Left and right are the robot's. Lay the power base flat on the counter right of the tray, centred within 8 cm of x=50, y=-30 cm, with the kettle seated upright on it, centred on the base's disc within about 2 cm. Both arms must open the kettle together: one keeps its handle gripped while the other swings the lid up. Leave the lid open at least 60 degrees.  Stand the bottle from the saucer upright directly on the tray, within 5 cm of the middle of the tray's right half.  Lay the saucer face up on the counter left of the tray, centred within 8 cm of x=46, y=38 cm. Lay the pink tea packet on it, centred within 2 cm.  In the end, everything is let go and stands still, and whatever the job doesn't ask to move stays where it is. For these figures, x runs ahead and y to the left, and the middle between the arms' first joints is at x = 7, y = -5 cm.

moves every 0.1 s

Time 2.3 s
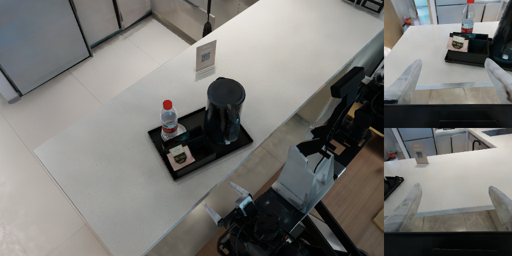C557 R638720444434508574575510566101 L513724332433512573574504567101

R495496503499499498500 L503495506498504499500
R490492507498498496500 L505489510496507498500
R484491512497497494493 L505483516494510496493
R481492515496496493493 L506480520493512496493
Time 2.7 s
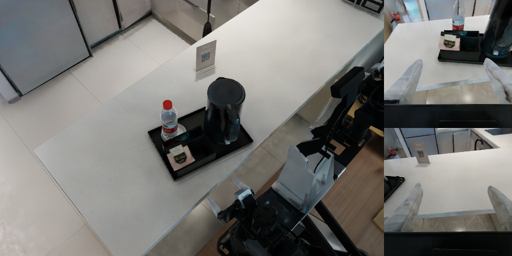C557 R635717447432510573574509567098 L515722336441519578580504559099

R476494519495496492491 L505479524493513495492
R470495520495494491495 L502478525493513495495
R468500522495496491493 L497478528492512496492
R467503522495497491495 L497479532493513496494
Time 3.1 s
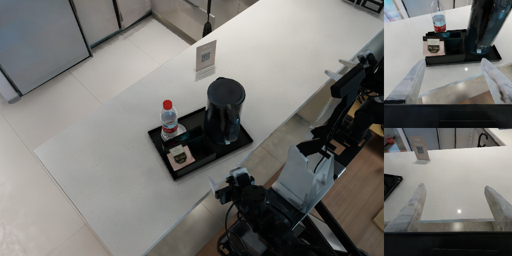C557 R624714456431521569571505570087 L517714348462533586592504540087

R461507513495494492494 L496482532494510496494
R461507509496496493500 L498484530495508497500
R460510502497495494495 L505486531497508498495
R459510499497495495500 L507488531498506498500
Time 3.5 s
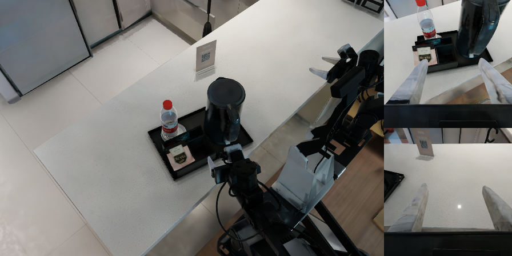C557 R612715459430528566569503572082 L516709358471539587595502530082

R460513495497496495495 L514490530498506498495
R460513493498496495500 L515490529499504499500
R461515489498496495495 L519491529500505499500
R462515487498497496500 L519492528499504499500
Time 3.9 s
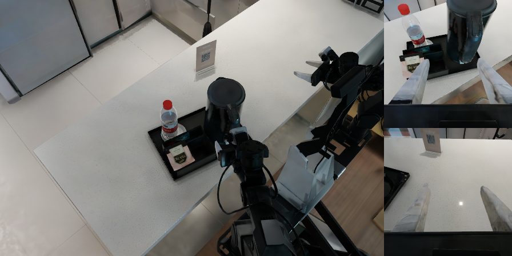C557 R596720457430534563567502574075 L522706371478543588597501524078

R463517485498496496495 L519493528499503499495
R464518484499497496500 L519493528500502499495
R466519483499498496500 L515494530500502500494
R466520482499497497500 L512494531
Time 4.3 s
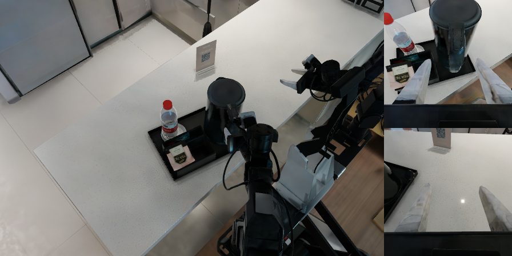C557 R583725451430537561566501575072 L529705382481544588598501521071

R467521482500497497495 L505495519
R468523483500498497495 L502497507
R469524483499498497495 L499496501
R470525484499498498500 L498497500
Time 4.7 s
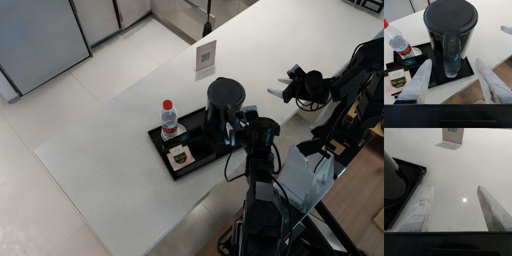C557 R571733446429539559565501576066 L530705385481545587598502520070

R472524486 L498497500
R477522489 L498497501
R481519491 L498497500
R489511494 L498497500
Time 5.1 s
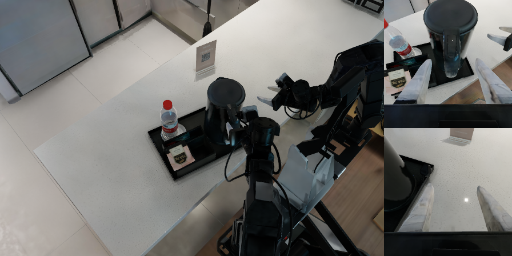C557 R563740443429540558564501577065 L530705385481545587598502520070

R491510495500499499494 L498497500
R490509496500499499494 L498497500
R490509496 L498497500
R492508496 L498497500
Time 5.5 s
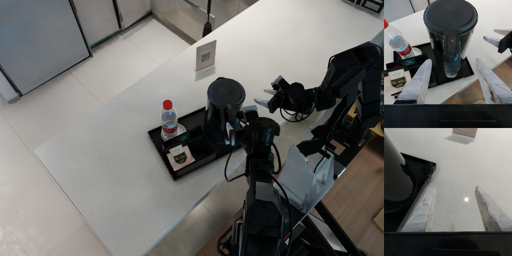C557 R560742442430541558564500577060 L530705385481545587598502520070

R493507496 L498497500
R493507496 L498497500
R493507497 L499497501
R493507497 L499498501
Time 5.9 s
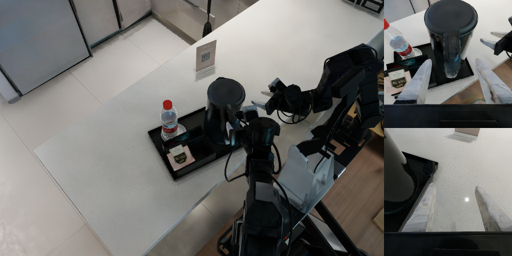C557 R558745441429541558564500577060 L530704385481544588598501521070

R495505497
R497503497
R498501497
R499500498
R499501498
R499501498
R499501498
R499501498
R499501498
R499501498
hold
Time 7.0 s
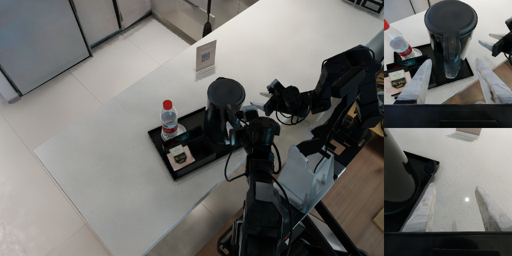C557 R557746441429541558563500577060 L530704385481544588598501521070

hold
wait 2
R495505501500499499500 L499508505497499499500
R490510502499498498500 L498516511494499498500
R489513503498498497500 L496525519491500498500
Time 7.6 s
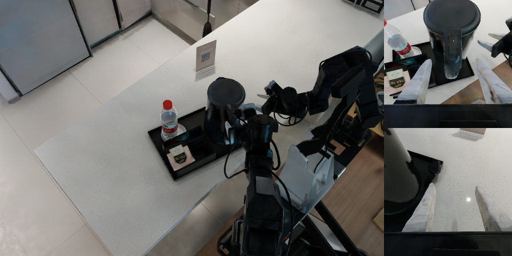C557 R554747440428542556562501579060 L530707388481548586598500521070

R489513505498498496500 L494529523489500498500
R494509505499499497500 L495521517492499499500
R493508505499499498500 L495518519493499499500
R491511504498498497500 L495520524493500498500
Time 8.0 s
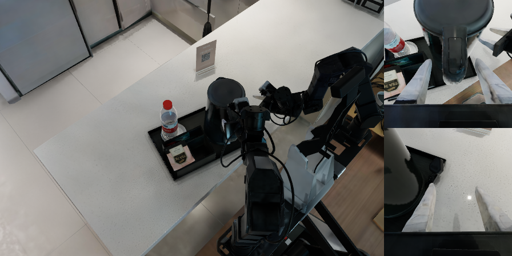C557 R551750441428544553560501580060 L528714394482556581598500522070

R494509504499500497500 L495518519494500499500
R494510504499500497500 L495511515497500500500
R490511503498498497500 L496503516
R494509504498499498500 L497502511500500500460
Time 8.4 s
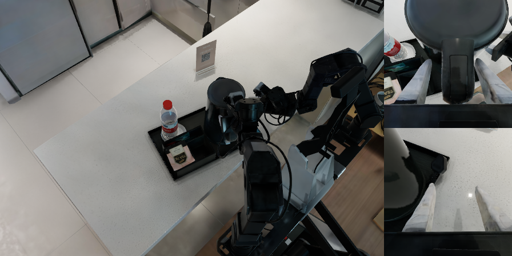C557 R548754441428548551558501581060 L526719402482560578598500522070

R499505504 L499504504499500500460
R501502502 L500502500499500501460
R501501502 L500500500500500501462
L500500500500500501466
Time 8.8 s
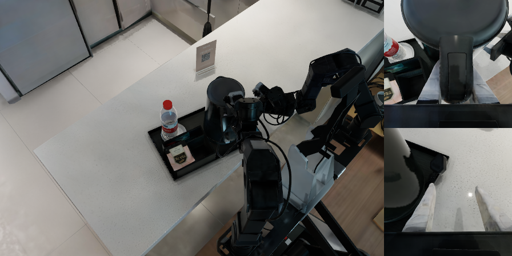C557 R547755442429549550558501581060 L526719403483560578598499521034

L499500500500500501466
L499501500500500501466
L500494501502500501490
L500487503504499501490
L499482503506499501490
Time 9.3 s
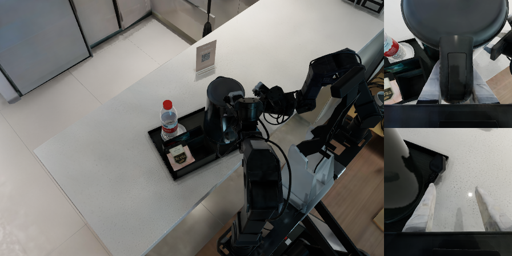C557 R547755442429549550558501581060 L526719403483560578598499522034

L498475504508499501490
L498469505510499501490
L498463506512499500490
L497450505513502501490
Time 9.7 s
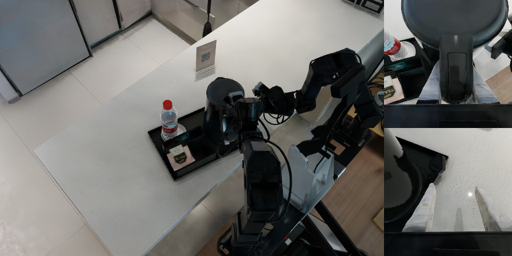C557 R547755442429549550558501581060 L526718401483561577598500521034

L497437504513504501490
L495429505515504501490
R491504502 L492427503516505501490
R481508504 L490429499515506501490
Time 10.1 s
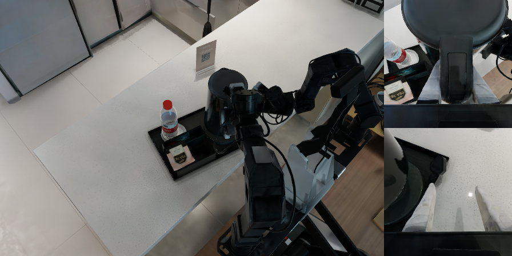C557 R545755443429549550558501581060 L525705400490560580599500513034

R479509504 L489436497513505502490
R478511501 L487437495512505503490
R475511498 L486436492512507503490
R476510497 L486439491513506503490
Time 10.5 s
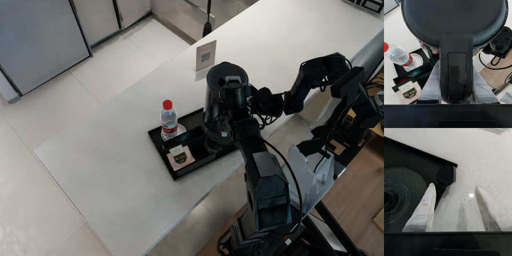C557 R537758443429549550558501581060 L522695396498561579600499503034

R477511500 L485448493513506504490
R477511504 L485457494512507504490
R482510506 L485464493510508504490
R488508507 L484467493509508504490
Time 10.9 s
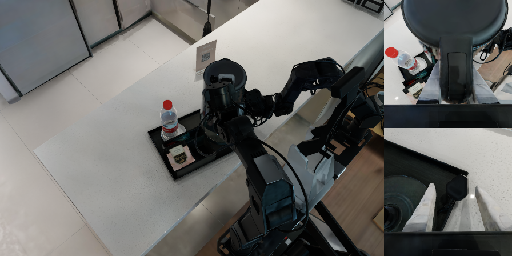C557 R529762444429549550558501581060 L517688392507558581600499492034

R493504505 L484468494509507504490
R496502503 L485468494509507505490
R498500501501500500460 L491471498509505505490
R499500500501500499460 L496475502509502504490
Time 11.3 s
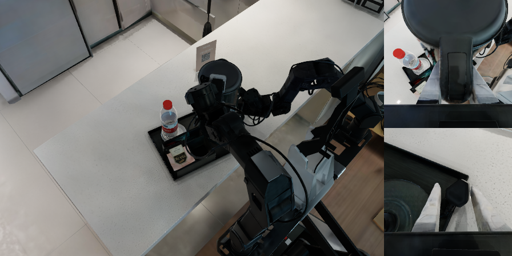C557 R527763446429549551558501581040 L512685389513558580599500484034

R499501500500500500460 L501477503509502504490
R499501499500499500465 L503478503508502503490
R500501499500500500466 L502478503508502503490
R500501499500500500466 L502478503509502504490
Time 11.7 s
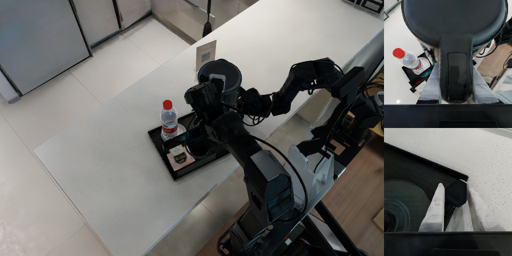C557 R527763446429549551558500581035 L512685388513559580599499484034

R497492499500500502490 L503478501509506504490
R495482499500500504490 L503478498508510504490
R498470498500500503490 L503479497507511503490
R501457498500500503490 L501480497507510503490
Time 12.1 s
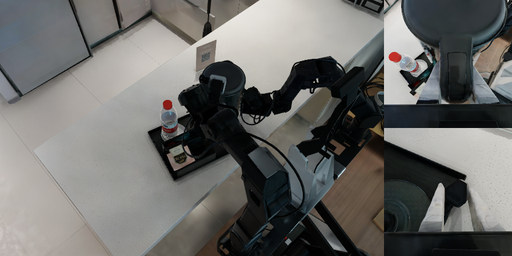C557 R528762446430551551558498581035 L513684387521558578597499474034

R498459499500500505490 L501480500508507503490
R504469511500500506490 L505481508508503503490
R513482523500500504490 L509483515508501504490
R514487524500501503490 L510483515509502504490
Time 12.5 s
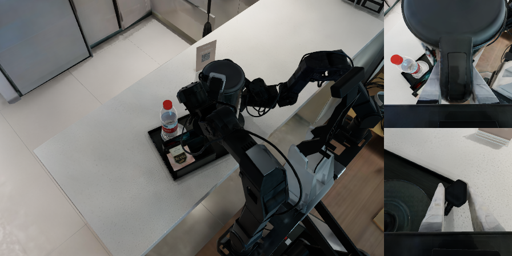C557 R531753448429550549556499583035 L512684388522558578596500473034

R514488527500502504490 L514485516509503502490
R514488528500501505490 L516486520508502502490
R516490529501501504490 L517485523509502503490
R518491533501502504490 L517484524509502503490
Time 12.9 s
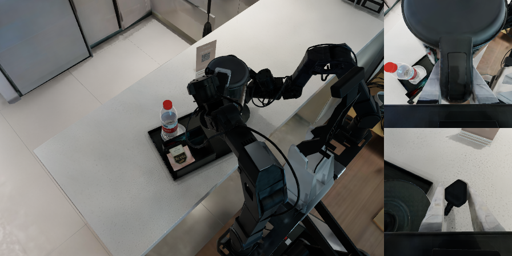C557 R539753461429550550557499582035 L517686396521558578597500474034

R518490533501501504490 L517484524509502503490
R517490532501501503490 L516483523510502502490
R517490532501501503490 L517482524510502501490
R517490532501501504490 L517481524510501502490
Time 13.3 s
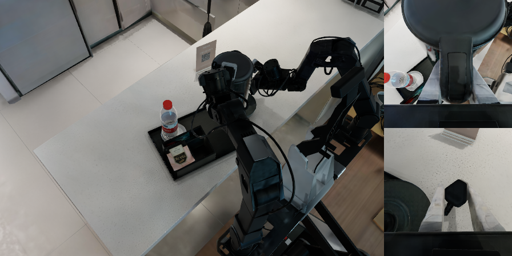C557 R547754472429550550557499582035 L521689404520558579597500475034

R518491533501501504490 L516480524511501502490
R518491533501501503490 L517479524511502501490
R519491533501501503490 L517478524511502501490
R518491532502501504490 L516477524511501501490
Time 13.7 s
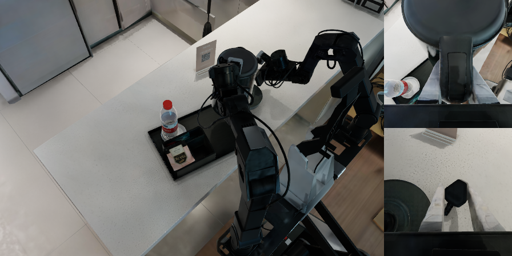C557 R555754485429550549557499582035 L527692412520559578597499476034

R518492533502502503490 L515475526512500501490
R518494533501501502490 L516472527512500501490
R517495531 L516470525513501501490
R513507526501501503490 L518471528513501500490
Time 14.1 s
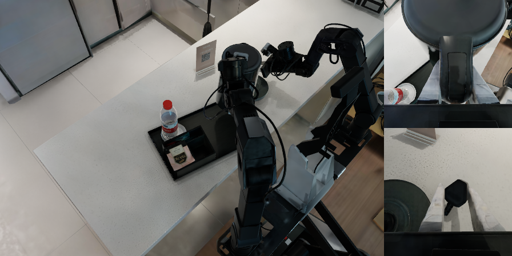C557 R562754496429549550557500582034 L531695420518559579597500478034

R510519521502501503490 L520472532513500500490
R506517512 L515470524513501500490
R503515504 L516470525512501500490
R498508501 L517469529512499500490
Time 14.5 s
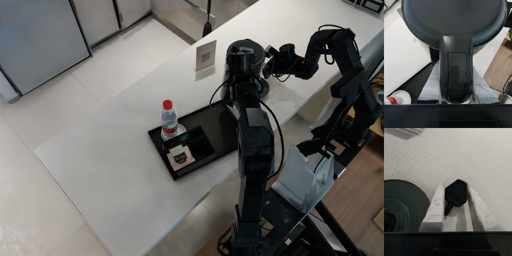C557 R565762500429549551558499581034 L536698429516559579598500479034

R497505501501500501490 L522469536514500499490
R499506499499500499490 L524471536513500498490
R499501499500499500526 L516467523513500499490
R499500500500499500526 L507463511513501500490
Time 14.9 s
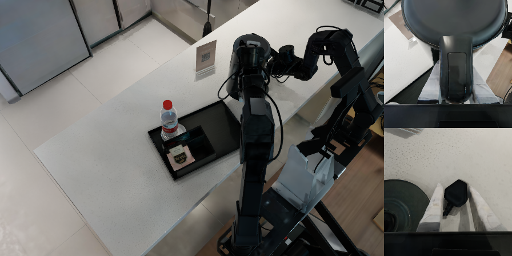C557 R565764500429549551558500581047 L543701439516559579598500480034

R499500500500500500521 L501459503513501499490
R498499500 L500458504513500499490
R498499500 L501458503513500499490
L501459504513500499490
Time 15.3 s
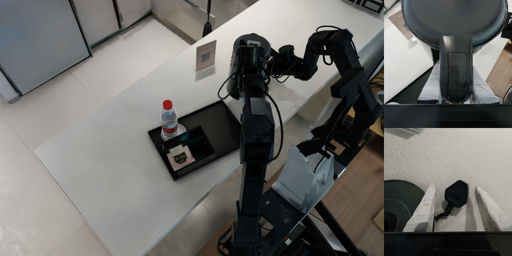C557 R565764500429549550558501581059 L543701439516559579598500480034

L501460503513500499490
R505488495 L503461506513500499490
R511477491 L504463508513500499490
R516467494 L506464511513500499490
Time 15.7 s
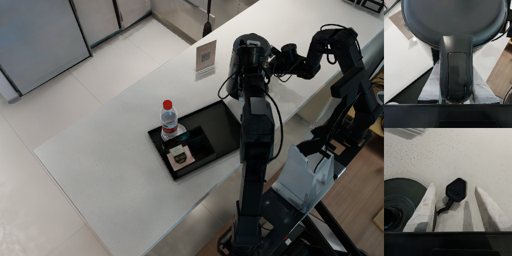C557 R567761499429550550558501581059 L543701439516559579598500481034

R517466498 L507464511513501499490
R521468508 L513469518513501499490
R522470515 L517474525514501499490
R516479514 L515472522514501498490
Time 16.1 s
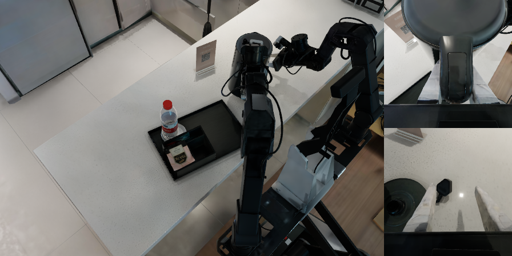C557 R574750500429551549558501582059 L546704444515558580598501481034

R514478514 L516473521513501498490
R517475515500499501500 L516473524513500498490
R514478514 L514468521514500498490
R510473512498499501500 L516470522513501498490
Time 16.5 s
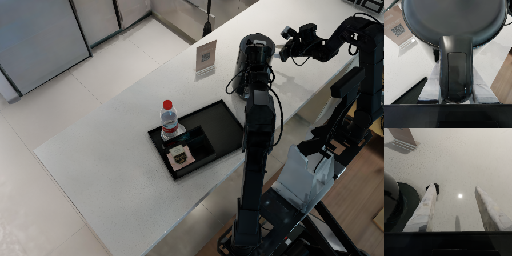C557 R580742505429551548557502582059 L551711451516559579598500480034

R507470508494496501500 L518471526513500498490
R503459507492495502494 L514476522514500498490
R500454504490494503494 L508482512513501498490
R498468502494495502500 L503476505512501498490
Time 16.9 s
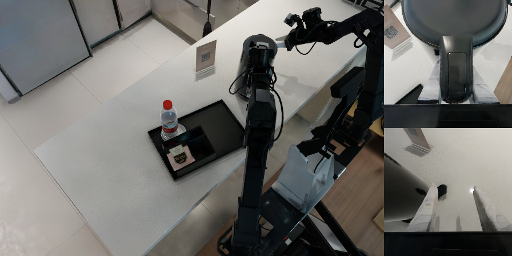C557 R581729506424555534550515586054 L555718456516558580598500480034

R497469502494495502494 L501474503509500498490
R495468496488493502495 L501473505509500498490
R496472500492495502500 L501472505509500499490
R496473501493495502495 L502478504507500499490
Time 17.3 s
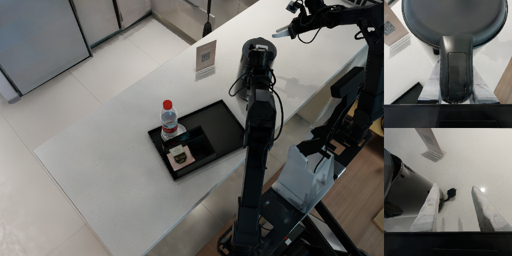C557 R579718504420557520541527587048 L555720456516559579598500480034

R496476498490494501495 L501484503505500499490
R496475501491495501500 L501488503504500499490
R497485502496497501500 L501488503504500500490
R498489502496498500495 L501491502504501500514
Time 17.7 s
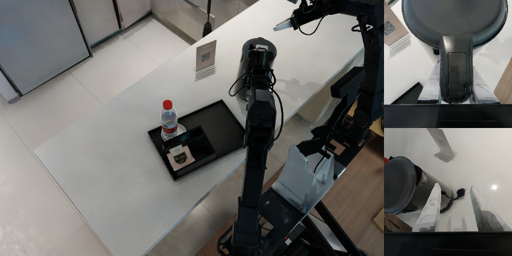C557 R578710503419557509536537586044 L555720456516559579598500480035

R498490499494497500495 L501494501503501500506
R497488501496497501500 L502497501502500500500
R498490501497498501500 L502502499499500500500
R499493501497498500500 L502504498
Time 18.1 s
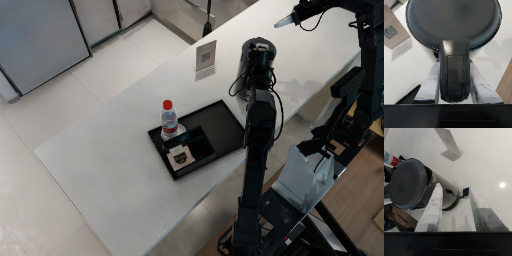C557 R577705502418557502532543585040 L555718457516556581598500480041

R499494501497498500500 L501506498
R498494501497498500500 L501507498498501500500
R498494501497498500500 L501507497
R499495502 L502506498498501500500
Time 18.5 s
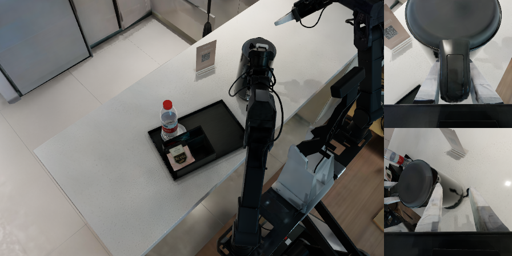C557 R577702502418557497530546584040 L555719456516556581598500480041

R500498502 L502506498
L502504499
L502504499
L502505498
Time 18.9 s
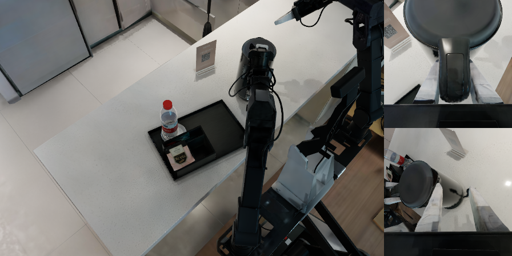C557 R577702502418557497530546584040 L555719456517557581598500480040

L502505498
L501503499
L501503498
L502503499
L502503499
L502503499
L502503499
L501503499
L501503499
L501503499
L501502499
R493503496 L501502499499500500460
R487506493 L501502499499500500460
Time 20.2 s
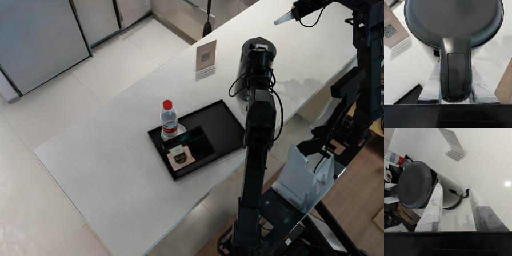C557 R576703503418557498530546583040 L555719456516557581598500480034

R479510486 L501503499499500500466
R473510481500498501500 L501504499499500501466
R474511481 L501503499499500501466
R478513484 L501503499
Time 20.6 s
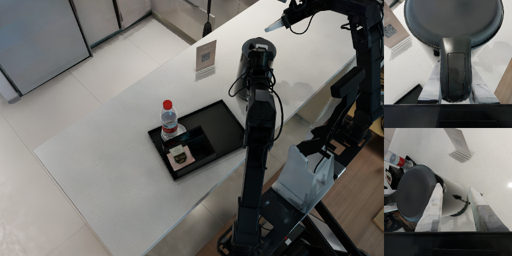C557 R567708497418557497529547583040 L555719456516557581598500480034

R487516488 L502504499
R494518492 L502504498
R499518496 L502504498
R500517497 L502503499
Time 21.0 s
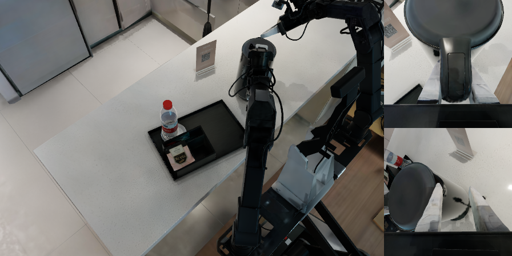C557 R564713496416555497527546585040 L555719456516557581598500480034

R499513493 L502502499
R499513488497500497500 L502503499
R498512484497500496500 L502503499
R497511480497499496500 L502503499
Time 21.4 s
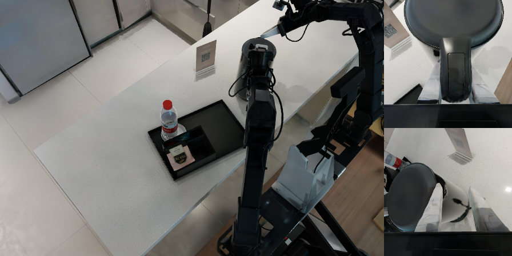C557 R564713495416554501529544585040 L555719456516557581598500480034

R497505481496498497500 L501504498
R498498484495498497500 L502505498
R497490482496497498500 L502504499
R495482481497497500500 L501503500
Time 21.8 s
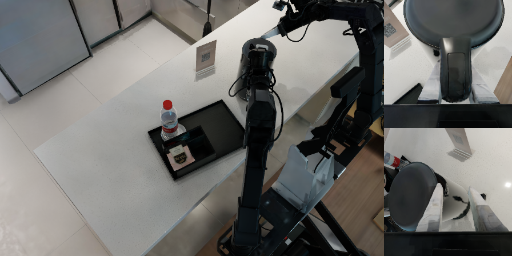C557 R565712494418557501532545583039 L555719456517558580598500480034

R493477479498496500500 L501504500
R493473476499495501500 L501505500
R492473474503495501500 L501505500
R492475473507495499500 L501504501
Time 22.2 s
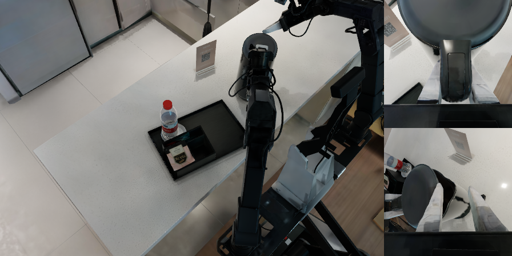C557 R564703492419558505534540585039 L555719455516558580598500480034

R492477471508495498500 L502504501
R491478469508494498500 L502505500
R491481467508494497500 L502506500
R492485467508495497500 L502504501
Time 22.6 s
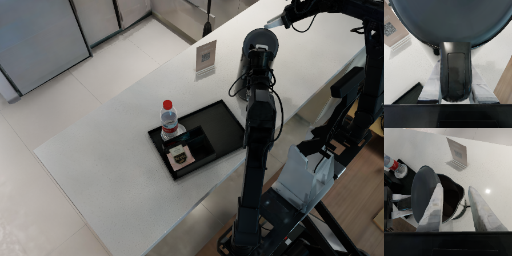C557 R563693487420558516535524591039 L555719455516558580598500480034

R492489467507495496500 L502503501
R492493467507495496500 L502504501
R493496467507495495500 L502504501
R495494471508497496500 L502504501
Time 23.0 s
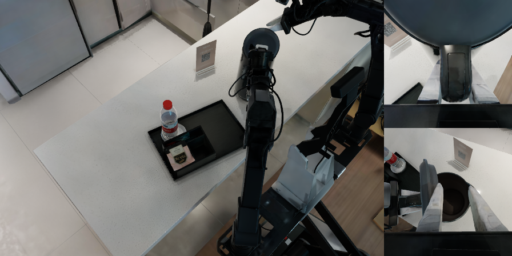C557 R561690478422560519532513594039 L555719455516558580598500480034

R501492496506499499500 L502504501
R507492516 L502504501
R519496524499501501500 L502504500
R527500520 L501505500
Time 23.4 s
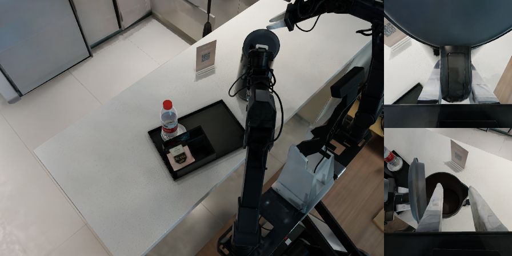C557 R563687480422559520530508595039 L555719456516558580598500480034

R533500513498501500500 L501505500499501500536
R537499509497501500500 L502504500499501500536
R539497508 L501504500499500500530
R539498508498501501500 L501503500499500500510
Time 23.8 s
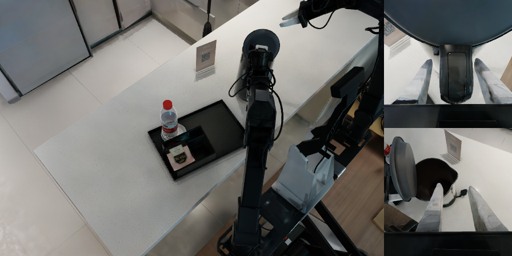C557 R576688485422560518530511595039 L555720456516558580598500480068

R538499507 L499498492
R539499508498502500500 L497493485
R524499504 L495486476
R509498502 L495481471
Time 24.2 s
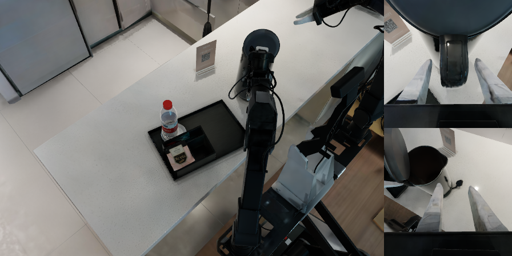C557 R590689489422561517532514594039 L555718451516559579598500480069

R500498499 L492483469501499500500
R500498498 L490486470
R500498498 L484493472500497500500
R500498498 L480496474501495501500
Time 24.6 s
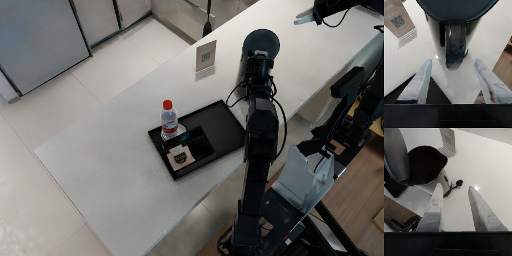C557 R590689489422561517532514594039 L551712440515557581598500481069

R500498498 L475502476501493501505
R500498498 L472505477501492500505
L470508478502491500506
L469508478502491501500
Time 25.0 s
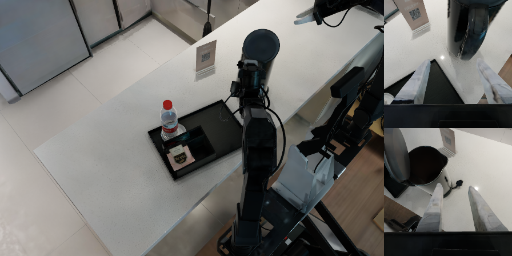C557 R590688488422560517532514594039 L539713431506554584600501492075

L469509478502491501505
L469508479502490500500
L469509479501490500505
L469508479502491501500
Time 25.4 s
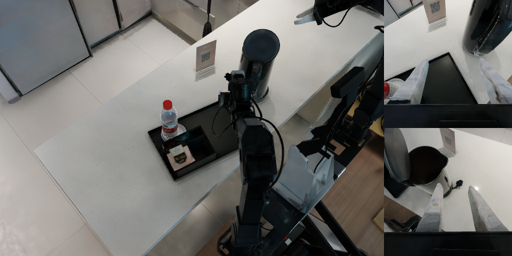C557 R590688488422560517532514594039 L527715424494551586600502505081

L469508478502491501505
L469508478502490500500
L469508478502490500500
L469508478502491500500
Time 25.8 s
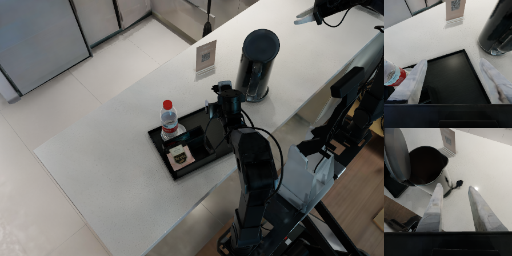C557 R590688488422560517531514594039 L517717417484548586599502517085

L469509478502491500505
L469508479502490501505
L470509478502490501506
L471508478502491500500
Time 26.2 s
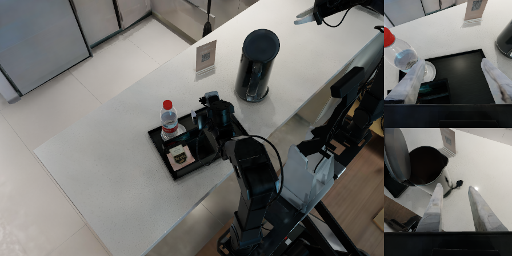C557 R590688488422560517531514594039 L503720409471544585595502531091

L470509478502491500505
L470508479502491500500
L472508480501491500505
L476507483501492500500
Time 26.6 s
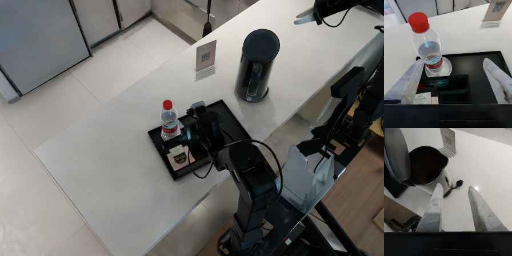C557 R590688488422560517531514594039 L491722401461541582591502542097

L482506486501494500500
L490505491501497499500
L492505493500497499500
L491505493500497500500
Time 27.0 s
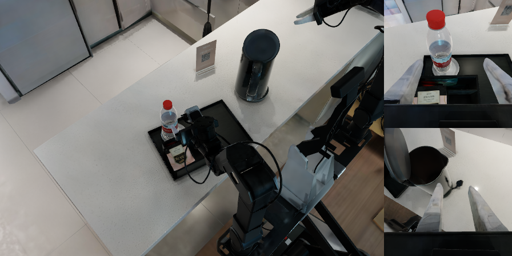C557 R590688488422560517531514594039 L487722398456539581588501547098

L491505492500497500500
L492506493
L494505494500498499500
L494505494
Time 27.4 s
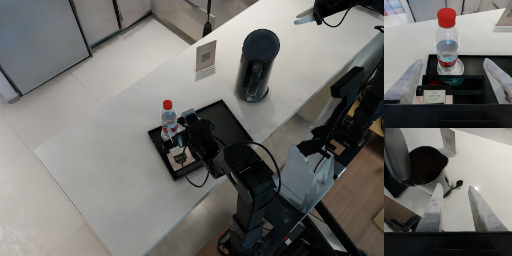C557 R590688488422560517531514594039 L483723396454538580587501550098

L494505494500498500500
L494504495
L497504497
L499503498
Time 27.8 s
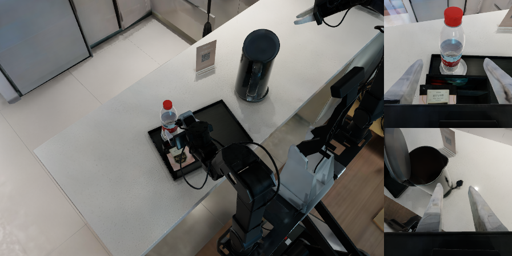C557 R590688488422560517531514594039 L482724395453538580586500551098

L500503499
L500503499
L501503499
L501503499
L501503498
L501503498
L501503499
L500502499
L500502499
L500502499
L501502499
L497508505
L494513510
L490521517499499499500
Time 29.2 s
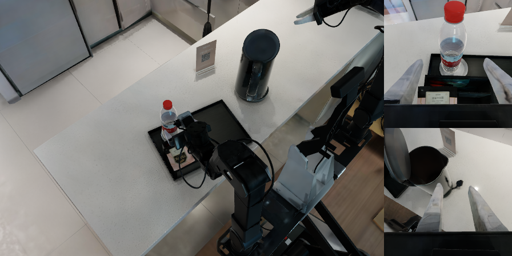C557 R590688488422560517531514594039 L480728397453538579586500551098

L487523522
L486523525
L486521525
L487516524
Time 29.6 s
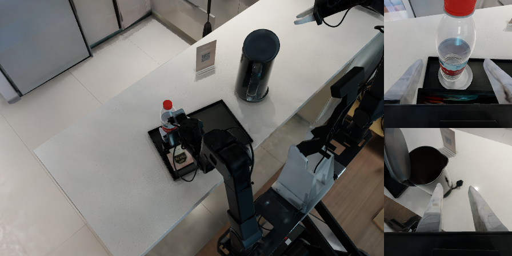C557 R590688488422560517531514594039 L475735405453539579586500551098

L487512524
L487507524
L487506524
L492503515500500500460
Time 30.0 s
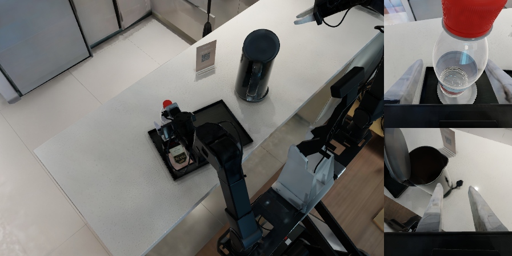C557 R590688488422560517531514594039 L469738414452538579586500552098

L498502506499500500460
L501500502500500500460
L501499501500500500460
L501499501500500500460
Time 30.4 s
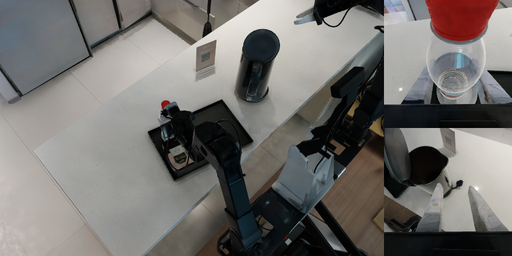C557 R590688488422560517531514594039 L469739415452539579586500552058

L500499501500500500460
L501499501500500500460
L501499501500500500460
L501499501500500500460
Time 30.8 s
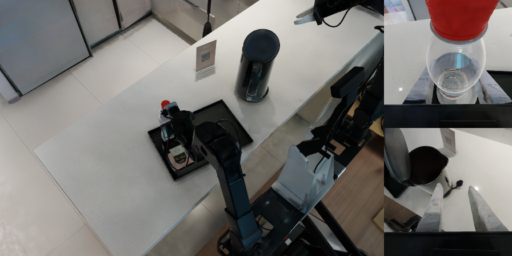C557 R590688488422560517531514594039 L469739415452539579586500552056

L500491501501500501490
L499483502503500501490
L502470503503500501490
L504459504503500502490
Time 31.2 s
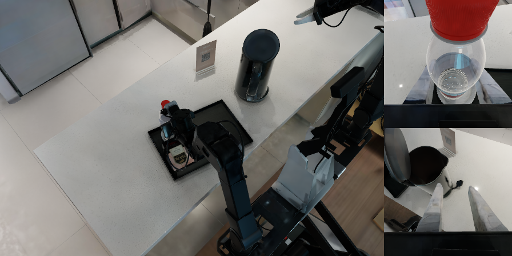C557 R590688488422560517531514594039 L469737414453542577586500552056

L511456509505503503490
L519464512506505503490
L527480514503507502490
L531489516502509501490
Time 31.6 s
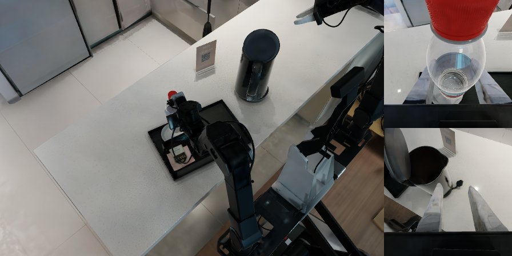C557 R590688488422560517531514594039 L477729418458540581589500546056

L533490516503510501490
L533489516504510502490
L534490514503509502490
L534492513503509501490
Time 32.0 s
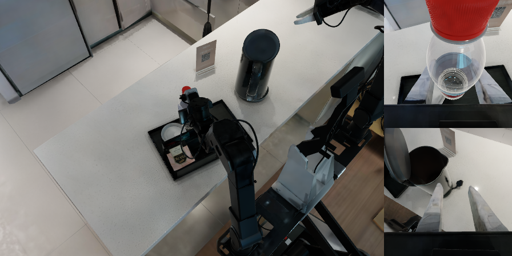C557 R590688488422560517531514594039 L488729423467540586593500536056

L535493510503509501490
L535493508503509501490
L535494505503508501490
L535493503503508501490
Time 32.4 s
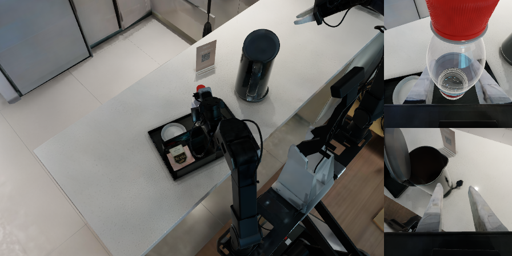C557 R590688488422560517531514594039 L503731426478540589597499524056

L536493500503507501490
L536493498503507501490
L531496498503506501490
L525499498503505501490
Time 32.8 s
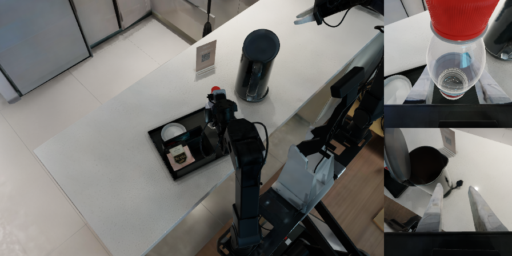C557 R590688488422560517531514594039 L514732425485540591599500516056

L516504499503503500490
L510510500
L504514501
L502514501
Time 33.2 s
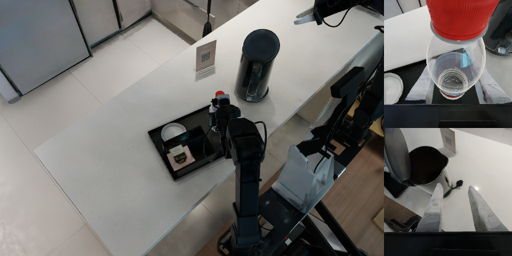C557 R590688488422560517531514594039 L518738424488539591599500514056

L502511500500500500490
L501507499499500500490
L501501499500501500540
L501500500500501500540
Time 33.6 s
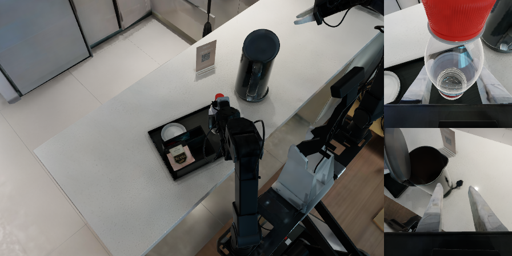C557 R590688488422560517531514594039 L519740424489540591599499513072

L500499500500500501533
L501499500500499501513
hold
hold
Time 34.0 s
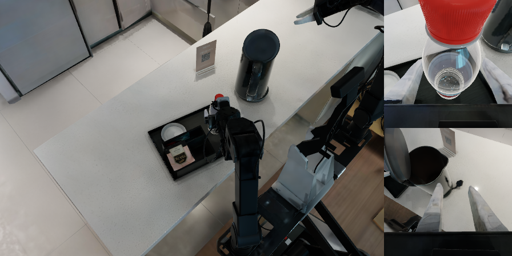C557 R590688488422560517531514594039 L518740424487540591599500514094

hold
hold
L502496492
L502493485
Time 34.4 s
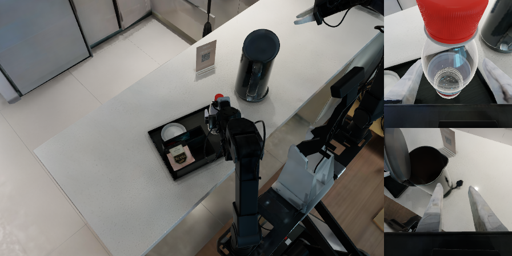C557 R590688488422560517531514594039 L519739423487539591599500514094

L503488475
L504486469
L503485468
L502486469
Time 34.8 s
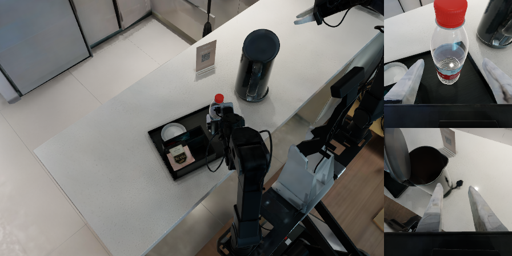C557 R590688488422560517531514594039 L520733412487538592599500514094

L495490474498500499500
L488493478496499499500
L476495486494497499490
L470497492492496498490
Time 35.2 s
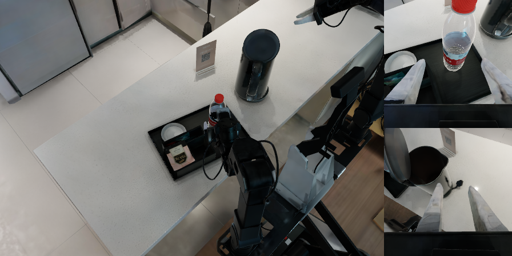C557 R590688488422560517531514594039 L517732404488545589599499514090

L464496497492495498487
L462495499492496499491
L461496499492496499488
L461497499492495498491
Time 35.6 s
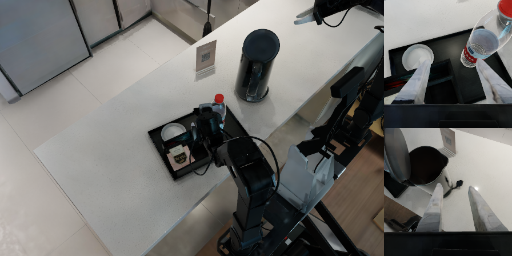C557 R590688488422560517531514594039 L502732403485557580598499520072

L462498499491495498488
L462499499491495498492
L462499499491496498488
L461499499491496498491
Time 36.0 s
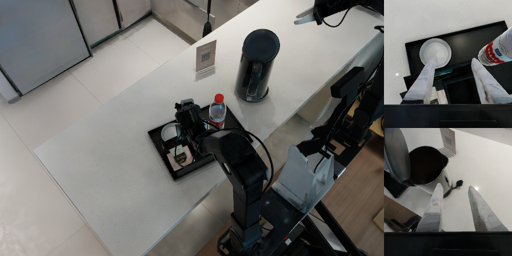C557 R590688488422560517531514594039 L490732402483567572597499524059

L464499500492496498488
L469499500493496498492
L476500499494497499500
L485499500497499500500
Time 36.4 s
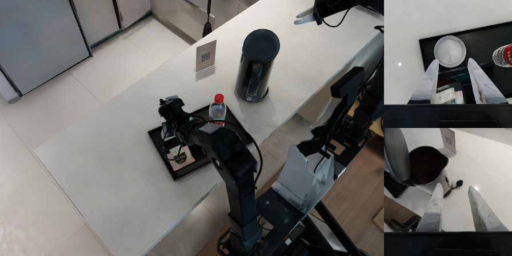C557 R590688488422560517531514594039 L478732402481575563596499529048

L488499500498499499492
L487500499497499499492
L487500499497499499495
L489500500
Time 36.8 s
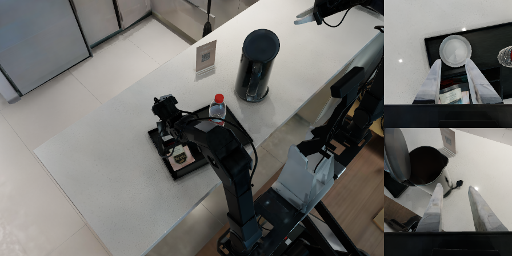C557 R590688488422560517531514594039 L473732401482578560595499530041

L490500500498499500500
L490500499
L491500499498499500500
L491500499498498499500
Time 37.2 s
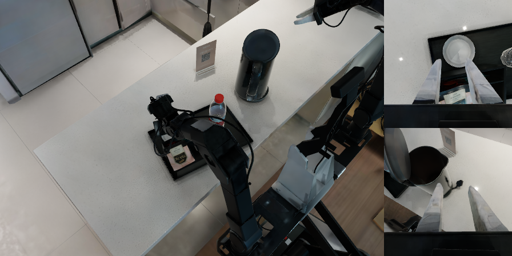C557 R590688488422560517531514594039 L471732401482579558595499531040

L494500500
L496500500
hold
hold
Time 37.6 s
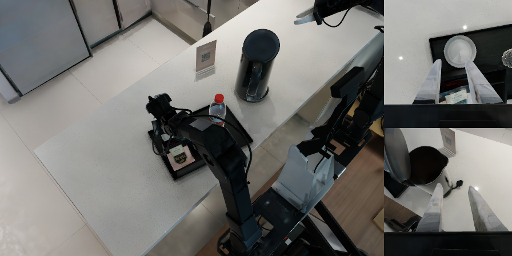C557 R590688488422560517531514594039 L470732402482579558595499531040

hold
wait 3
L497507500499501496500
L495514501499501492500
L490524502498500487495
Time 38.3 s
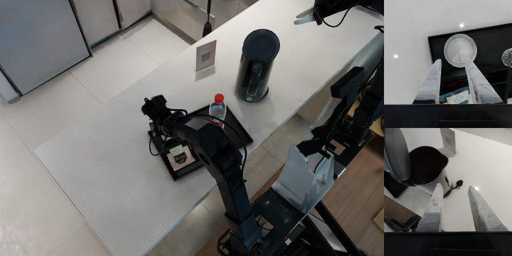C557 R590688488422560517531514594039 L468736402488581557595492531039

L488529503497500484495
L485531503497500484494
L485531504497500483500
L486530504498501484495
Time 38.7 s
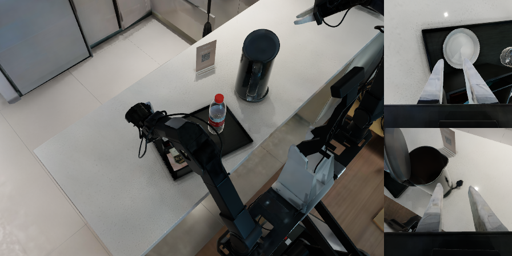C557 R590688488422560517531514594039 L465746403506584554591473531033

L485530504498501484500
L489530504498500486500
L492530506498500489500
L502528508499501494500
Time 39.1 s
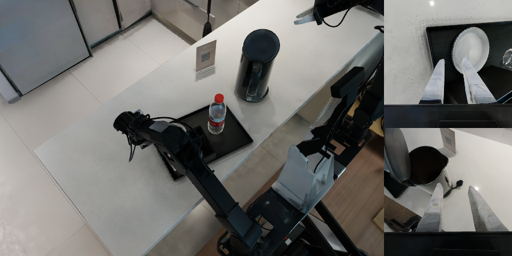C557 R590688488422560517531514594039 L460759404524582552584456531030

L507526509
L510521508
L513519508
L509511505499500498470
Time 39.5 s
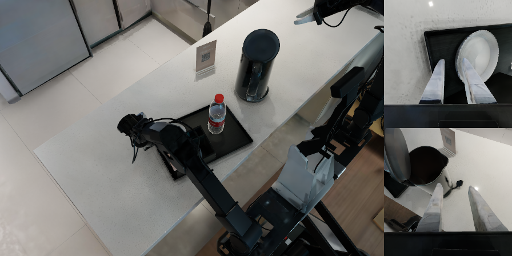C557 R590688488422560517531514594039 L462766408524581553584455531023

L506505501499500498470
L503503500500500499484
L501503500
L502503499
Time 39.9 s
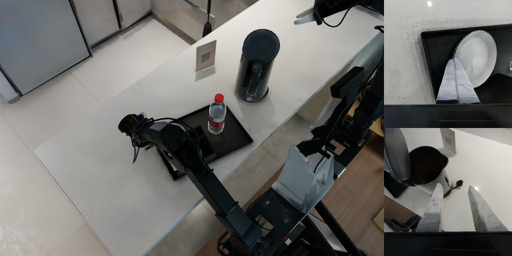C557 R590688488422560517531514594039 L463766408525581553583454531003

L503503499
L501494501
L500485503
L498474507
L495464512
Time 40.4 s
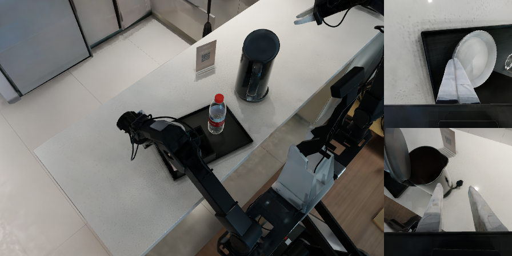C557 R590688488422560517531514594039 L462761408526582551583454533003

L497474510
L499489507
L502498503
L503500502
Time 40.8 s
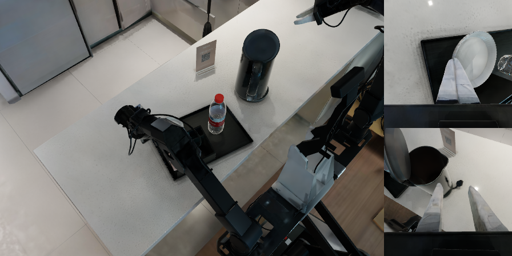C557 R590688488422560517531514594039 L461757410525582552583455532003

L502498502
L502496502
L502497502
L502497502
L503496502
L503496502
L502496502
L502496502
L502497502
L495497498500497500498
L488497494500493501498
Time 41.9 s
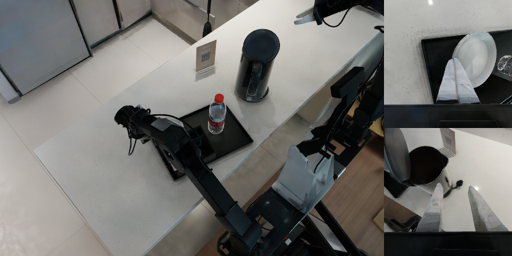C557 R590688488422560517531514594039 L460757409524582551582455535003

L479497489501489501498
L472496484501486501498
L469497481500484501498
L470497482500484501498
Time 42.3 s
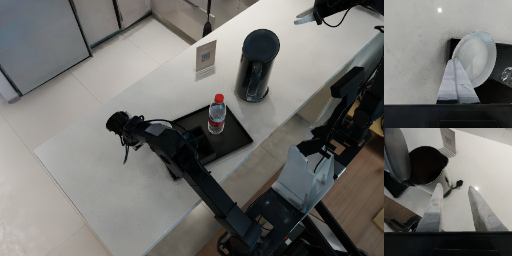C557 R590688488422560517531514594039 L449757403512583555574456551003

L472496482501485501498
L473497482501486501498
L477498480500488501498
L480499479500489501498
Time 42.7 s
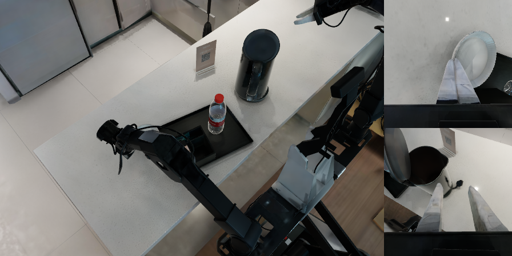C557 R590688488422560517531514594039 L439757396501583556563456564003

L485499476501491501498
L489499474501492501498
L495500472500494500498
L499500471500496500498
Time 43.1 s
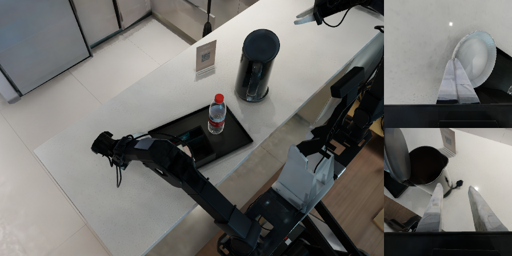C557 R590688488422560517531514594039 L435759385495583555557457570003

L503501469
L506502468
L508503467
L508503467
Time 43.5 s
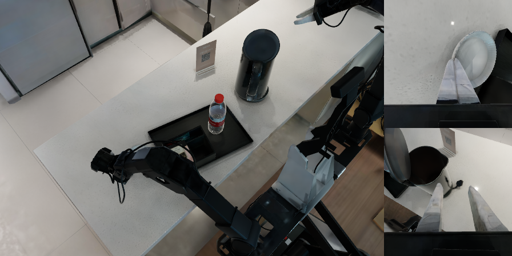C557 R590688488422560517531514594039 L437761373494583555556457571003

L508503467
L509503467
L509503467
L508503468
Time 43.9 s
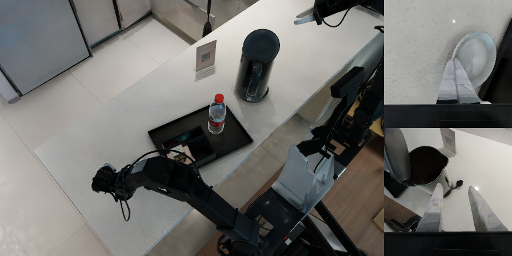C557 R590688488422560517531514594039 L440763359495583555556457571003

L506507477
L505510484
L504514493
L503517499
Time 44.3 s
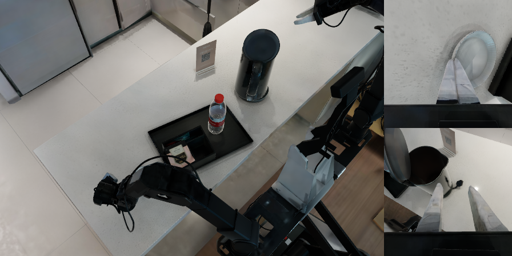C557 R590688488422560517531514594039 L441766354493582556556456570003

L502512500501500500522
L503506499499500499522
L503504499499500499514
L501504498
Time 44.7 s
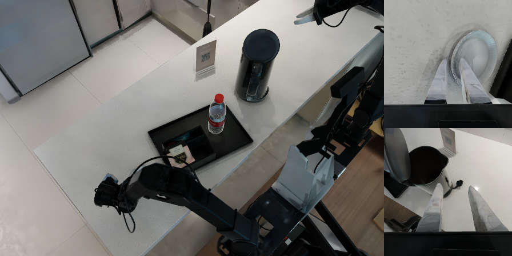C557 R590688488422560517531514594039 L441767355493581558556456570022

L501504499
L502505498
L502505498
L503498494
L504491489
L505481487499500501500
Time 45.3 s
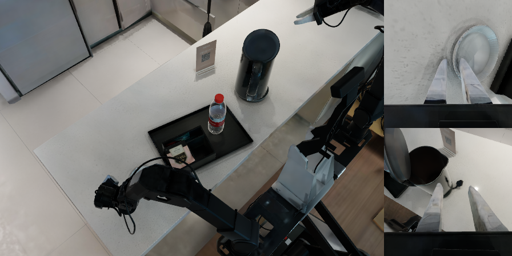C557 R590688488422560517531514594039 L442766352494582556556456570023

L506474489500501503500
L513474500500503507512
L520479509500504510512
L527482516500505511516
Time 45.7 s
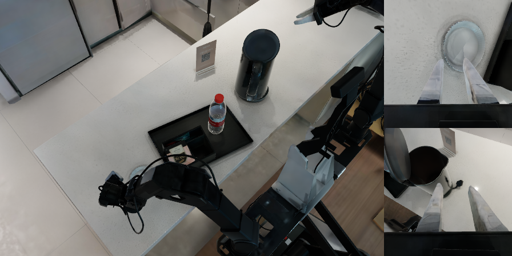C557 R590688488422560517531514594039 L446757352487582556563463569036

L529483519500506512511
L530483519500506512515
L530483519500506512511
L529483519500506512515
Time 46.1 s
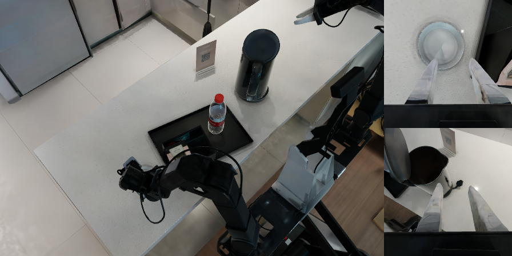C557 R590688488422560517531514594039 L456750359477579557573475564055

L529483519500506512511
L529484519500506511515
L530483520501507511511
L529483519501507512515
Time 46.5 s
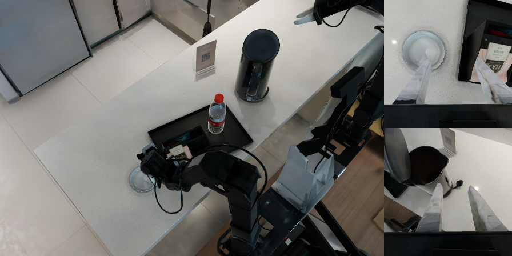C557 R590688488422560517531514594039 L465744365470575559580486559071

L529483519500506512510
L528485518500506511515
L525487515501506509511
L520490512501504507506
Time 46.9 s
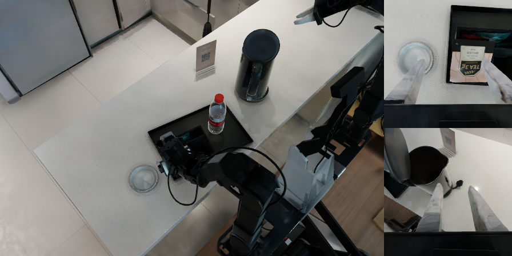C557 R590688488422560517531514594039 L474738372462569561585501553091

L512494507500503504500
L511495506500503504510
L510495505500502504510
L512495506501503504505
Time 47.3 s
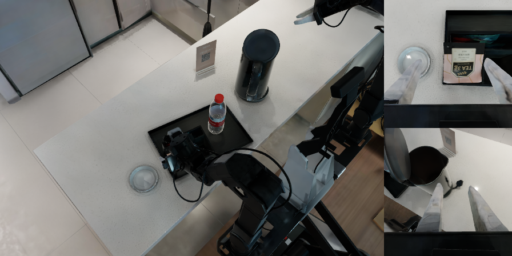C557 R590688488422560517531514594039 L478736375459567562586506551100

L509495505500502503500
L509496504500502502500
L508496505501502503500
L508496504500501503500
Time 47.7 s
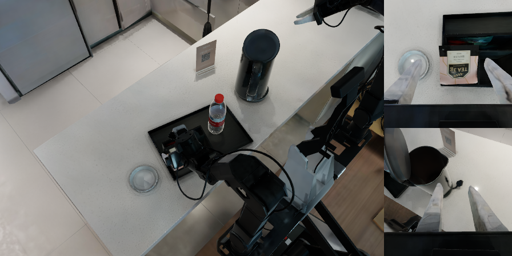C557 R590688488422560517531514594039 L480734377457566562587509549100

L508497503500501502500
L506497503
L503499501
L502501500
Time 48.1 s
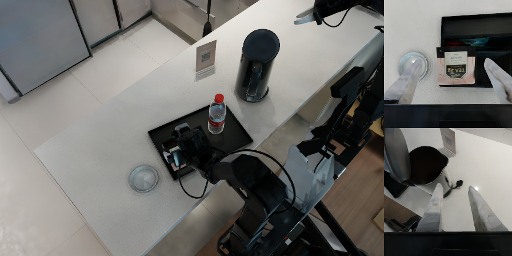C557 R590688488422560517531514594039 L481733377457565563587511549100

L502500500
L502501499
L502501499
L502501499
L502500500
L502500500
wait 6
L498506504
L496511509
L493519515
L492524519
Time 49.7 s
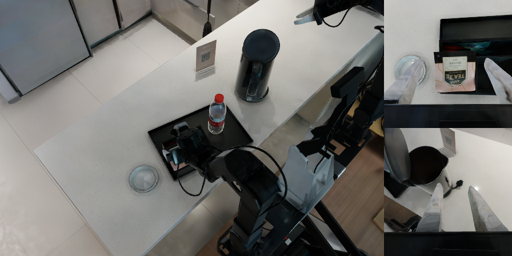C557 R590688488422560517531514594039 L479737382457564564587511549100

L492524517
L494522513
L495520509
L496520506
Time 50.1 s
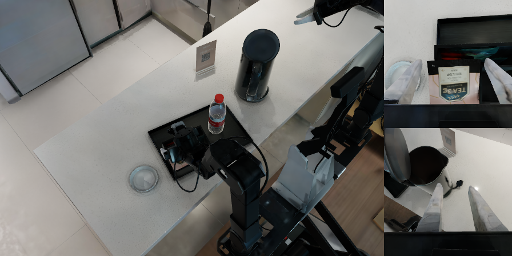C557 R590688488422560517531514594039 L477745387457564564587510548100

L498513503499500499478
L500506501499500500478
L500501500500500500488
L500502499499501500492
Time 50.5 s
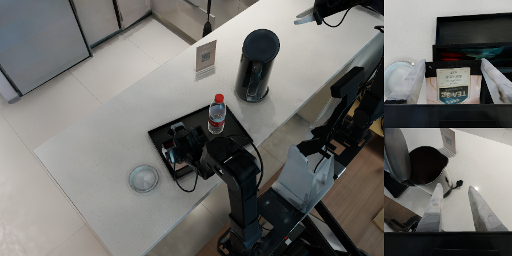C557 R590688488422560517531514594039 L477746387457564563587511549087

L500502499499500500492
L499501500500500500492
L500490500
L500479499
L499471499
L497466503
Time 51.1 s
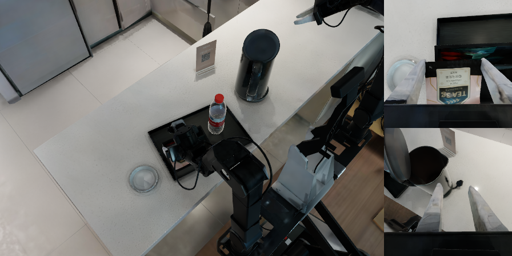C557 R590688488422560517531514594039 L478740386458566562587511548087

L497477503
L497490502
L498499501
hold
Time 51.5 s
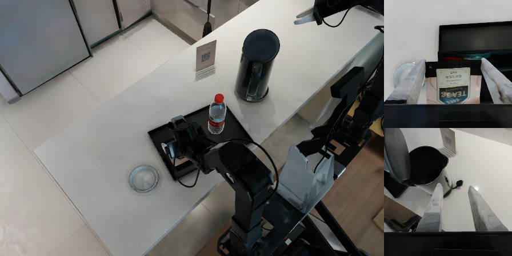C557 R590688488422560517531514594039 L477736387457565563587511548087

hold
L498500501
L498500501
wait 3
L492500497
L484501493
L474504488
L469505486
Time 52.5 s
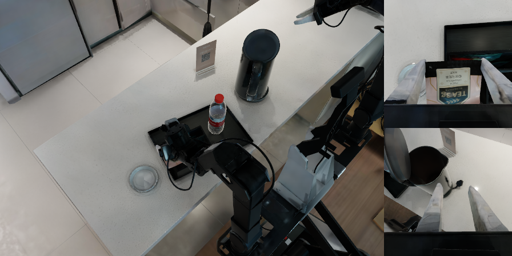C557 R590688488422560517531514594039 L471737384458565564588510547087

L467508485498498499490
L468510486497498497490
L471514487496499495490
L472517487495499494490
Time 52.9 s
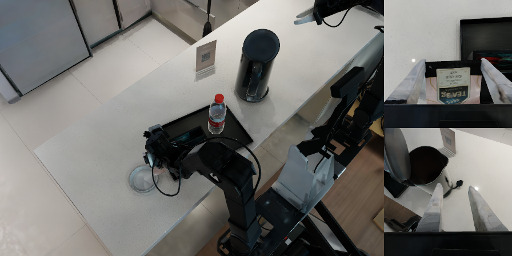C557 R590688488422560517531514594039 L461741380460568561588509547087

L473521487493499492490
L474523488492499491490
L475524489492499490490
L476525489492499490490
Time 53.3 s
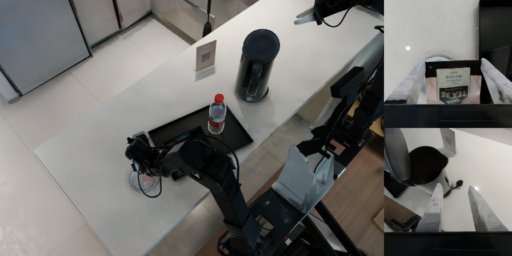C557 R590688488422560517531514594039 L450751375471580552588502547087

L478525490493499491490
L481524491493499492490
L487522494495499494490
L490521497497499497490
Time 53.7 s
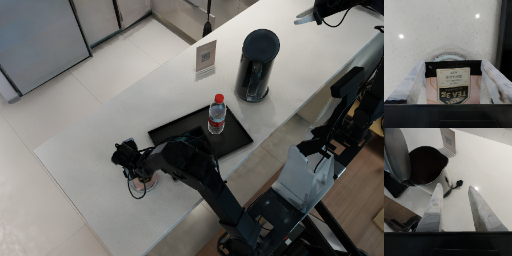C557 R590688488422560517531514594039 L445759372478586546587497548087

L496520498
L498520498
L499512498500500500515
L502507497500500499515
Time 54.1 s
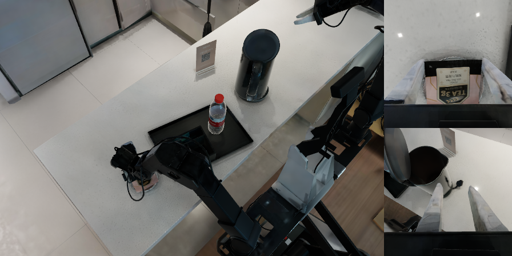C557 R590688488422560517531514594039 L443765372479587545587496549090

L501502498500500500510
L501501498
hold
hold
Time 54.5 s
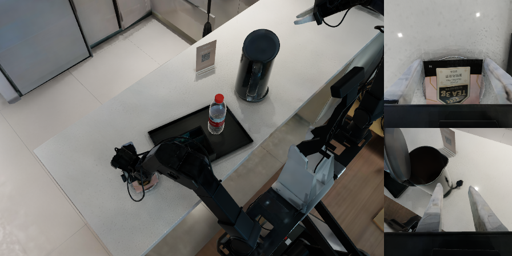C557 R590688488422560517531514594039 L443766372479587545587496549100

hold
L502492496
L504484493
L504472490
L505466488
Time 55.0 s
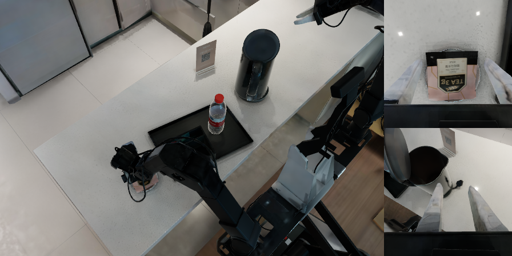C557 R590688488422560517531514594039 L445760369479588544587496549100

L506463487
L504462488
L501475493
L499489498
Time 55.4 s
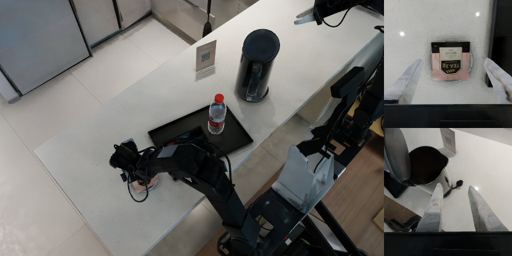C557 R590688488422560517531514594039 L447749365478587544587497549100

hold
hold
hold
hold
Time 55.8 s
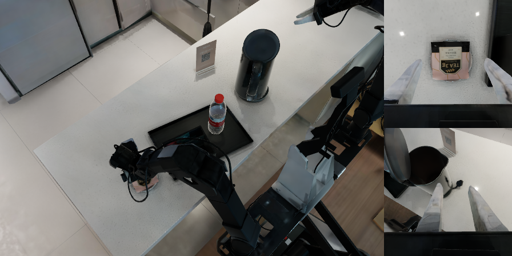C557 R590688488422560517531514594039 L447749365479587544587497549100

hold
hold
hold
hold
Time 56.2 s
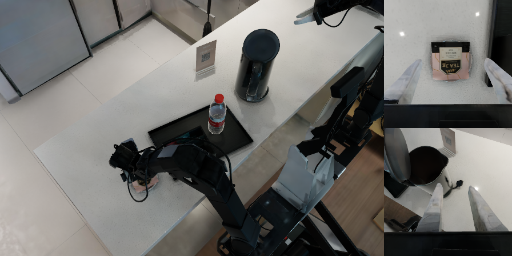C557 R590688488422560517531514594039 L447748365479587544587497549100

hold
hold
hold
hold
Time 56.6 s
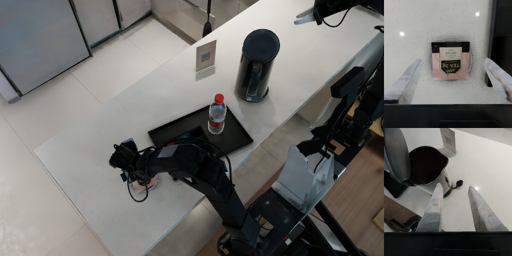C557 R590688488422560517531514594039 L447748365479587544587497549100

done
